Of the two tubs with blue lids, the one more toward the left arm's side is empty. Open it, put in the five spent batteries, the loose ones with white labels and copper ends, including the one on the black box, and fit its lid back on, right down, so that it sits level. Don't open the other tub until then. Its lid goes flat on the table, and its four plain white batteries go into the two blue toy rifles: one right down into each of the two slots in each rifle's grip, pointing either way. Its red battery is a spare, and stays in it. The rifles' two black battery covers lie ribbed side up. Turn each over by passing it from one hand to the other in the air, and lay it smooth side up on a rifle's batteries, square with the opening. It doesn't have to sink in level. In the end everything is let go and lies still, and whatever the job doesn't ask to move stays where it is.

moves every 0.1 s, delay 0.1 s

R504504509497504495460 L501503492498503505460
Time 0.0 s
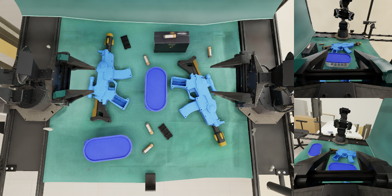C579 R549623286400501501501486599065 L467630288600504501501495400064

R507509519494507491460 L502506484496506511460
R514515537488515484473 L504509467494511521472
R518516551483523479492 L505510453492515529491
R522518559479528477500 L505514443493516537500
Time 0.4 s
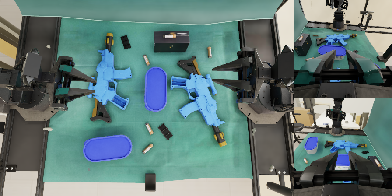C579 R553629294402517511510494599025 L467634282597523492495489401024

R523518559478531478500 L505515440497516540500
R524519558477532479500 L505519441502513542500
R523520558477532480500 L504521442503510543500
R523521558476533481500 L503527449506504543500
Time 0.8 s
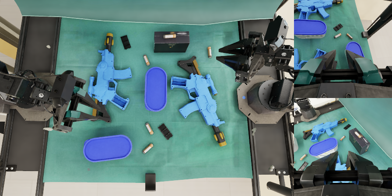C579 R562638314420549535547513587024 L468643262571567476488479403023

R523521556474534483500 L502532457509500542500
R521524552473533484500 L501539472512495539500
R520529549473532485500 L499545485513492537500
R516539538473529485500 L499541493512491530500
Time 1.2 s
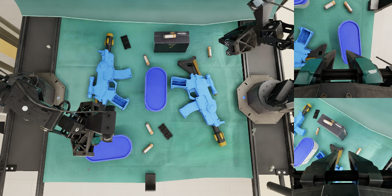C579 R570648332452578541581522554024 L469658249526596487501487401023

R512546528473526485500 L499534496511492524500
R506555514473522484500 L501523497507495513500
R503562507474519483500 L501515496503499505500
R502555504479516485500 L501504495
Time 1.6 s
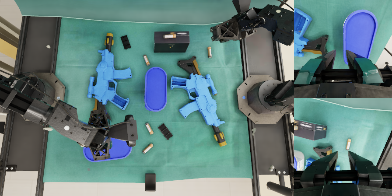C579 R574668340481596520597516519024 L468672249499600501512501401023

R501547504483514487500 L502497496
R501532504491509492500 L501495496
R500520505497504497500 L500495497
R499507505 L500494497
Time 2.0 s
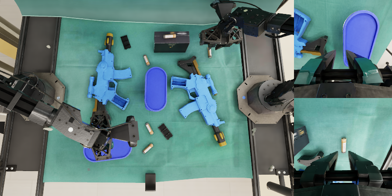C579 R575685339497600502600502504024 L468673249498600501512502401023

R499500505 L500494496
R500497504 L501494497
R501497503 L500495498
R501497503 L501495499
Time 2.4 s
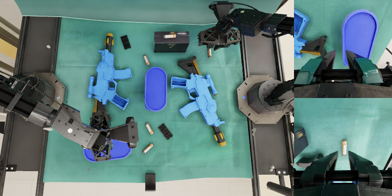C579 R575687339498600502600502504024 L468673248498600502511502401023

R501497503 L501496500
R501497503 L501498500
R500497502 L501498500
R500497502
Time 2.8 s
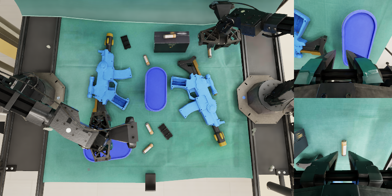C579 R575687340498600502600502503024 L468672248499600501511501401023

R499497501
R499498501
hold
hold
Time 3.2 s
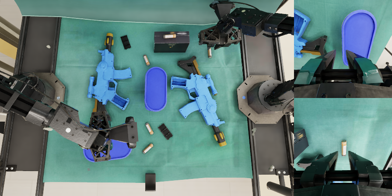C579 R575686340497600503600503503024 L468672248500600501511501401023

hold
R500504502499501499500 L500505498
R500510503 L499511496500499500500
R501517502498501498500 L499516495
R501520502497501498500 L497522497
R501519501497501498500 L496523501
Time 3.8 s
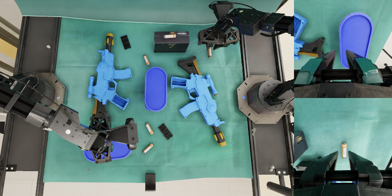C579 R575689341498600502600502502024 L469673246502600500512499401023

R501517500497501498500 L496522502501499503500
R500511499 L496517502501499503500
R500506499 L496512503
R499504500 L496509503
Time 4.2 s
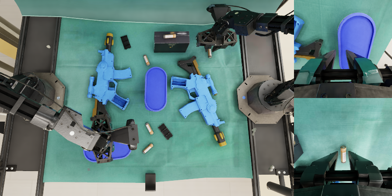C579 R575693341500600500600500501024 L469677246502600500512499401023

R500504500 L495509503
R500503499 L495509503
R500502500 L495509503
L496507502
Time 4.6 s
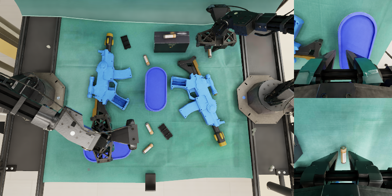C579 R575694341500600499600500501024 L468678246501600500513500401023

L498504502
hold
hold
hold
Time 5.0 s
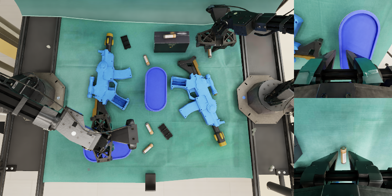C579 R575694341500600499600500501024 L468680247500600501513501401023

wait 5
L500500500500500500476
L500500500500500500476
L501499500500500500489
L500500500500500500495
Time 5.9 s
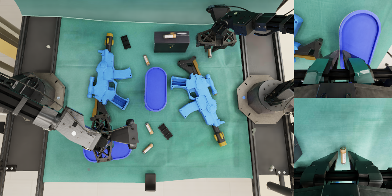C579 R575694341500600499600500500024 L468680247500600501513501401006

L500500500500500500495
L500500500500500500495
L502493499
L504487498499500499495
L504483498
L505480497
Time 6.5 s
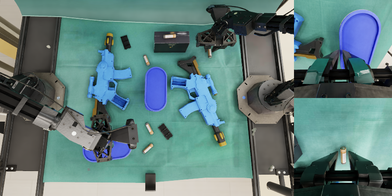C579 R575694341500600499600500500024 L467679247498600501513501401006

L503477497499500497495
L501475498499499497495
L489477498499489498495
L476479498499480498495
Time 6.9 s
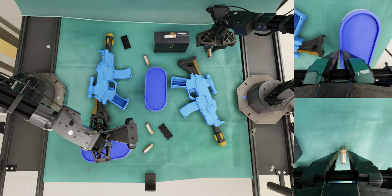C579 R575694341500600499600500500024 L467674247498600501516501401006

L459485497500470498495
L447492497500464499495
L441497498500462499495
L439500498500461499495
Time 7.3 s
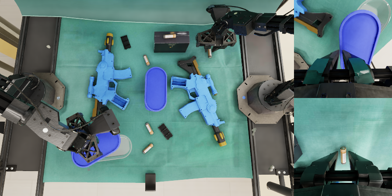C579 R575694341500600499600500500024 L453670247499600501555501417006

L436502498500461499495
L433505499500461500495
L436514500500467500495
L440522500500473500495
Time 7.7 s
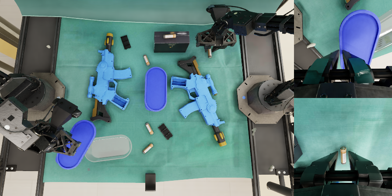C579 R575694341500600499600500500024 L431671246500600500590500457006

L457533500501483500495
L473541501501491500495
L488541502501496500495
L494538502
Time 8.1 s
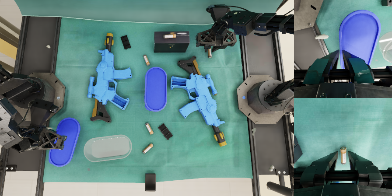C579 R575694341500600499600500500024 L417681246501600499598499478006

L497529501
L497522502
L497513502
L497507502
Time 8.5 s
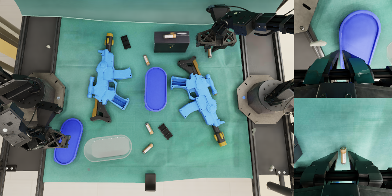C579 R575694341500600499600500500024 L417690246501600499598499479006

L497504502
L497504503
L496503503
L496503503
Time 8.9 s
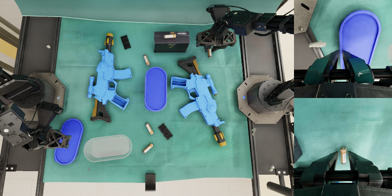C579 R575694341500600499600500500024 L417691246501600499598499479006

L497502502
L498502501
L499501501
hold
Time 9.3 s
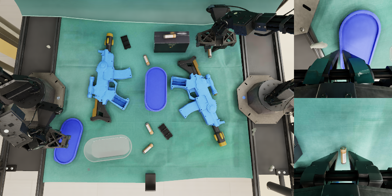C579 R575694341500600499600500500024 L416692246501600500598499478006

hold
hold
R500500499500500500476 L501500500500500500518
R500500499500500500476 L501500500500500500518
R500500499500499500489 L500500500500500501514
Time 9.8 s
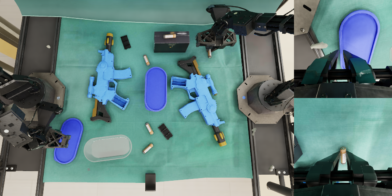C579 R575694341500600499600500500012 L416692246501600501598500478015

R500500500501499500489
R500500500501500500489
hold
hold
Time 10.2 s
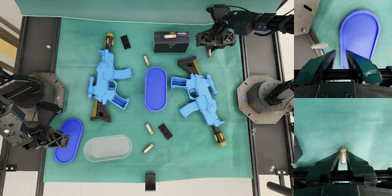C579 R575694341500600499600500501012 L416692246500600501598500478022

L501491499
L501483499
R501490499 L509467501499497499500
R500479499 L516456504498494498500
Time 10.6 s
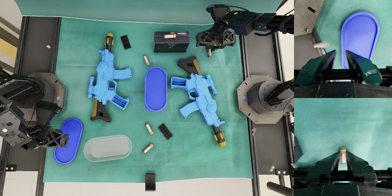C579 R575694341500600500600500500012 L416689247499600502598501479022

R495465496500497501490 L527459510497488498500
R489454495501496502490 L535468516497484497500
R474457480503487503490 L532479514497485497500
R461463467504480504490 L525487510498489498500
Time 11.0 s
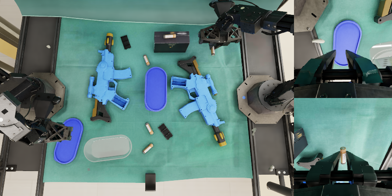C579 R575683339500600500600500503012 L424677252500600500600500493022

R448475454504474506490 L515492503499495498500
R443484448504472507490 L508495500
R441489445504472507490 L504496498
R439490445504472508490 L503497498
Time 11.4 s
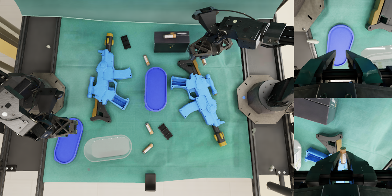C579 R558676323494600503594504533012 L428675254501600499600499500022

R439492444503474508490 L503497497
R439494445502476508490 L504497497
R439494444501478508490 L503497498
R439493443501479508490 L501498499
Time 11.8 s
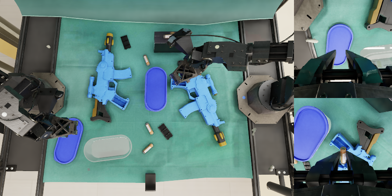C579 R538674303484599504579510560012 L429675253502600499600498500022

R439493443501481509490
R438493442500482509490
R438493442500484509490
R438492441499485509490
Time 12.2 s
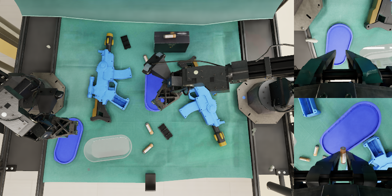C579 R518672284475597500563516576012 L429674253502600499600498500022

R439492440499486509490
R439491441499487509490
R439489440499488509490
R440489440499489509490
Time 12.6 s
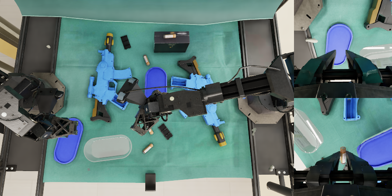C579 R497672263467594494548522585012 L429674253502600499600498500022

R441491441498490509490
R443493442498491509490
R452503451498492508490
R461510460498493507490
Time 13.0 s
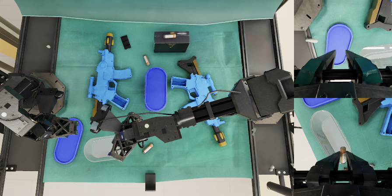C579 R478673244460591489537527589012 L429674253502600499600498500022

R475520474499496505490
R485525486499498504490
R488517492499499504490
R488509494499499504490
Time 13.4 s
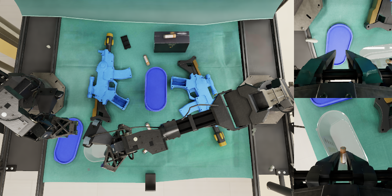C579 R471684236458590487532528590012 L429674253502600499600498500022

R491501495499499503490
R492492496499499503490
R493487497499499503490
R495487496499499503490
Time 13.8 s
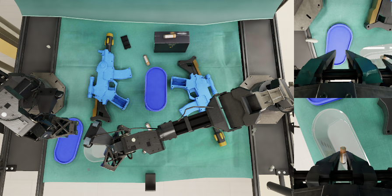C579 R469688236458590487533528590012 L429674253502600499600498500022

R496487496499499503490
R496488496499499503490
R495487497499499503490
R497490497
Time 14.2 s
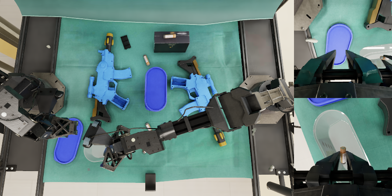C579 R469687236458590487532529590012 L429674253502600499600498500022

R499493498
R499494499
R500494498
R500495499
R499495499
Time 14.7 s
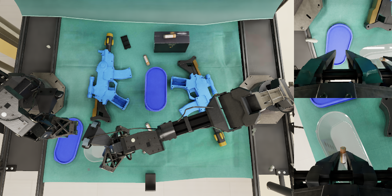C579 R468686235457589486531529590012 L429674253502600499600498500022

R499496500
hold
R500498500
hold
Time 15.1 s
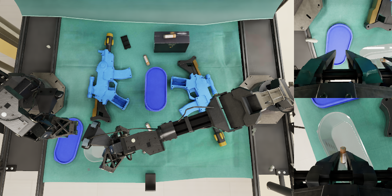C579 R468686235456589486531530590012 L429674253502600499600498500022

hold
hold
hold
R500500500500500500514
R500501501500500500507
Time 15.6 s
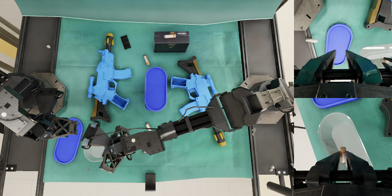C579 R468685235456589486531530590013 L429674253502600499600498500022

hold
hold
R503492501
R506484503
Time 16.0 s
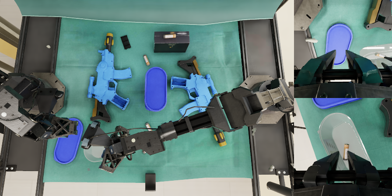C579 R468685235456589486531530590019 L429674253502600499600498500022

R507471504
R506462505
R511461520504497498500
R516460534506495498500
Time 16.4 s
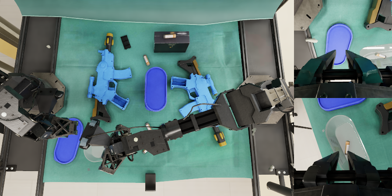C579 R470674236456589486530529591019 L429674253502600499600498500022

R524472555509494496500 L510500501500496500500
R531486571510494494500 L520500501500493500500
R534497578511494492500 L540499501499487500500
R537501577510493492500 L554499502500483500500
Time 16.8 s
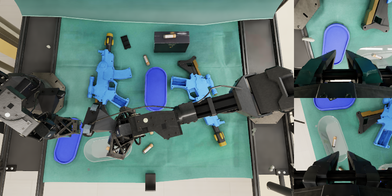C579 R479662252460591491520519596019 L433674253502600499600498505022

R538504575510493491500 L566499503500481500500
R538504573509494491500 L572498502500482500500
R539505572508494490500 L574498503499484500500
R539506573507495489500 L573497503499486499500
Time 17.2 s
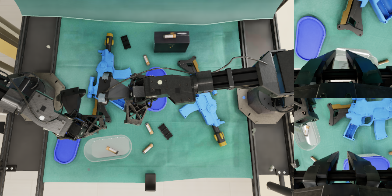C579 R491659278468595498510505599019 L456674254502600500596498526023

R539506573505496489500 L574496503500488499500
R540506572504496489500 L574497503500490500500
R540506572503497488500 L572498503500491500500
R540506571502498488500 L571499504500492499500
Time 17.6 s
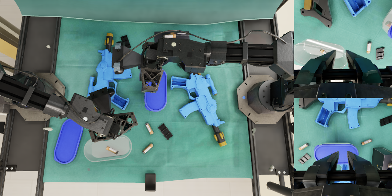C579 R504657303477597504502497600019 L482674254502600500592499539023

R540507571501498488500 L563506504500494499500
R540507570500498488500 L555511504500495499500
R537509565498498489500 L537519503499496499500
R533510560498499490500 L524524503499497498500
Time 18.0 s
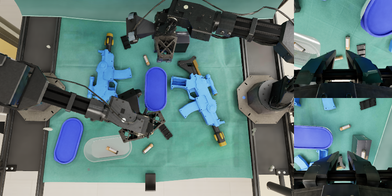C579 R517656328488599505496494600019 L502679255501600500589499545023

R524519546497500492500 L512519502
R517528533497500493500 L507513501
R508532517497500495500 L504504501
R503534508497500496500 L501500502
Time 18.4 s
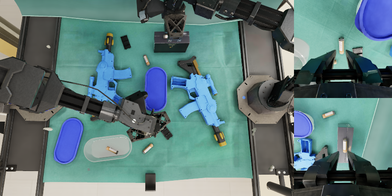C579 R525657343493600505494495600019 L507687255502600500589498546023

R502529502497501496500 L499497502
R502524500497501496500 L500496502
R504520499497501496500 L499497502
R503519499497501496500 L500496502
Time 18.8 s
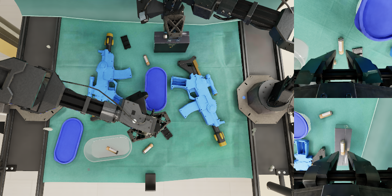C579 R525660345493600505493494600019 L507687255502600500589498546023

R504519500497501496500 L499497502
R504518500497501496500 L500496502
R503514500497501497500 L500496501
R502509500 L501495500
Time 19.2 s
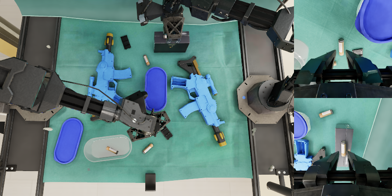C579 R525663344495600503493496600019 L507688255502600500588499547023

R502505500 L501495500
L500497499
L500498500
hold
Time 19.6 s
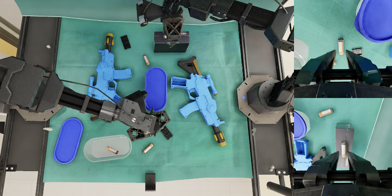C579 R525665344496600502494498600019 L507687255502600500588498547023

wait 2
R500505502500500499505 L500508500501500501500
R500510503500500498505 L501516500
R500514503499501498500 L500522500501500503500
R500515503499500498500 L499527500501500504500
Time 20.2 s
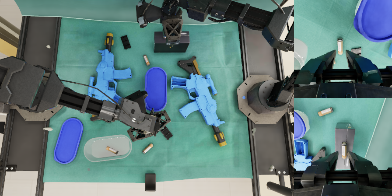C579 R526667344498600501494499600023 L507688255503600500588497548023

R500513502499500498500 L498521500501501504500
R500512502 L499513499
R499507500 L499509500
R499503500 L499508500
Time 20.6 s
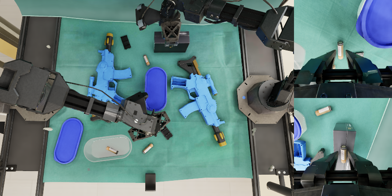C579 R526672345500600500494500600023 L507692256501600500588499548023

L499508499
L499508499
L500506499
L501503500
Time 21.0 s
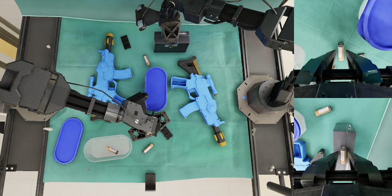C579 R526672345500600500494500600023 L507693256500600500588500548023

hold
hold
hold
hold
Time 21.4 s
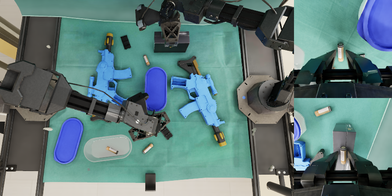C579 R526672345500600500494500600023 L507694256499600501588500547023

hold
L500500500500500500477
L500499500500500500477
L500499500500500500488
L500500500500500500489
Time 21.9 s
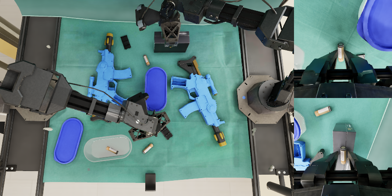C579 R526672345500600500494500600023 L507694256499600501588500547012

L500500500500500500489
L500491500
L500482500
L496467498
L493453496
L478450489500503497490
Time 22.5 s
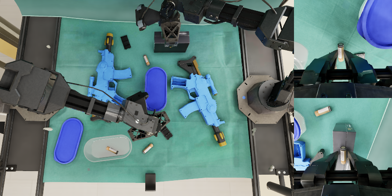C579 R526672345500600500494500600023 L506689256497600501588502547012

L464454481499505498490
L445467474500508499490
L435477472500510500490
L431485472500512500490
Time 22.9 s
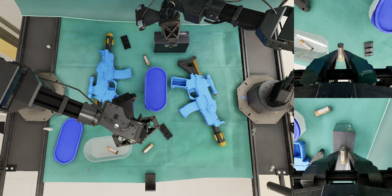C579 R526672345500600500494500600023 L493675249499600501591500541012

L431489472500513500490
L437497475500512500490
L442505478500512500490
L456519485500509500490
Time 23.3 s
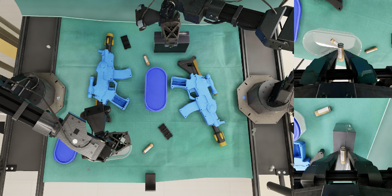C579 R526672345500600500494500600023 L471672239500600501597500526012

L468530490500506500490
L481538496501503501490
L490540500
L494536503
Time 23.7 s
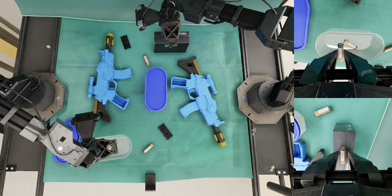C579 R526672345500600500494500600023 L462680235501600500598499518012

L495529503
L495518503
L494511503
L494508503
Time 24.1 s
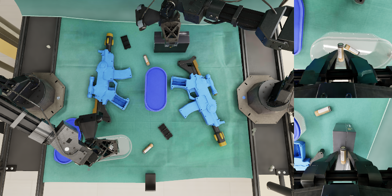C579 R526672345500600500494500600023 L462687235501600500598499518012

L494507503
L495507503
L495506503
L496505502
L497503501
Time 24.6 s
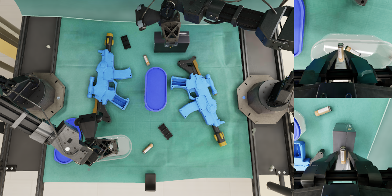C579 R526672345500600500494500600023 L461688236500600501598500518012

L498501500
hold
hold
R501501500499500499477 L500501500500500500514
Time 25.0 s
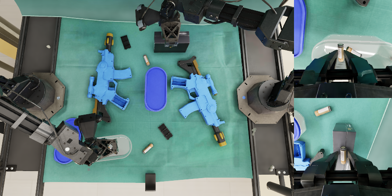C579 R526672345500600500494500600023 L460689236500600501598500518012

R500500501500500499477 L500501500500500500507
R499500500500500500489
R499499501500500500490
R499500502500500500490
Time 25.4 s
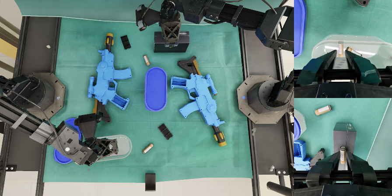C579 R526672345501600500494500600012 L460689236500600501598500518019

hold
hold
L500488500
L500477500
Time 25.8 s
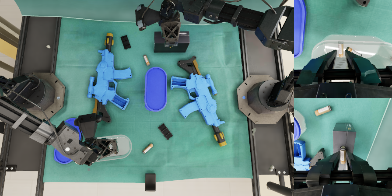C579 R526672345501600500494500600012 L460689236499600501598500518019

R500492499 L497462502499505499500
R499483498 L495452503498511498500
R491480483501496502490 L485458509498524498500
R483478468502492505490 L476469515498533498500
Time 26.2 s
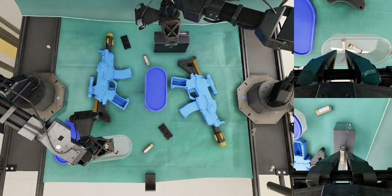C579 R526670345502600499494501600012 L457679238499600502600501508019

R471481447504486508490 L468483520499539499500
R465487432504483509490 L465492522500542500500
R464493425503482509490 L464498524500543500500
R465495424503483509490 L464501524499543500500
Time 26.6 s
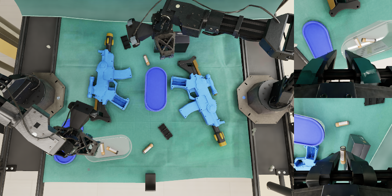C579 R515666328494600503477496597012 L446673245500600501591501459019

R466495427502484509490 L465503523499541500500
R467497427501484509490 L467504521500540499500
R466497428501485510490 L473503517500534499500
R463498428500486510490 L478503515500529500500
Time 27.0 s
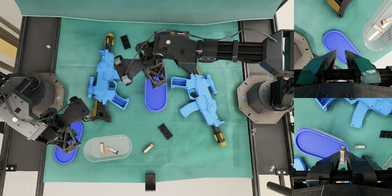C579 R503666303483599503458490590012 L434674253500600501559501419019

R463499428500487510490 L484502511500520500500
R463498427499487510490 L489501508500513500500
R463499427499487509490 L495501503500507500500
R462498427498488509490 L499501501500503500500
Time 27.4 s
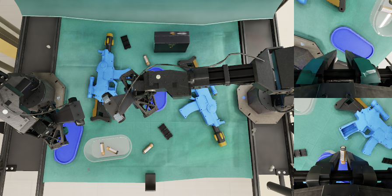C579 R490666278472596499444485582012 L428674257500600501538500407019

R462499427498489510490
R463498426497490510490
R465502430497491509490
R468507434497492509490
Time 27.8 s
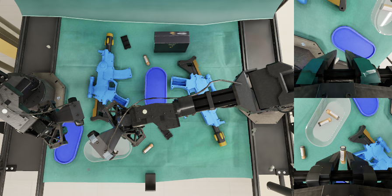C579 R477667253463593492435480573012 L428674257500600501537501407019

R476519449497494507490
R482527463497496506490
R488531481498499504490
R493533490498500503490
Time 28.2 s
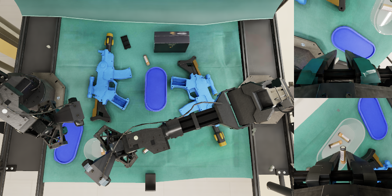C579 R470676237458590487431477568012 L428674257500600501536500407019

R494524495
R495521495
R497510496
R498501497
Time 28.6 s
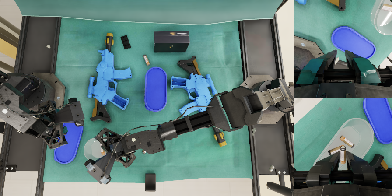C579 R468686236458590487431477568012 L428674257500600501536501407019

R498493497
R498493497
R498492496
R498493497
R498493497
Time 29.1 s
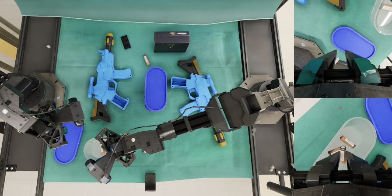C579 R467687236457589487431477568012 L428675257500600501536501407019

R499493497
R500494498
R500495498
R500495498
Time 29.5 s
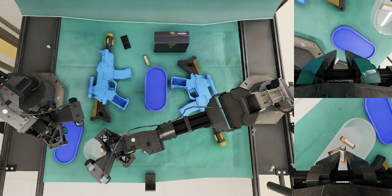C579 R467687235457589486431477569012 L428675257500600501536501407019

R500495499
R500496499
R500496500
R500498501
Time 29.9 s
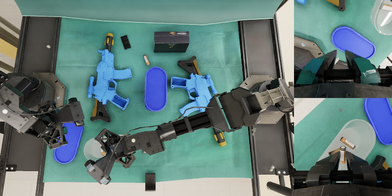C579 R467686235457589486431477569012 L428675257500600501536501407019

hold
hold
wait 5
R500500501500501500514 L500500500500500500504
R500500500500500500508 L500499500
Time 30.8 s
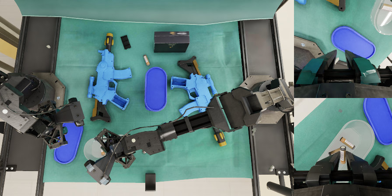C579 R467686235456589486431477569013 L428675257500600501536501407019

hold
L500500500
R503493501
R506485501
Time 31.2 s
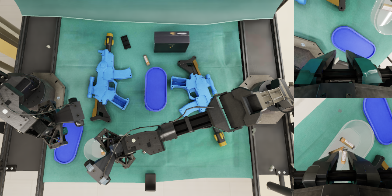C579 R467685235456589486432477569019 L428675257500600501536501407022

R506474505500502498500
R506467508500504497500
R509469526499514494500
R511471543497523492500
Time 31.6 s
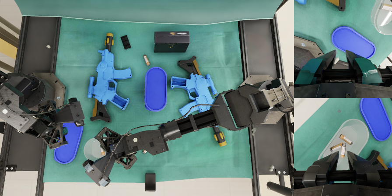C579 R470677236459590487434479572019 L428675257500600501536501407022

R515484561497532490500
R519498576497537487500
R522508579498539486500
R524512578498540486500
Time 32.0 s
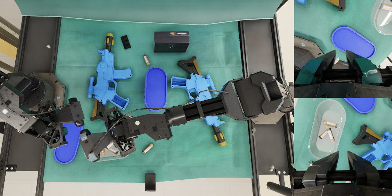C579 R476670255467594498464490593019 L428675257500600501536501407022

R525512573499540487500
R526513572499540487500
R525512572500540488500 L511499497500497501500
R525512573501541488500 L521499495499494502500
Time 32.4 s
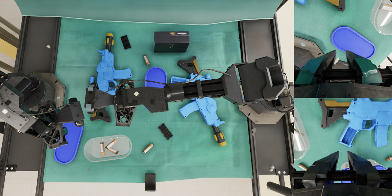C579 R484672279482598508513494599019 L428674257500600501536501407022

R526513571501541488500 L543498492498489503500
R525514572502540488500 L560497488497486503500
R524517571502540488500 L572497486496486504500
R524520570503540487500 L576496484495487504500
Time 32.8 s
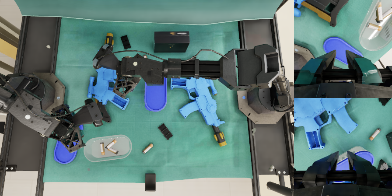C579 R492673303499599514559490580019 L444674253496600498547500412022

R523522566503538488500 L577495484495489504500
R522524561503535488500 L577495484495491504500
R518529546503526490500 L577494484495493504500
R514533534502519492500 L577493484495493504500
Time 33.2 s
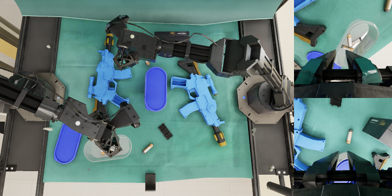C579 R499676324516598513587480545019 L471673247491599492557499418022

R509532519501510495500 L573494485495494503500
R507530510501504496500 L571494486495495503500
R506523505500501497500 L562502488496496502500
R507519504500501496500 L554510490496496502500
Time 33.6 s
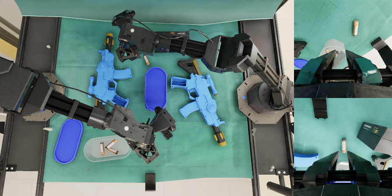C579 R501682330520597513591477534019 L497674241485598487562499422022

R506515504500501496500 L536520494497497500500
R506514503500501496500 L522526497498498499500
R506514504500501496500 L510520498
R506514504500501496500 L504512497
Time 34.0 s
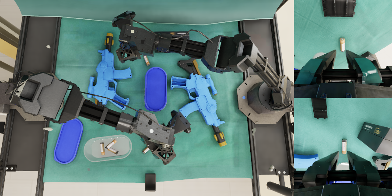C579 R501684330520597513591477535019 L508685238483597484564499423022

R505512503500501497500 L502501498
R504507502 L500497500
R503503502 L499494500
R501502502 L499493500
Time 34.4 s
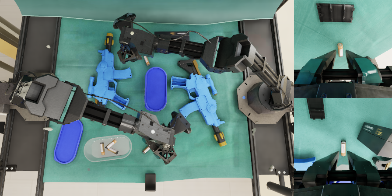C579 R503686331523597512591474534019 L509688238484597484565498424022

L499493499
L500492500
L501491500
L501492500
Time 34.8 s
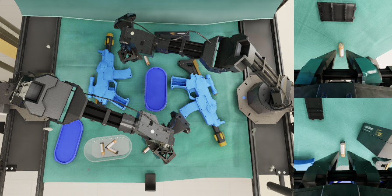C579 R503687331523596512590474534019 L509689238484597483565498424022

L501495500
L500498500
hold
hold
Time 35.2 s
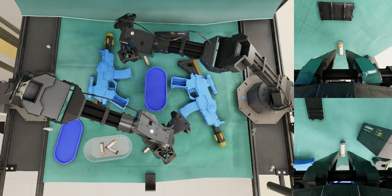C579 R503687331523597512590474534019 L509687238485597483565497424022

hold
R500504501500501499504 L498504498500500501500
R501509502499502499500 L497510497501499502500
R503513502499502498500 L496515497501499503500
R504514502499501497500 L496519497502499504500
R504514501499501497500 L494523496502500505500
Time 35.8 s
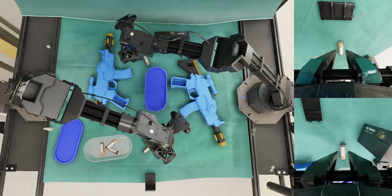C579 R504690332525596511590473533023 L509688238484597483565497424022

R503513500 L495523497502500504500
R502506500 L497517498
R501503500 L498514498
R502503499 L498512499
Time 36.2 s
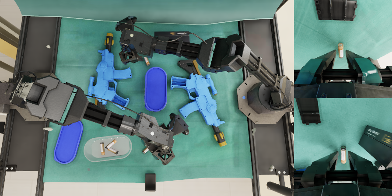C579 R504693332526596511590472532023 L508691237482597484565499424022

R503503499 L498512499
R502503498 L498511499
R502502498 L498511499
R502502498 L499508499
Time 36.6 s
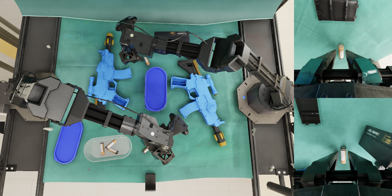C579 R504693332526596511590472532023 L507692237481597485565501424022

R502502499 L500504499
hold
hold
hold
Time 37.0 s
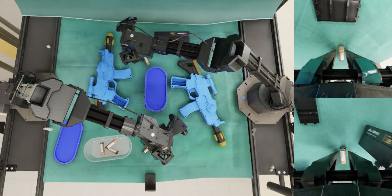C579 R505694332527596511590471532023 L507694237480597485565502424022

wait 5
L500500501500500500478
L500500500500500500478
L500499500500500500488
L500500500500500500488
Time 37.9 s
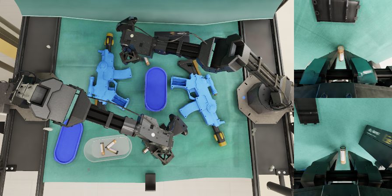C579 R505694332527596511590471532023 L507694237480597485565502424012

L500499500500500500488
L501491502
L502482502
L502461501
L502443501
L501431501
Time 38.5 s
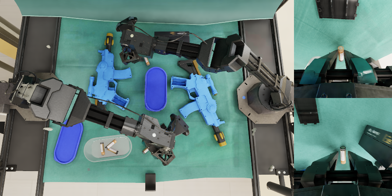C579 R505694332527596511590471532023 L507688237478597486565504424012

L501428501
L492440502502493497490
L484451503504486496490
L471471504508478495490
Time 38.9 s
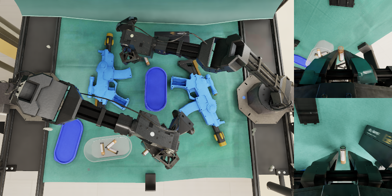C579 R505694332527596511590471532023 L506669237480597486569504428012

L459488502510473495490
L452504503511469494490
L449514504511467493490
L452527506509468492490
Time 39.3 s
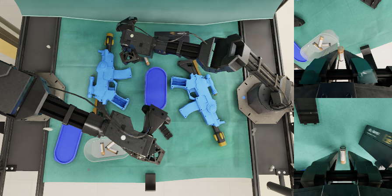C579 R505694332527596511590471532023 L493666238490599493591507460012

L455538506508471492490
L469543505505482494490
L482542503503492497490
L491533504502497499490
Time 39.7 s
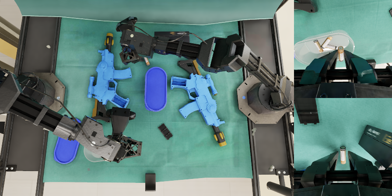C579 R505694332527596511590471532023 L481678239500600500600500490012

L494527504
L494519504
L495513503
L494509502
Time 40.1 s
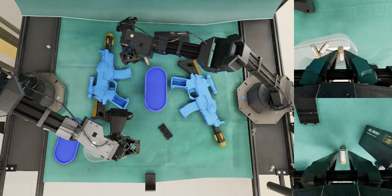C579 R505694332527596511590471532023 L480684239502600500600498493012

L494508503
L494508503
L494508503
L495506502
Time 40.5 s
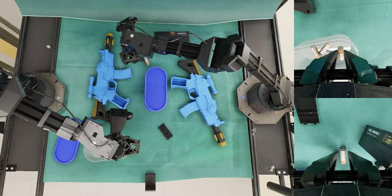C579 R505694332527596511590471532023 L480685240501600500600499493012

L497503501
hold
hold
hold
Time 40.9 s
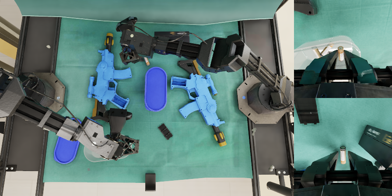C579 R505694332527596511590471532023 L479686240500600501600500492012

hold
R500500500499500499478 L500500500500500500514
R500500499499500499478 L500500500500500500507
R499500499500499500489
R499500501500499500489
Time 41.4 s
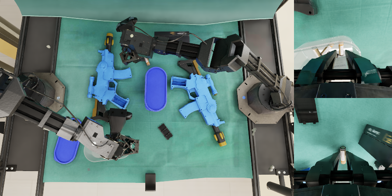C579 R505694332528596510590470532012 L479686240500600501600500492020

R499499501500499500489
hold
hold
L500489500
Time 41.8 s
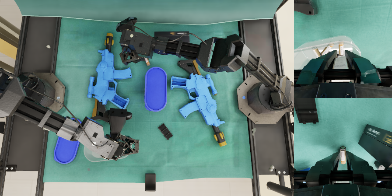C579 R505694332528596510590470532012 L479686240500600501600500492019

L499478500
R498489500 L489467500
R497480498 L481458500498499498500
R497463497 L457467502498498498500
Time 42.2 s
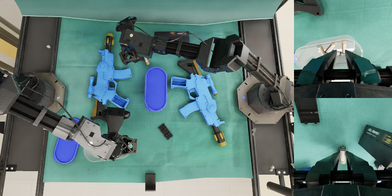C579 R504692332528596510590471533012 L476681241498600502600502493019

R497451496500499502490 L439478506499497499500
R491451481500494505490 L428489506
R485451466500489509490 L424495507499501499500
R476460443500482514490 L422499508499504499500
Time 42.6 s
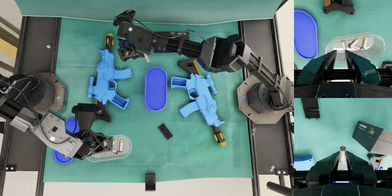C579 R503681330527596510589471535012 L455674242499600502600501496019

R472470427499477516490 L422501509499507500500
R470481420498475516490 L428505508500510500500
R471486420498475516490 L432510508500512501500
R473488422497476516490 L449518506500511501500
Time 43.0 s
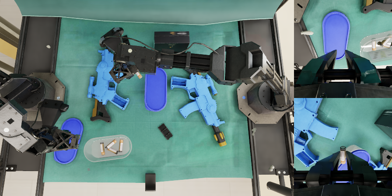C579 R493674307507599514580486558012 L428674245501600500599500487019

R473488424496476517490 L464525505500509501500
R473487423496476517490 L482525504500504501500
R472486422496477517490 L492522502
R473487421496477516490 L498515501
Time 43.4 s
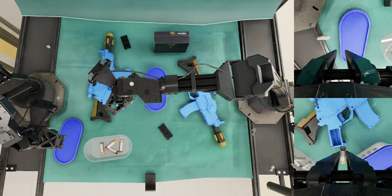C579 R483673281486599509561502579012 L416681246501600499597499477019

R472487420495477517490 L499508500
R471491422495478516490 L499504501
R472497423495479515490 L499503501
R476508434495483513490 L499503501
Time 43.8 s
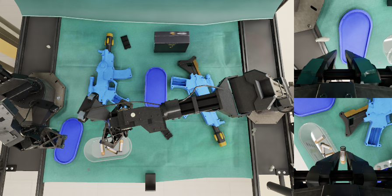C579 R473671255467594497535515592012 L416683246501600499597499477019

R480516444495486512490 L499503501
R486525464497491508490 L499502501
R491530479498495505490
R493526490498498503490
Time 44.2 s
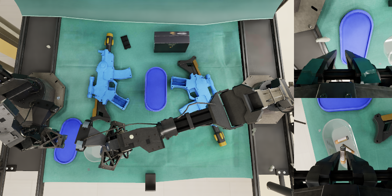C579 R467678238458590488518522596012 L416684247500600500597500478019

R494522493
R497511495
R498502496
R498495496
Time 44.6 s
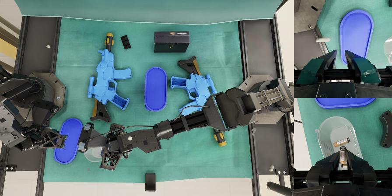C579 R466686237457589487518522596012 L416684247500600500597500478019

R498495496
R498495496
R498495497
R499496497
R499497497
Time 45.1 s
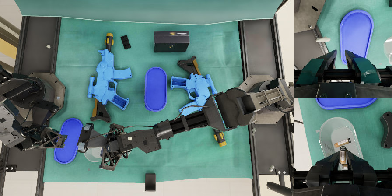C579 R466685237457589487517523596012 L416684247500600500597500478019

R500497497
R500497498
R500497498
R500498499
R500498499
R500498500
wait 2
R500499500500500500514 L500506500501500500504
R500498500501499500507 L500512500500499499500
L500517499
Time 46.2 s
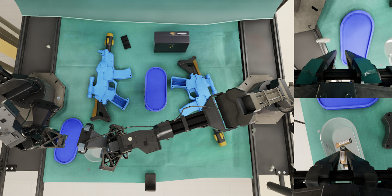C579 R465685236456589486517523596017 L416685247500600501598501478021

L500518499
R502491501 L499517499
R505484503 L500514498500500500500
R509470507499503499500 L500509499
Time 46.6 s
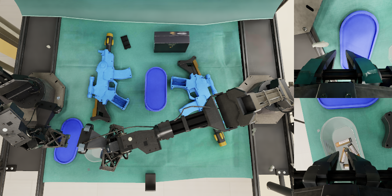C579 R466684236457589486516523596019 L416691247500600500598500479022

R512462511499506497500 L499504500
R525464526496514493500
R537470541495521489500
R546479554494528487500
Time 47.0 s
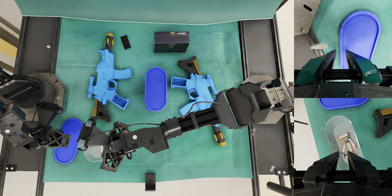C579 R472672239460591487526525593019 L416692247500600501598500479022

R551490562495532485500
R554498563495534484500
R556500560496534484500
R556501559496535484500
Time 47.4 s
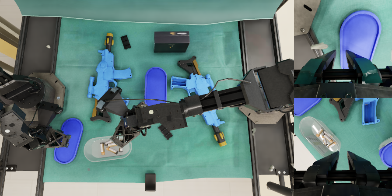C579 R489666258471595494563524574019 L416693247500600501598500479022

R556502559497535484500
R556503558497536485500
R557505558497538484500
R553508552498535485500
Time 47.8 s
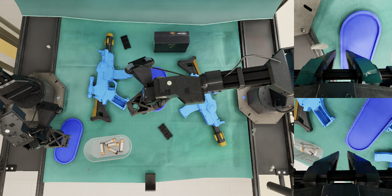C579 R507664277485599499591515538019 L416693247500600501598500479022

R549510547499532486500
R538518535499524489500
R529525525499518491500
R518527514500510493500
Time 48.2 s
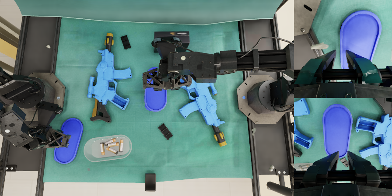C579 R521665292496600500600504503019 L416693247500600501598500479022

R511526507500505495500
R508521504500502496500
R507517503500502495500
R507515503500502495500
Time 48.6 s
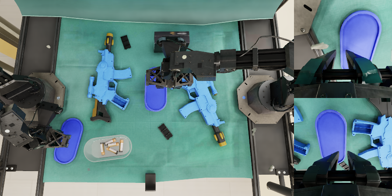C579 R523669293497600500600503498019 L416693247500600501598500479022

R507514503500502495500
R506514503500502495500
R507514503500502495500
R506512502500501496500
R503507502
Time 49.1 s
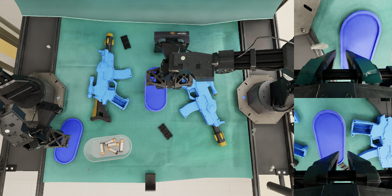C579 R524671293499600500600501497019 L416693247500600501598500479022

R502504502
R501502501
hold
hold
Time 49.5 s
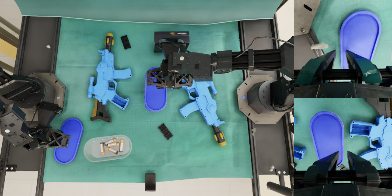C579 R525672294500600500600500497019 L416693247500600501598500479022

hold
L500500499500500500478
L500500500500500500478
L501500500500499500490
L500500499500500500495
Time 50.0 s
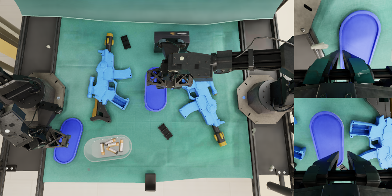C579 R525672294500600500600500497019 L416693247500600501598500479006

L500500500500500500495
L501500500500500500495
L501492500
L500484499
L502468498
L503455497
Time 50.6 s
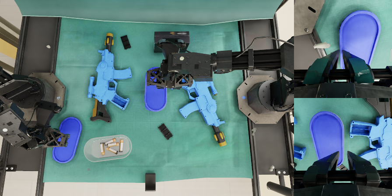C579 R525672294500600500600500497019 L415689247499600502598501479006

L513452497499505499495
L523454497499511499495
L543465497499521499495
L557474497499528499495
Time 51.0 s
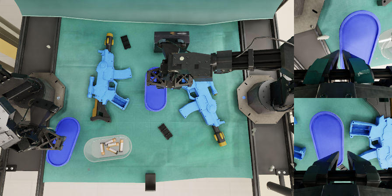C579 R525672294500600500600500497019 L420675247500600501595501468006

L565483497499534499495
L567490497500537500495
L565493497500539499495
L563494497499539499495
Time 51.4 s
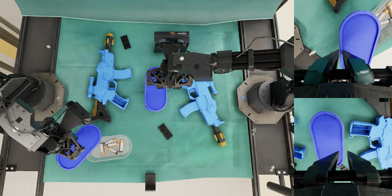C579 R525672294500600500600500497019 L440670246499600501571502429006

L558496498499537498495
L555498498499535498495
L547501498499529498495
L540504498499524498495
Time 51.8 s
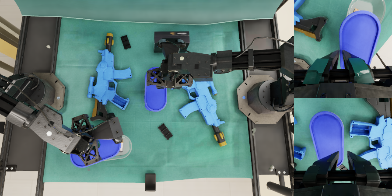C579 R525672294500600500600500497019 L458671246498600502530502405006

L526507499499515498495
L517508499498507497495
L511503499498502497495
L508498499499501497495
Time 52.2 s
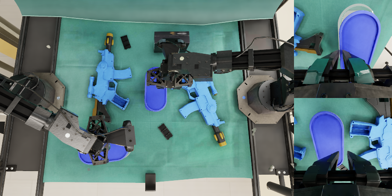C579 R525672294500600500600500497019 L465675245498600501513502401006

L505497500
L505496500
L505496500
L505496499
L505495499
L504496500
L503497500
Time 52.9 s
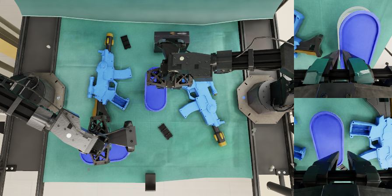C579 R525672294500600500600500497019 L466675245499600501512502401006

L502497500
L501498500
L501498500
L500498500
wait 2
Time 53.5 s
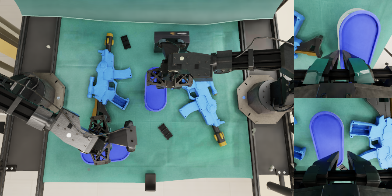C579 R525672294500600500600500497019 L467675245500600501512501401006

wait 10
L500503501
L500505503499499500495
L500507505
L499507506500499500495
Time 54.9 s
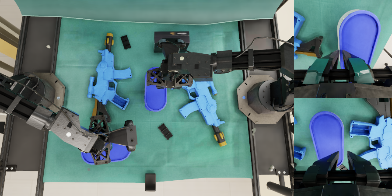C579 R525672294500600500600500497019 L468675246501600500513500401006

L498506504
L498504502
L498502501
L498503501
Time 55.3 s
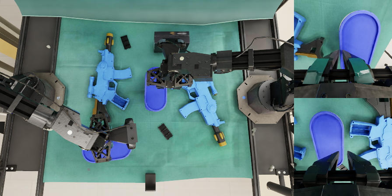C579 R525672294500600500600500497019 L468676247501600500513500401006

L499502501
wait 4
L499503500
L499505500
L500507501501500501495
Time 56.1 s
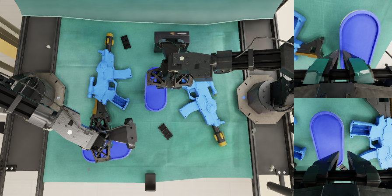C579 R525672294500600500600500497019 L467677247501600500513500401006

L500508500
L499510500501500503495
L499510500
L500507500
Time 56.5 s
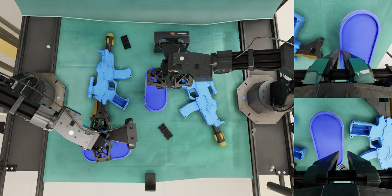C579 R525672294500600500600500497019 L467678247500600501513501401006

L500505500
L499504500
L500504500
L499504500
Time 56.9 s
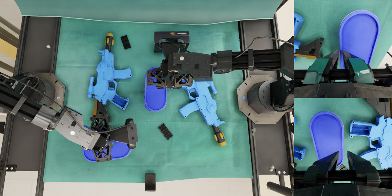C579 R525672294500600500600500497019 L467679247500600501513501401006

L500503500
L499502500
hold
hold
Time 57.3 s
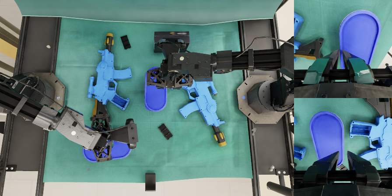C579 R525672294500600500600500497019 L467680247499600501513501401006

hold
R500505500500500500505 L500501500501500500518
R500512500500500500505 L499501500501500501518
R501518500 L500500500500500500513
R501520500 L501498498
R501518500500501500500 L501494498
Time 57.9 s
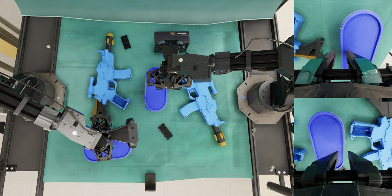C579 R525676294500600500600500497023 L467680248498600502513502401022

R501516500 L500490499
R501510500 L500481499
R501506500 L502472498
R501503500 L504470497
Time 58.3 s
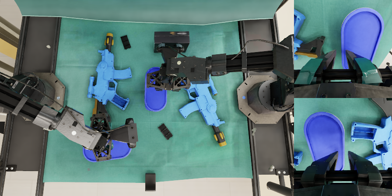C579 R525680294500600500600500496023 L466678248497600502513503401022

R501503500 L504472498
R501502500 L503480498
R501503500 L503487498
R501502500 L503491498
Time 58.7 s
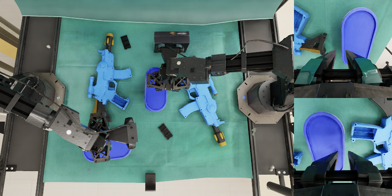C579 R525680294500600500600500496023 L466673248497600502513503401022

L504491498
L504491498
L503492498
L502494498
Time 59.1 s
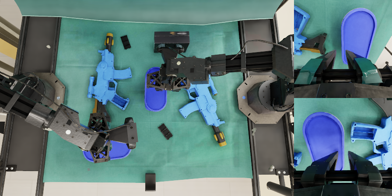C579 R525680294500600500600500496023 L467672248497600502513502401022

L502496499
L501498499
hold
hold
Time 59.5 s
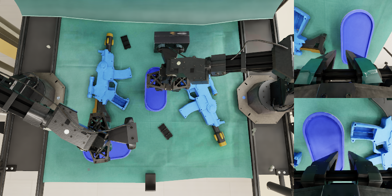C579 R525680294500600500600500496023 L467670247499600501513502401022

hold
R500500500500500500477
R500500500500500500477
R500500500500500500490
hold
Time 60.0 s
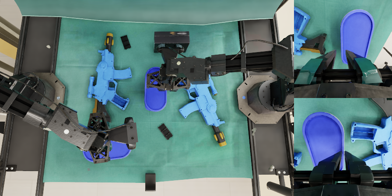C579 R525680294500600500600500496005 L467670247499600501513502401022

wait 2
R498495500
R496488501500500501496
R496484501
R495481500
R496477500
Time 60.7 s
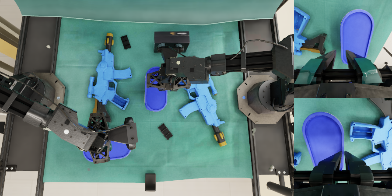C579 R525679294502600500600498496005 L467670247499600501513502401022

R498474499
R506475485500502502496
R514478471500503502496
R526487451
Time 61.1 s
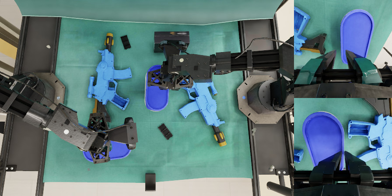C579 R527674292502600500600498493005 L467670247499600501513502401022

R535495438500500501496
R539501432
R539503432
R540505433
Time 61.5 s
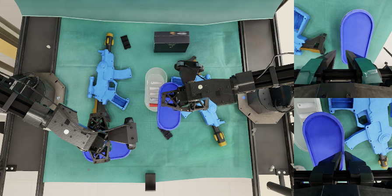C579 R539673272502600501600498490005 L467670247499600501513502401022

R540505433
R539509434499496501496
R539513437499495501496
R533523449500496501496
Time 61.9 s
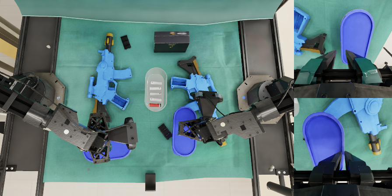C579 R552676249501600501600499492005 L467670247499600501513502401022

R526530459500496500496
R516534476
R509534488
R505527496
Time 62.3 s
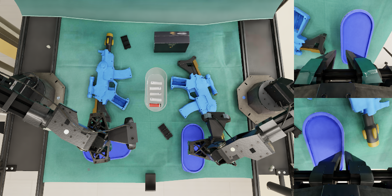C579 R560686236500600501600500496005 L467670247499600501513502401022

R504521498
R503512498
R503507498
R504503499
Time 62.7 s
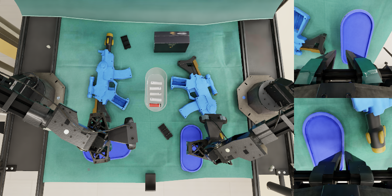C579 R560692236500600501600500495005 L467670247499600501513502401022

R504502499
R503502498
R503501498
R503501499
R502501500
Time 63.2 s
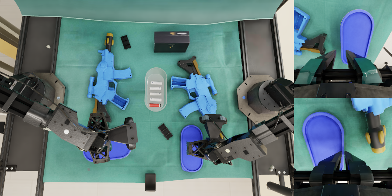C579 R560692236500600501600500496005 L467670247499600501513502401022

hold
hold
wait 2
R500500500500500500520 L503500504501494500496
R500500500500500500520 L506501508501487500500
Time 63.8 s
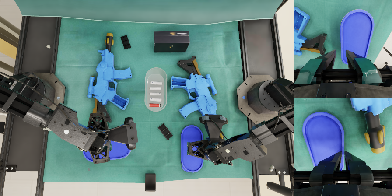C579 R561692236500600501600500496007 L467670247499600501514502401022

R500500500500500500513 L514501516501475499500
L519502524502466499500
R500492500 L524503529502460498500
R500485500 L524503530502458498500
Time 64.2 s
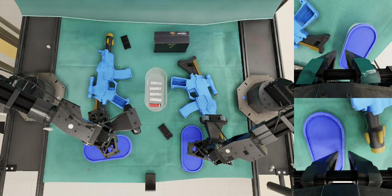C579 R561692236501600501600499496023 L472670252500600502545502411019

R498470503499504501500 L525504531502457498500
R494457505499507502500 L525504531502457498500
R486457519498519502500 L525504531501457498500
R479462533498530503500 L525503531501457498500
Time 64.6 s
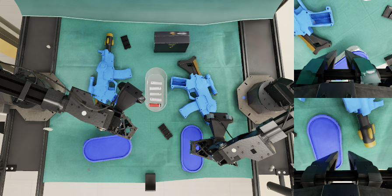C579 R562684237502600502599498490023 L480670262502600504585501448019

R474473545499539503500 L525504532502457498500
R473481549499542503500 L525504533502457498500
R473488550499543503500 L525504532502457497500
R474491551499544503500 L524504533502457497500
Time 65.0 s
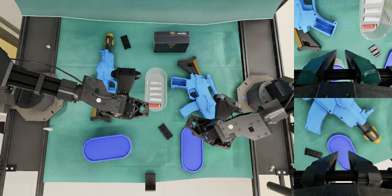C579 R555677252501600501584500445023 L489670271503600507600497501019

R475492550499542503500 L524504534501457497500
R475493549499540503500 L525503534501457497500
R477493542499534503500 L525503535501457497500
R480495536500529502500 L524504534502457497500
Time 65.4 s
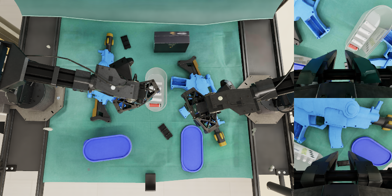C579 R548675269500600500546500411023 L498671282504599509584491554019

R485496526500521501500 L524506534502457497500
R489496518500514501500 L525508534501457496500
R492496511500507501500 L523514534501459496500
R494497506500503501500 L522519533501461496500
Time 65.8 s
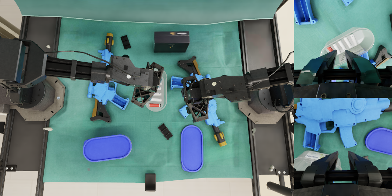C579 R544675277499600500523501403023 L508673293504599513542487590019

R495497504 L517527526501471497500
R495497503 L512534519501480498500
R495497503 L505531512501490499500
R495497503 L502524508500496500500
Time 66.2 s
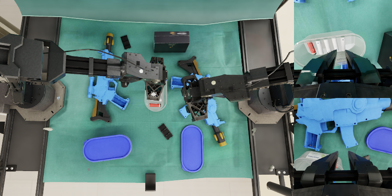C579 R544675277499600500522501402023 L514682300503599515509485598019

R496497503 L498515506
R498498501 L495509505
L494507504
L494506504
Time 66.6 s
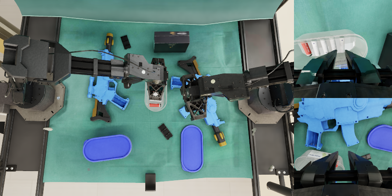C579 R543674278498600500521501402023 L515685301505599515508484598019

L495505504
L494505503
L495504502
L497502502
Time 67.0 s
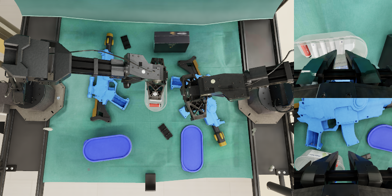C579 R543674278498600500521501402023 L514686302504599515507485599019

hold
hold
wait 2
L501504501
L501509501
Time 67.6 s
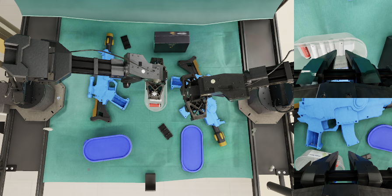C579 R543674278498600500521501402023 L514687302503599515507485599019

L500512502500500501500
L501512502
L501512503500500501500
L501510503
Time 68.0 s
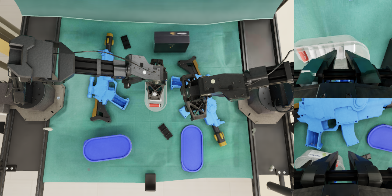C579 R543674278498600500521501402023 L514691302501599515507485599019

L501505502
L501502501
hold
hold
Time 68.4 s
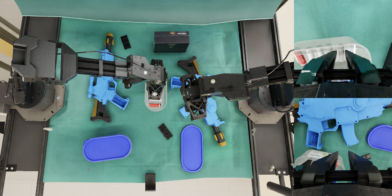C579 R543674278498600500521501402023 L514693303501599515507485599019

hold
R500500500500500500495 L500500500501500500481
R500500500500500500495 L501500500501500500481
L501499500500500500488
L500500500500500501488
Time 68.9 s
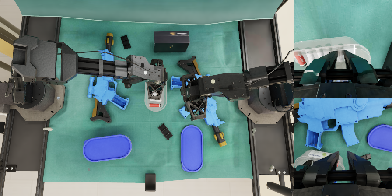C579 R543674278498600500521501402019 L514693303501599515507485599012

L501499500500500500488
hold
L501491498
L501485497
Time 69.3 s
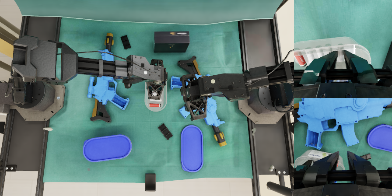C579 R543674278498600500521501402019 L514693303500599515507485599012

L501470497
L503454498
L498446494499503497490
L493445491499505497490
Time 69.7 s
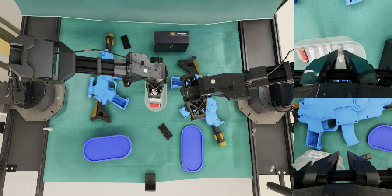C579 R543674278498600500521501402019 L512686303497599515507485599012

R493498505500502500500 L476457482497509498490
R485496510500504500500 L461469473495514499490
R469496522500507500500 L446485466494518500490
R457495529500510500500 L439496462493520500490
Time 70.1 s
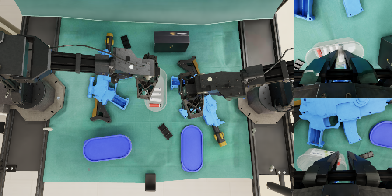C579 R539673280498600500518501402019 L503674297499599511519489598012

R450498534500510500500 L439505463493521500490
R449501535500509501500 L442509465493520501490
R457511529500507501500 L454516473495516501490
R466519524500505501500 L465522479496513500490
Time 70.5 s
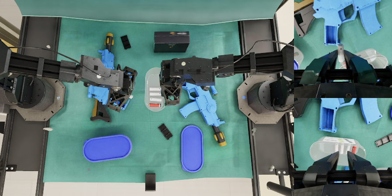C579 R522674291498600501506501400019 L482676285499600503542497591012

R479527513 L480522488498507500490
R488530507501501501500 L490519494499503500490
R494525502 L497511498
R498518501 L497507498
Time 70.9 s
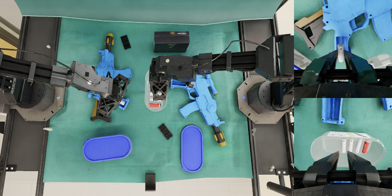C579 R515684296498600501503501400019 L476682282500600501549499587012

R501510500 L497505498
R503505500 L498504498
R504501499 L497504498
R504500499 L498504498
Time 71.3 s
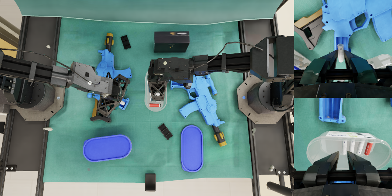C579 R514688296498600501503501400019 L476682282500600501549499587012

R503499500 L498503498
R503500500 L498502499
R502498500
R502499500
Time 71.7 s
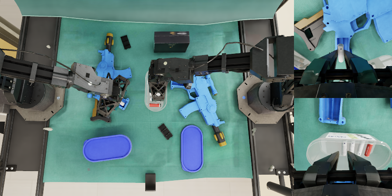C579 R515688296498600501503501400019 L475683281499600501550500587012

R500498499
R499497500
R499497500
R499497500
R499497500
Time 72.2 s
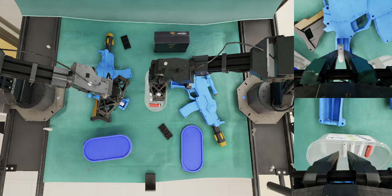C579 R515688296499600501503501400019 L475683281499600501550500587012

hold
hold
hold
R498503498499503500500 L499503500
R497507496499505500500 L499506501500501500490
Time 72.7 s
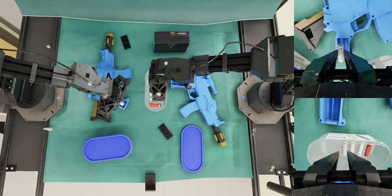C579 R515688296498600501502501400019 L475683281499600501550500587012

R497512496500504500500 L499509501
R498517497500502498500 L499509500
R500519496 L499507500
R501519497499500497500 L499504500
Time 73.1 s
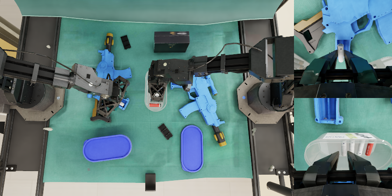C579 R514690296498600501497501400019 L475686281499600501551500586012

R500513498 L500502500
R501510497
R500507498
R501507498
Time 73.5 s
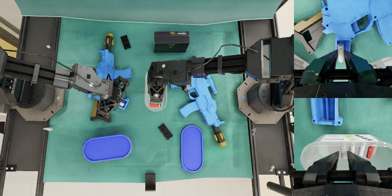C579 R514692296498600501497501400019 L475686281499600501551500586012

R502507498
R501506498
R501506498
R501503498
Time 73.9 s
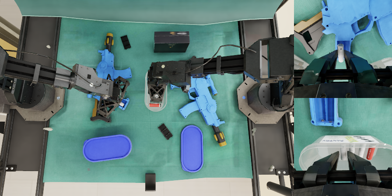C579 R514693296499600501497501400019 L475686281499600501551500586012

hold
hold
hold
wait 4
R499500500500500500482 L500500500500500499514
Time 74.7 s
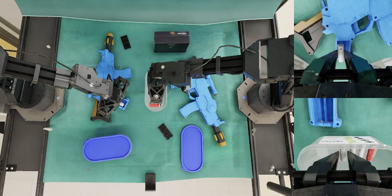C579 R514694295499600501497501400019 L475686281499600501551500586012

R499500500500499500482 L500500501500500500506
R500500500500500500489
R500500500500500500489
R499500500500500500489
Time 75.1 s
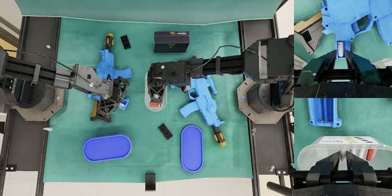C579 R514694295499600501498501400012 L475686281499600501551500586018

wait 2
R500492501
R500486500
R500470500
R499456501
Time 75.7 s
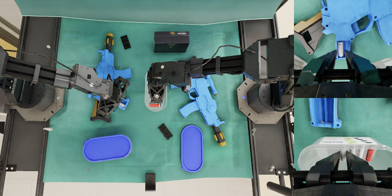C579 R515693295502600500498500400012 L475686281499600501551500586018

R507447504501501502490 L501492500
R516448507 L501484500
R533460514501504502490 L517471501498495499500
R550473519500506500490 L532462503496490498500
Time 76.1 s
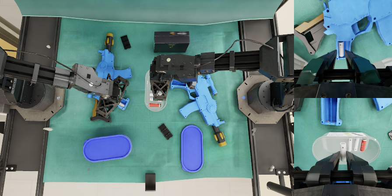C579 R518678295501600501498501400012 L475684281497600501551501586018

R553491523500508500490 L554463507494482498500
R552505522500508500490 L567470510493477499500
R537520515500506500490 L570481511492477500500
R524528510500503500490 L568488510492478500500
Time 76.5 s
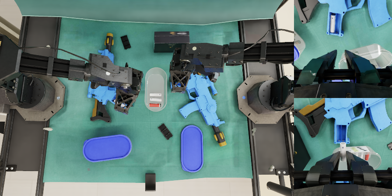C579 R534675302501600501490501401012 L493673283499600493532507594018

R513527505 L554503509494482501500
R507522503 L543513506495487500500
R505514502 L526526503497492499500
R505509502 L515532503499495498500
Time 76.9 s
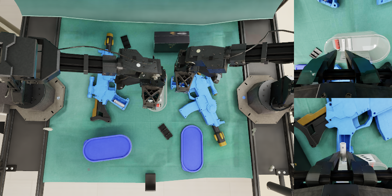C579 R538682303499600501489501401012 L510677285498599487513514598018

R505506502 L508527501499497498500
R505505502 L503522500
R506505502 L501511500
R506504502 L500503501
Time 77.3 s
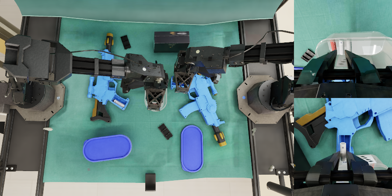C579 R538683303499600501489501401012 L513686285500599486511514598018

R504503502
R502502501
L500498501
L500498501
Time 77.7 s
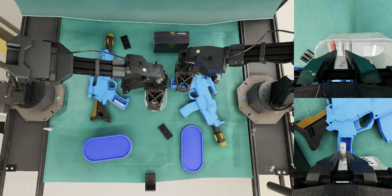C579 R539684303501600500488501401012 L513687285500599486511514598018

L500498501
L501497502
L501497502
L501497500
L500498501
L500497500
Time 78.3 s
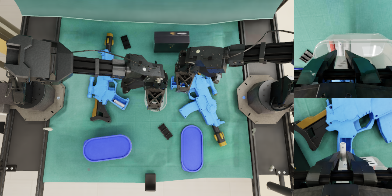C579 R539684303501600500488501401012 L513687285500599485510515598018

L500498500
L500498500
L500498500
L501498500
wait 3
R500503500500501500490
R500506501
R501508500500502499490
R500508501
R500505501
R500503501
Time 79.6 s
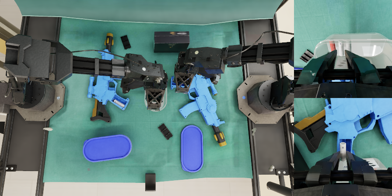C579 R539687304501600500488501401012 L513687285500599485510515598018

hold
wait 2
R501501500500502500514
R500500500500501500513
R500500500500500500509
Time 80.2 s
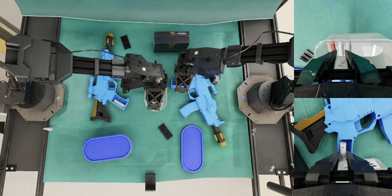C579 R539687304501600500486501401018 L513687285500599485510515598018

hold
R500491500
R501482500
R506469500501501502500
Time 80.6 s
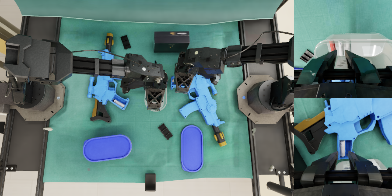C579 R540687303502600500486500401023 L513687285500599485510515598018

R510459501501502504500
R512466501501503504500 L502504498500499500500
R515478500501503503500 L504507496500498499500
R509489500 L504511496500498500500
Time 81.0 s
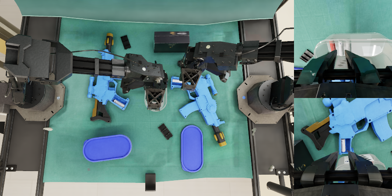C579 R543676303500600501484501401023 L513687286501599485510515598018

R504494500 L501516495
R501497500 L499519495500500503500
R500497500 L498520495500500503500
R500497500 L498516494500501503500
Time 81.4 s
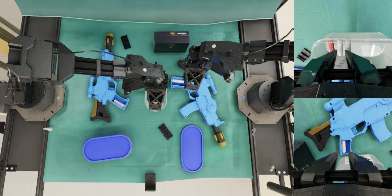C579 R545675303499600501483501402023 L514689286502599485508514599018

R499497500 L498512495
R500498500 L498510496
L498509497
L499508497
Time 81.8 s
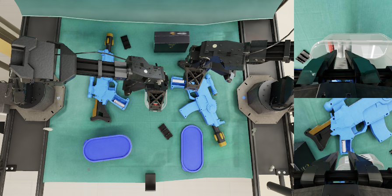C579 R545674303498600501483501402023 L514691285502599486508514599018

L498508497
L499506497
L499504497
L499502499
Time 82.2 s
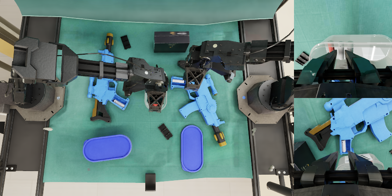C579 R545674303498600501483501402023 L514692284500599485508515599018

hold
hold
hold
R500500500500500500495 L500500500500499500482
R499500501500500500495 L500501500500499500482
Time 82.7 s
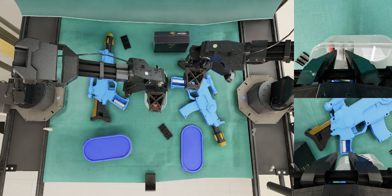C579 R545674303499600501483501402023 L514693284500599485508515599015

L499501500500500500488
L499501500500500500488
L499501500500500501488
hold
L499492501
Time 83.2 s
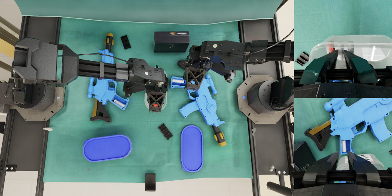C579 R545674303499600501483501402019 L514693284500599485508515599013

L500483503
L501466502
L503449501
L493444501502503496490
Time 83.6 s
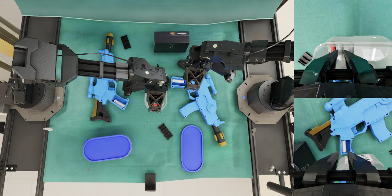C579 R545674303499600501483501402019 L513689284496599485508515599013

L483448502503507496490
R491498496500498500500 L460464501505515496490
R482496493500496500500 L439480499507521497490
R465495484500493500500 L430495497508524497490
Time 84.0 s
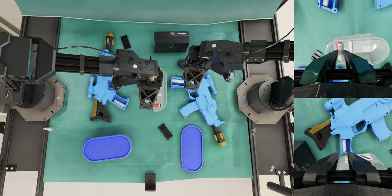C579 R544674303499600501483501401019 L504675285498599490520511597013

R452494477500490501500 L428506497508524498490
R444498473500489501500 L441516499507520498490
R442500472500490500500 L455522500506516499490
R452511477500492500500 L475524500503509500490
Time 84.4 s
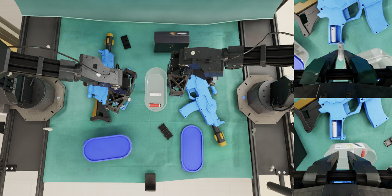C579 R527673297498600501494501400019 L482677284499600498545502589013

R462519481500494500500 L488521500502504500490
R476527488500497501500 L495513501
R487532493 L497508500
R494525496 L497505500
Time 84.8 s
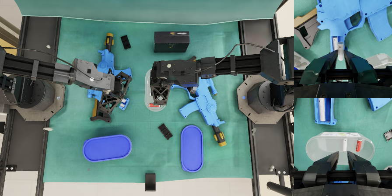C579 R516681291499600501500501400019 L478682284501600500550499587013

R498520497 L497505500
R501511497 L497505500
R502505497 L497505500
R503501497 L497503500
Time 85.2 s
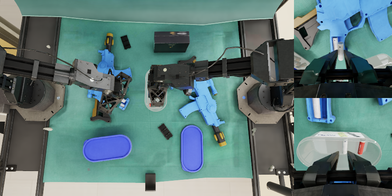C579 R514687291498600501500501400019 L477683284501600501550499587013

R503501497 L499502500
R502499496
R501499498
hold
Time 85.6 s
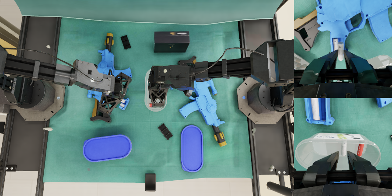C579 R515688291499600501500501400019 L477683284500600501550499587013

hold
R499498500
hold
R499498500
R499497500
R499498500
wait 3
R499503499 L501502499
R499508499500502500500 L502506499
R500513499500502498500 L502508499
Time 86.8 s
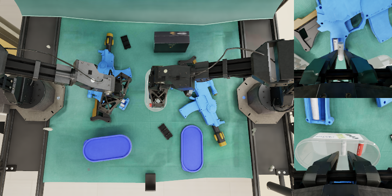C579 R514688290498600501500501400019 L477684284499600501550499587013

R501517499499501497500 L501509499
R502518499499500497500 L500506499
R501517499 L500503499
R502513501
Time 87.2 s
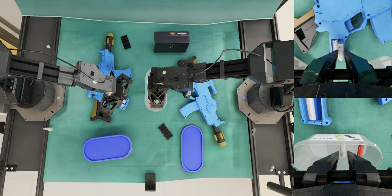C579 R514691290498600501498501400019 L478686284500600501550499586013

R502510500
R503509500
R503508500
R503508500
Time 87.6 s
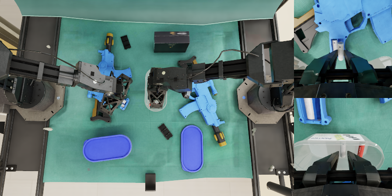C579 R513692290498600501498501400019 L478686284500600501550499586013

R502506500
R502504500
hold
hold
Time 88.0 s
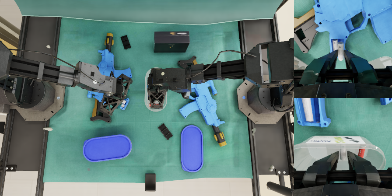C579 R514693290500600501498501400019 L478686284500600501550499586013

hold
hold
R501501501500500499481 L499500500500500500529
R500499501500500500481 L499500500500500500529
R500500501501500500489 L500500500499500500522
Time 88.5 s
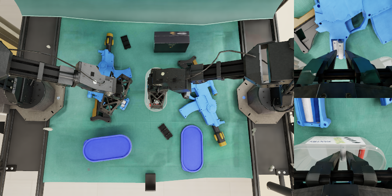C579 R514694290500600501498501400012 L477686284500600501550499586027

R500500501500500500489 L500500500500500500505
R500500500500500500489
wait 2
L500492501500501500500
L500484502
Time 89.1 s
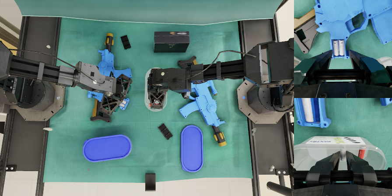C579 R514694290500600501499501400012 L477686284499600501550500586040

R500492500 L502481508500512500500
R500485500 L505480513499522498500
R499467500 L507483522499531498500
R497452500 L508485527499537498500
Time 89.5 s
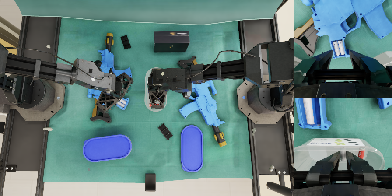C579 R516693290503600500499500400012 L476683286497600501567501574040

R503443504500501503490 L507489528500540498500
R511442508501502503490 L507490529500540498500
R528456516501505503490 L508492529500540498500
R542469523500507502490 L507493529500541498500
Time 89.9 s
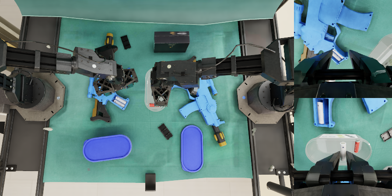C579 R519677291502600501498501400012 L477680295498600500595502530040

R549491525500508501490 L507495530500541498500
R548506524500509501490 L507496529500541498500
R533521516500506501490 L506497529500540499500
R521531509500504501490 L507497530500540499500
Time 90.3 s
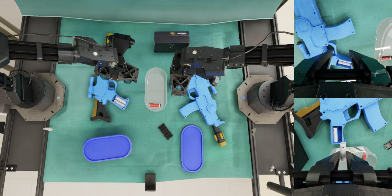C579 R535675299502600501488501401012 L478680304498600500597502475040

R509527504 L507497530500540499500
R504522502 L507496530500541498500
R501514500 L507496530500541498500
R501508500 L507497530500540498500
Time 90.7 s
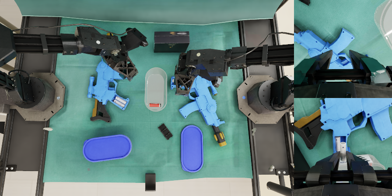C579 R538683300500600501486501401012 L478680313498600500569501428040

R501503500 L507496530500540498500
R501503500 L507496529500540498500
R501503500 L508496529500541498500
R501503500 L507496529500541498500
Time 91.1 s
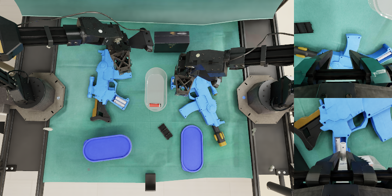C579 R538684300501600501486501401012 L479680322498600499522500402040

L507496530500540498500
L507496530500540498500
L507496530501541498500
L507496530501541497500
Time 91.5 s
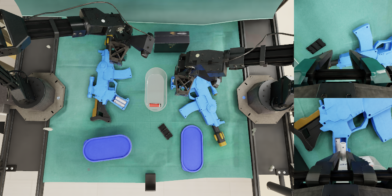C579 R538684300501600501486501401012 L480680331497600499467498406040

L507496530500540497500
L506498530500540498500
L506499528500537498500
L506500526500534498500
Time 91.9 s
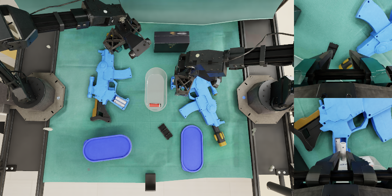C579 R538684300501600501486501401012 L481681340497600499423497436040

L505504521500527498500
L504508518501521498500
L504511512501511498500
L504511508501504497500
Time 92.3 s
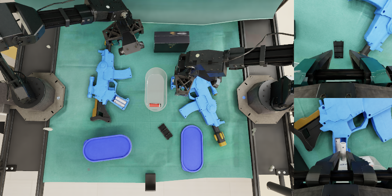C579 R538684300501600501486501401012 L482685345497600499406497466040

L503506505
L502501504
L501499503
L500499503
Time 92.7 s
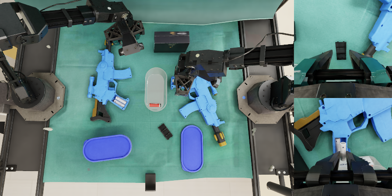C579 R538684300501600501486501401012 L483687347498600500405499468040

L500499503
L500498503
L500499502
hold
hold
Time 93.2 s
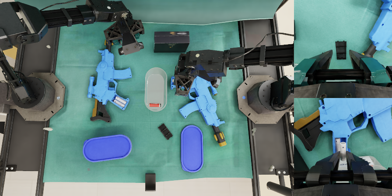C579 R538684300501600501486501401012 L483687347499600500405499468040

L501498500
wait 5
R500502500 L500507500
R500506500 L500514501
R501508500 L499520500
R500508501 L498522499499499501500
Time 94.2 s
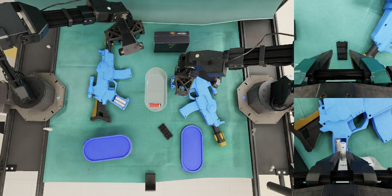C579 R538685300501600501486501401012 L483689347500600501405500468040

R500506500 L497516499
R500503500 L497510499
L498506500
L498504499
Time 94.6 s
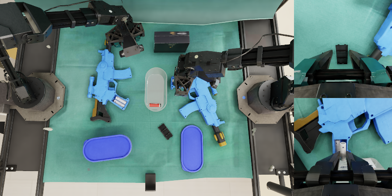C579 R538687301501600501486501401012 L483693347500600500405500468040

L498504499
L498504499
L499503499
L499503500
hold
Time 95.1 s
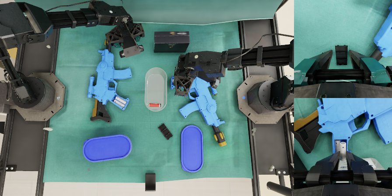C579 R538687301501600501486501401012 L483694347500600500405500467040

hold
hold
hold
R500500500500500500537 L500500500500500500460
R500500500500500500537 L500499500500500500460
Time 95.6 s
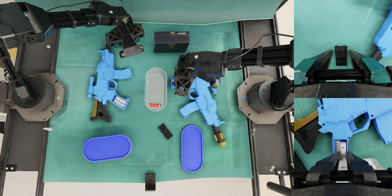C579 R538687301501600501486501401016 L483694347499600499406499467035

R500500500500500500528 L500500500500500500472
R500500500500500500508 L499500500500500500472
L501499500501500500472
hold
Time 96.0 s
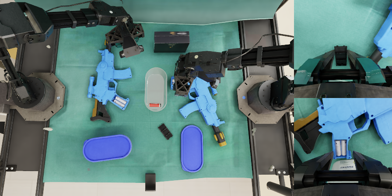C579 R538687301501600501486501401048 L483694347499600500406499467029

hold
R499494500500498501500
R500488500501496502500
R499484500502485507500 L501491500501498498490
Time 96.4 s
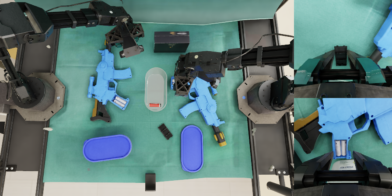C579 R539687301501600501487501401048 L483694347499600500406499467029

R498481500504475513500 L500483500502496497490
R497479501507467517500 L501467500506487490490
R497478500509464519500 L503453501509479483490
R497479501512463519500 L505444500510474476490
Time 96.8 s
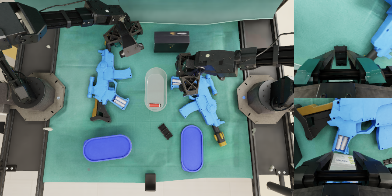C579 R538681301486599504520506402048 L482688347505600504410506456029

R497479500514463519500 L506442498510473472490
R496480500517464519500 L510448487508474468490
R495481499519465518500 L513456475506476466490
R493482498521465518500 L518465460502481463490
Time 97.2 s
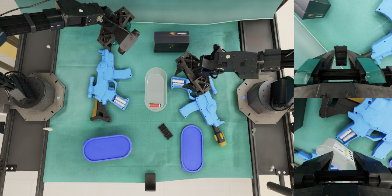C579 R538675301462592508558530425048 L484671345533592521439538431029

R493483495523465517500 L521473450498485461490
R491484493524466517500 L523479444493489460490
R490485492526467517500 L523483441490493460490
R490486491528468517500 L523485441485496460490
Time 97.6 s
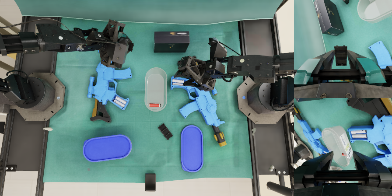C579 R536670300441580510574559468048 L490662328566570527476554419029

R489486490529470517500 L522485441482498461490
R488487490530472517500 L521485441480502463490
R488488489532473517500 L520487442477504465490
R487488487534473517500 L519491447476506469490
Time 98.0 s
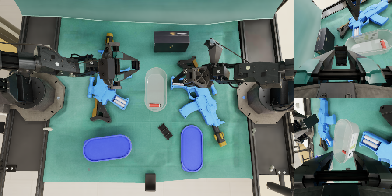C579 R533666297423563511564575519048 L498657307591537517502537407029

R486489486536474518500 L518492450476507471490
R486491485537477518500 L519494458479508477490
R486492485536479518500 L519495465482508482490
R485493485537483518500 L519498479490505489490
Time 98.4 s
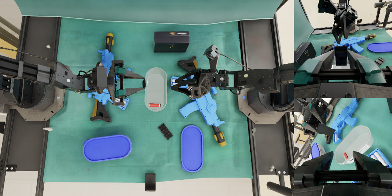C579 R528663294409541508535565568048 L504654291600509503502507400029

R485493485538484518500 L519496489496503493490
R485493484537487518500 L514498494499501497490
R484493485536489518500 L508498496
R484493487530492517500 L505498496
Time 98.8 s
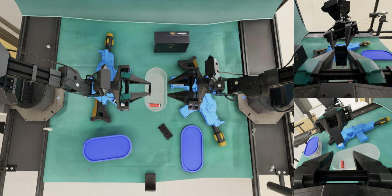C579 R523661289402519504509529595048 L508654288600502500500500400029

R484493489525495515500 L504498497
R482492491516497511500 L504498497
R481493493509498507500 L504499498
R486494496504499504500 L503499497
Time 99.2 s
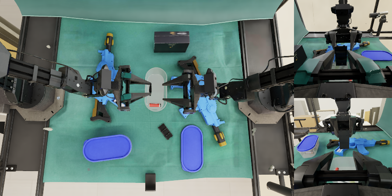C579 R518661286400505501501502600048 L509654287600502500500500400029

R492494497501499504500 L502499498
R496494497500499503500 L501499498
R497495497
R497494497
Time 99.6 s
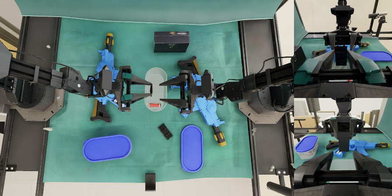C579 R516661286400504501501500600048 L509654287600501500500500400029

R496494497
R498495497
R499497499
hold
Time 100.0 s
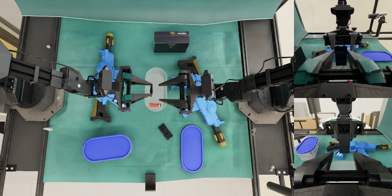C579 R515660285400502500500500600048 L509653287600501499499500400029

hold
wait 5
R494502502
R489505503
R485505504
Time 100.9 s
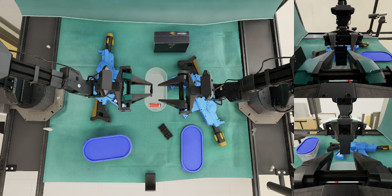C579 R514660285400501500499499600048 L509653287600501500500500400029

R483505505498500500500
R483502505
R485502505
R491501504
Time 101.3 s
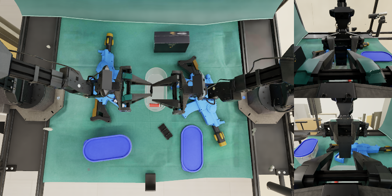C579 R509661285400501499499501600048 L509653287600501500500500400029

R497502503
R499501503
R499500503
R499500504
R500501503
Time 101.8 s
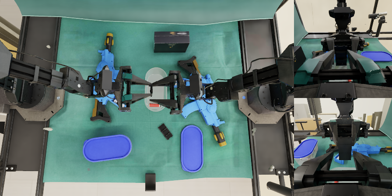C579 R507661285400501499499501600048 L509653287600501500500500400029

R500501503
hold
hold
hold
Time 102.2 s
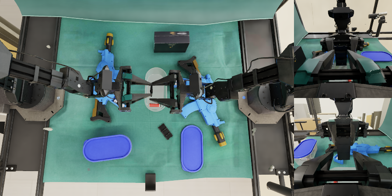C579 R507661286400501499499501600048 L509653287600501500500500400029

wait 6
R501499501
R502500500
R502499501
R502499500
R502499500
R502499499
R502499499
R502499500
R502499499
R502499499
hold
hold
hold
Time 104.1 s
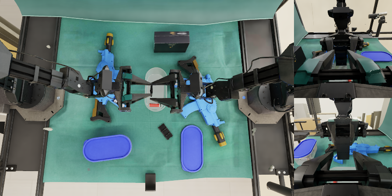C579 R507661287400501499499501600048 L509653287600501500500500400029

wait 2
R500500500501500500460
R500500501501500500460
R500500501501500500467
R500500500501500500474
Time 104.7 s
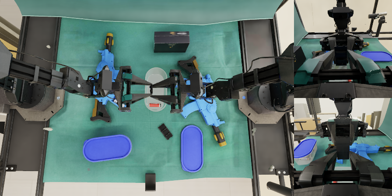C579 R507661287400501499499501600028 L509653287600501500500500400029

R500500499500500500474
R500500500501500500474
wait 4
L500500501500500500519
L500500501500500500519
L500499500500500499516
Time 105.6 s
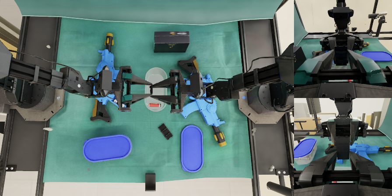C579 R507661286400501499499500600028 L509653287600501499499501400037

hold
hold
hold
hold
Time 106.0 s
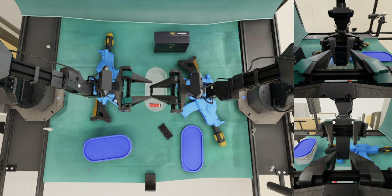C579 R507661286400501499499500600028 L510653287600500499499501400046

L492501500
L485501500
R509500501497500499490 L482509500
R518500501494500497490 L482515501
R521501505483502492490 L486517500
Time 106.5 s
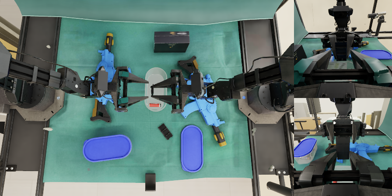C579 R509661286400502499499502600028 L506655287600500499499501400046

R521504509474505487490 L490518500499500502500
R520505511467508483490 L494512500
R518506513463510482490 L496508501
R516507513462512481490 L496505500
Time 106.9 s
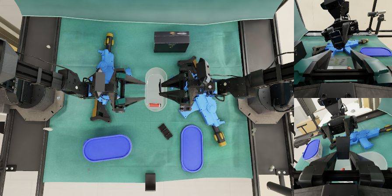C579 R516661289402518502509535593028 L504659287600500499499500400046

R516508514463514481490 L496504500
R515508512465516481490 L497503499
R512505512466519482490 L497504500
R509504511467521484490 L498503500
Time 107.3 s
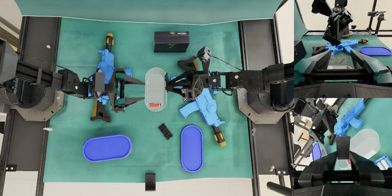C579 R523664293410543506537569562028 L503659287600500499499500400046

R508503512468522484490 L498502500
R508504512469524484490
R508504512471525484490
R507504510471527485490
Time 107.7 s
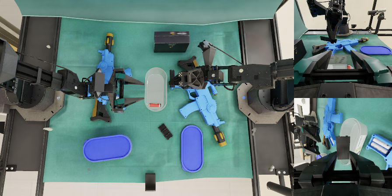C579 R528667297423563510564575515028 L503660287600501499499500400046

R506505509470529485490
R506505509472530485490
R506508509474531484490
R505510508477533483490
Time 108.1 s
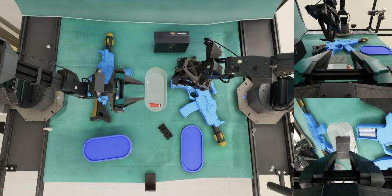C579 R532669300440580509572558462028 L503660287600501499499500400046

R504511507478533483490
R503512507481534483490
R503512507482535482490
R502513506485536482490
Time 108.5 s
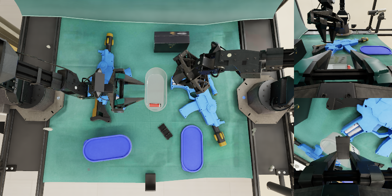C579 R535673301462592507554528421028 L503660287600501499499500400046

R503515506487537481490
R502516504489536481490
R501516503491534482490
R500514503494529484490
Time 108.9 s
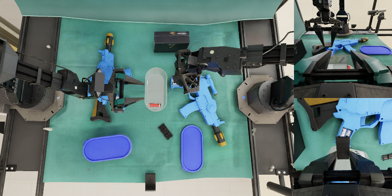C579 R536678302485599504514506401028 L503660287600501499499500400046

R499512503496524486490
R499512502498514491490
R499515502499507495490
R499510502500503497490
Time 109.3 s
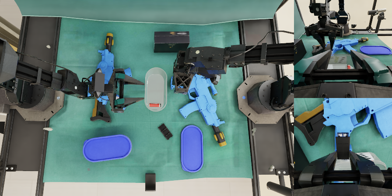C579 R536682302499600501488501401028 L503660287600501499499500400046

R499505502
R499502502
R499501502
R499501501
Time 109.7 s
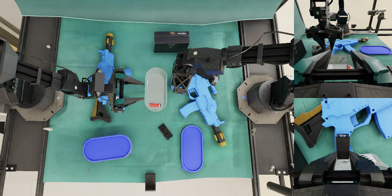C579 R536684302500600501486501401028 L503660287600501499499500400046

R499501502
hold
hold
hold
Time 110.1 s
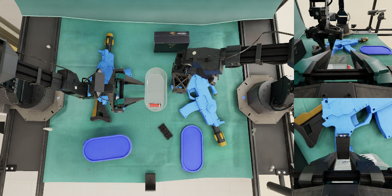C579 R536684302501600501486501401028 L503660287600501499499500400046

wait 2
R499503499
R499507499
R499509500
R500510499
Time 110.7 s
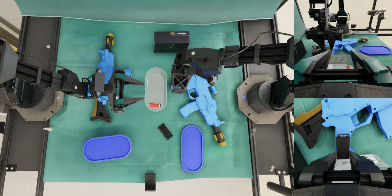C579 R536685303501600501486501401028 L503660287600501499499500400046

R501507499
R502504498
R503503498
R504503498
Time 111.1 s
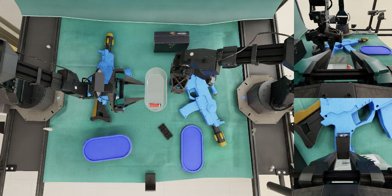C579 R535686303500600501486501401028 L503660287600501499499500400046

R503503499
R503503498
R503502499
R503502499
R502501499
hold
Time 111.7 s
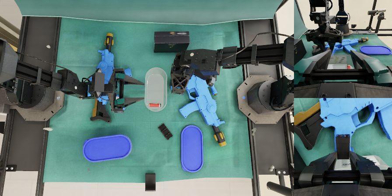C579 R536687303501600501486501401028 L503660287600501499499500400046

hold
hold
hold
R500500499
hold
hold
hold
R499499499
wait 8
R499499500500499501515
R500500500500499500515
R500500500500500500512
hold
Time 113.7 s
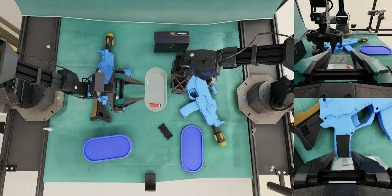C579 R536687302501600501486501401041 L503660287600501499499500400046

hold
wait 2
R500492500
R499484499
R496476493500490501500
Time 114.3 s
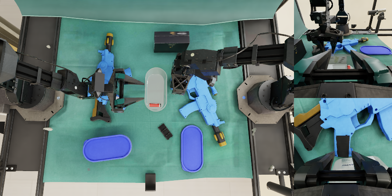C579 R537686302502600501486501401042 L503660287600501499499500400046

R492470488500481502500
R489475479500469501500
R487480474500463501500
R487487471500460501500
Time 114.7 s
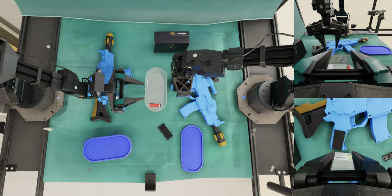C579 R535679297502600501514500401042 L503660287600501499499500400046

R486490471500459502500
R486493472500459502500
R486496472500459501500
R486499471500459500500
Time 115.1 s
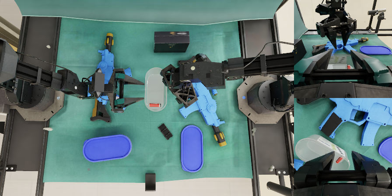C579 R532675287501600501562500422042 L503660287600501499499500400046

R486500470500459500500
R486500470500459500500
R486501470500458500500
R486502470500459501500
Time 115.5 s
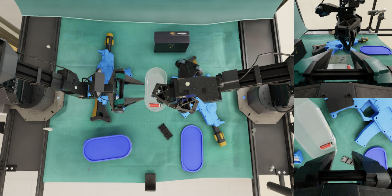C579 R529675276501600501593499464042 L503660287600501499499500400046

R486502470500459501500
R485504469500459501500
R485505469500459501500
R486508471500462501500
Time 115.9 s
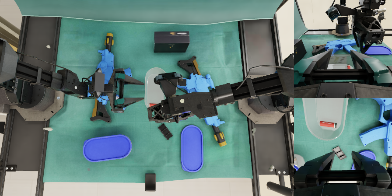C579 R525676266501600501599499517042 L503660287600501499499500400046

R486510472500464501500
R488517479500472501500
R489523484499480501500
R491522491499490502500
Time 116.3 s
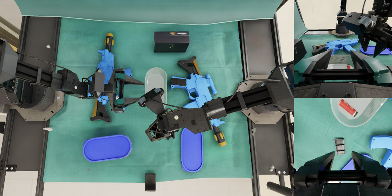C579 R523682257502600501583498556042 L503660287600501499499500400046

R492519497500496502500
R494511499
R498507500
R499504501
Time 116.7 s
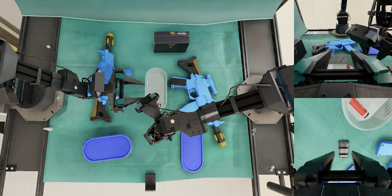C579 R521687255501600500580499560042 L503660287600501499499500400046

R498503500
R498503501
R498502501
R498502500
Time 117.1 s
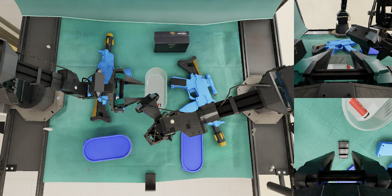C579 R521687255501600500580499561042 L503660287600501499499500400046

hold
hold
hold
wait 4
L491503500500500500476
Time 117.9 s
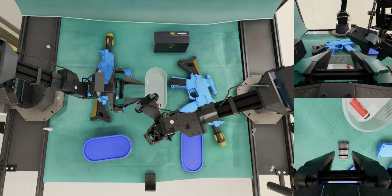C579 R521688255501600501579499561042 L503660287600501499499500400046

L482506501500500500476
R500506500 L479506500500500500487
R500515501500501500500 L480505500
R502519500 L488503500
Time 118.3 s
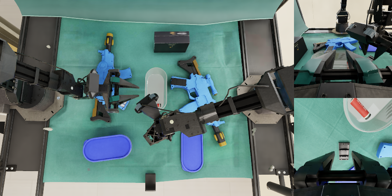C579 R520689255500600500579500561042 L497661287600501499499500400024

R504522501500502499500 L495502500
R505515502 L498501501
R505509502
R505504502 L498502500
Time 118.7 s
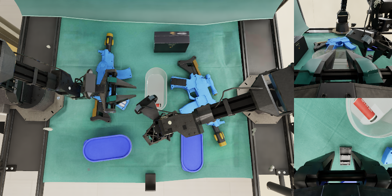C579 R520693255499600500579501561042 L496662287600501499499500400024

R506504502 L499501500
R505503502
R505503501
R504502502
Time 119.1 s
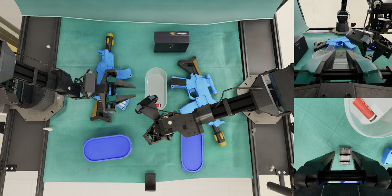C579 R520694255500600500580500560042 L495662287600501499499500400024

R502501501
hold
hold
hold
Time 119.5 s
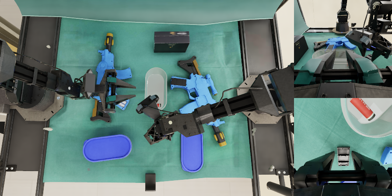C579 R521695255501600500580499560042 L495662287600501499499500400024

hold
R499499500500500500460 L509496500500500500524
R499499500500501500460 L518491500500500499524
R500499500500500500472 L522491500500500499514
R499500500500500500472 L522493499
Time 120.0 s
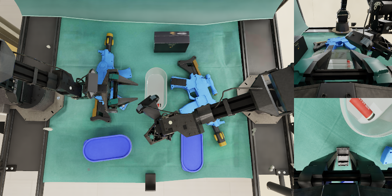C579 R521695255501600500580499560029 L498661287600502499499500400046

R499499501500500500472 L515495500
L509498500
R499492500499499502490 L505500500
R499485499499497504490 L504500500
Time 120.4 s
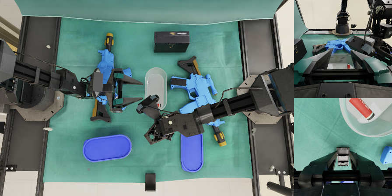C579 R521695255501600500580499560029 L502660287600501499499500400047

R498474499497490512490 L504501500
R497466500496484520490 L504501500
R497459500496479528490 L503501500
R497455500497477533490 L502500500
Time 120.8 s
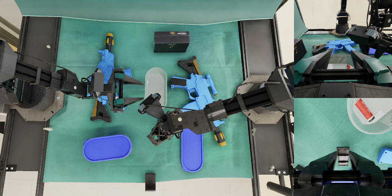C579 R521687255486599496570513570029 L502660287600501499499500400047

R497454502499478536490
R497457506501479537490
R496462513505482538490
R494466521507485538490
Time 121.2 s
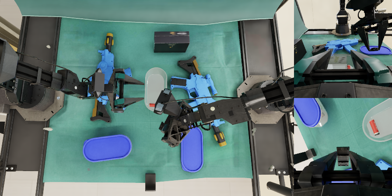C579 R519671256448584486536537585029 L503660287600501499499500400047

R493471529511489539490
R493475535513493539490
R493479539516497539490
R493481540519498538490
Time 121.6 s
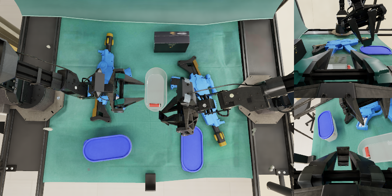C579 R517661266417554485506534594029 L503660287600501499499500400047

R493484539520501535490
R492488539519504532490
R491493532517505526490
R490495528515505521490
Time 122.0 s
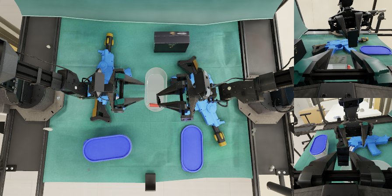C579 R513654279401516495496511599029 L503660287600501499499500400047

R489499517509504512490
R487501509505502506490
R490501503502501503490
R494500502
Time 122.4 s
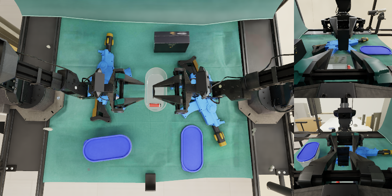C579 R510653285400502499499501600029 L503660287600501499499500400047

R497501501
R498501501
R498500501
R498501500
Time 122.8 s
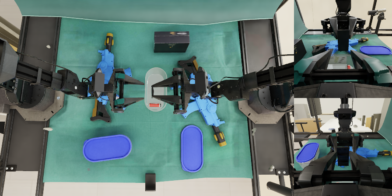C579 R509653285400501499499500600029 L503660287600501499499500400047

R498501501
hold
hold
hold
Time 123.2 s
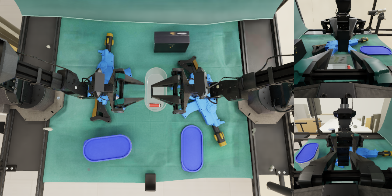C579 R508653285400501499499500600029 L503660287600501499499500400047

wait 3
L505500498
L511500496
L516499495501500500500
L518499494
L516500496
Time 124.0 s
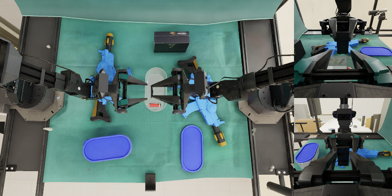C579 R508653285400501499499500600029 L506660286600501500500500400047

L514500498
L509499499
L505498499
L502498499
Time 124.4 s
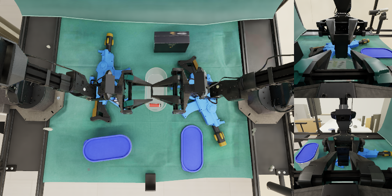C579 R508653285400501499499500600029 L510660285600501500500500400047

L501499498
hold
hold
hold
hold
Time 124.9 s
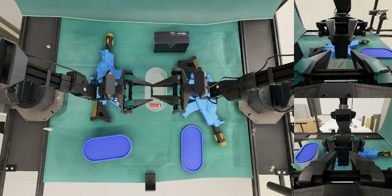C579 R508653285400501499499500600029 L511660285600501500500500400047

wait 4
L499499500
L497498500
L497498499
L498497500
L498498500
L498498500
L498498500
L498498500
L498498501
L498499500
hold
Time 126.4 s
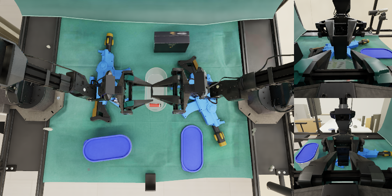C579 R508653285400501499499500600029 L510660285600501500500500400047

hold
hold
hold
L500500500500500500460
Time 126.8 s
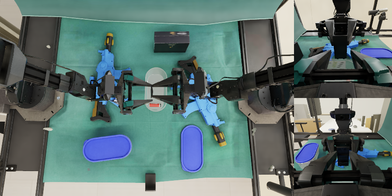C579 R508653285400501499499500600029 L510660285600501500500500400047

L500500500500500500460
L500500500500500500466
L500499500499500500472
L500500500499500500472
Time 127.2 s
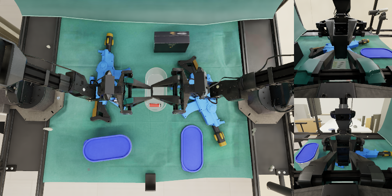C579 R508653285400501499499500600029 L510660285600501500500500400028

L500500500500500500472
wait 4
R500500500500500500520
R500500499500500500520
R500500500500500499516
hold
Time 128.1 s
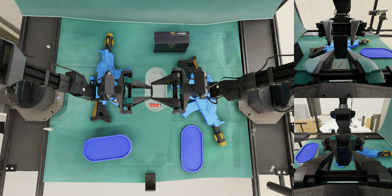C579 R508653285400501500500500600046 L510660285600501500500500400028

hold
R500498499
R500498499
R510496499
R520495499
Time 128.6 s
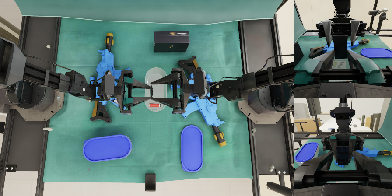C579 R509653285400501500500500600047 L510660285600501500500500400028

R538493500 L491501499498501501490
R551493499 L482501500495500502490
R551493500 L477501499485499508490
R547496500 L476502498476499514490
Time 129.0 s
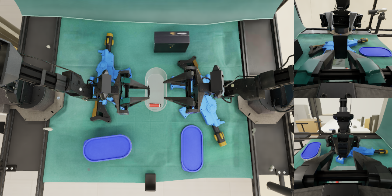C579 R521649285400500499499500600047 L506660285600504499500495400028

R535500499 L477505497470497519490
R525503499 L478507498467495522490
R514505499 L480508497467492523490
R507507500 L481508496467491524490
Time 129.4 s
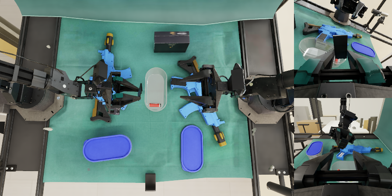C579 R532646285400499499499500600047 L498661284597525499510458410028

R503508500 L482509496468489524490
R502508499 L484506497469487523490
R502508500 L486505497470484523490
R502508499 L488505498472482523490
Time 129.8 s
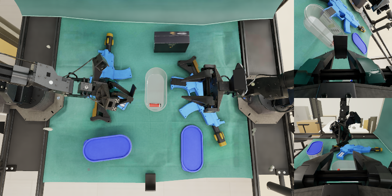C579 R533646285400499499499500600048 L491664282585552496539431439028

R502507500 L489506498474479523490
R501505499 L490506499475477523490
R501504500 L492506500479476522490
L492507499480474523490
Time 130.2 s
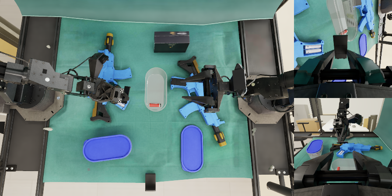C579 R533647285400501500500500600048 L485667282568573496571432480028

L492510498482473523490
L493512498483472524490
L495513499485470523490
L495514499487469524490
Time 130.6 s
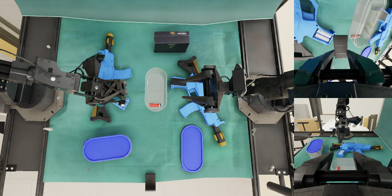C579 R533648285400502500500500600048 L481671281547588498586455524028

L497515499490468523490
L497516499491467523490
L498516499494468522490
L499515500496469521490
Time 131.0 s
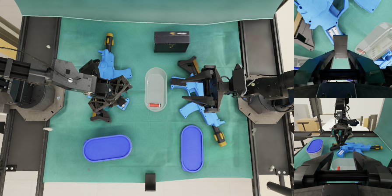C579 R533648285400501500500500600048 L480676281522598499575483564028

L500513500498474518490
L501512499499479515490
L501513500500487509490
L501514500500494505490
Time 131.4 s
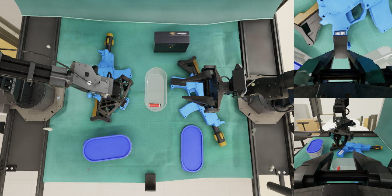C579 R533648285400501500500500600048 L479680281503600500553498585028

L502510500500498503490
L501506500
L501502500
hold
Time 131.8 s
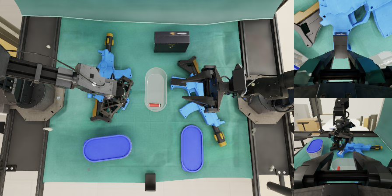C579 R533648285400501500500500600048 L479683281500600501551499586028

hold
hold
hold
hold
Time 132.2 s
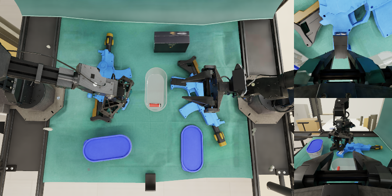C579 R533648285400501500500500600048 L479683281500600500550500586028

hold
L500504500
L500508500
L500510501
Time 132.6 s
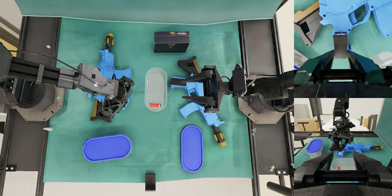C579 R533648285400501500500500600048 L479684280499600500550500586028

L499510501
L497508501
L496505501
L496503500
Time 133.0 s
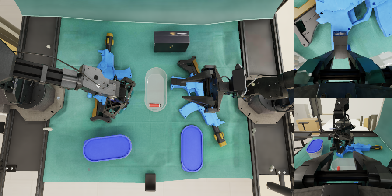C579 R533648285400501500500500600048 L481685280500600500550500586028

L495503501
L495503501
L495503501
L497502500
hold
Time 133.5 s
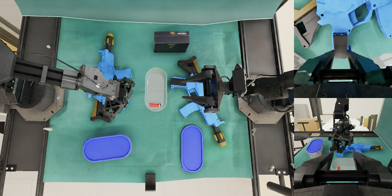C579 R533648285400501500500500600048 L480686280500600500550500586028

hold
hold
hold
L499500500
L499500501
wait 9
L500499500500500500514
L499499501500500500514
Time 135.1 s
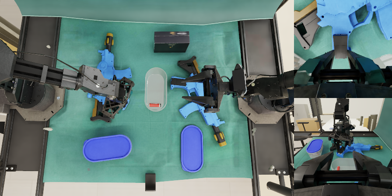C579 R533648285400501500500500600048 L479687281499600500550500587029

L500499500500500500512
hold
hold
hold
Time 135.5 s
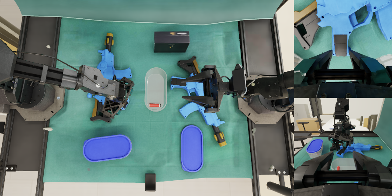C579 R533648285400501500500500600048 L479687281499600500550500587041

hold
L501493500
L501486500
L499474500
L500463500
L496461501
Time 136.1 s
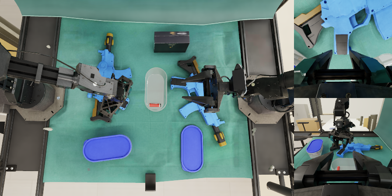C579 R533648285400501500500500600048 L478681281498600500550501587041

L493465501
L493475501
L494482500
L498490500
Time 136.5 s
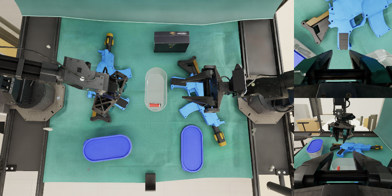C579 R533648285400501500500500600048 L474671281498600500550501587041

L501494500
L502498500
L502499500
L503499499
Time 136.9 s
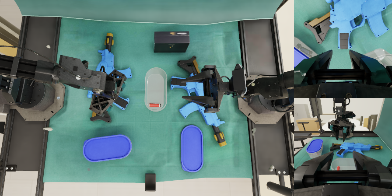C579 R533648285400501500500500600048 L474669281499600500550500587041

L503499500
L503499499
L502500500
hold
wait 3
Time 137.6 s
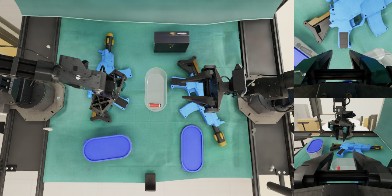C579 R533648285400501500500500600048 L474669281499600500550500587041

hold
hold
hold
hold
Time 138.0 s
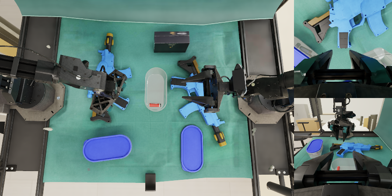C579 R533648285400501500500500600048 L474669281499600500550500587041

hold
hold
hold
hold
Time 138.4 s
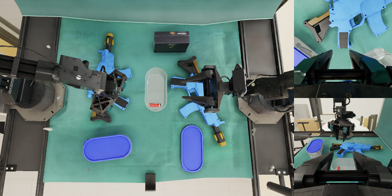C579 R533648285400501500500500600048 L474669281499600501550500587041

done
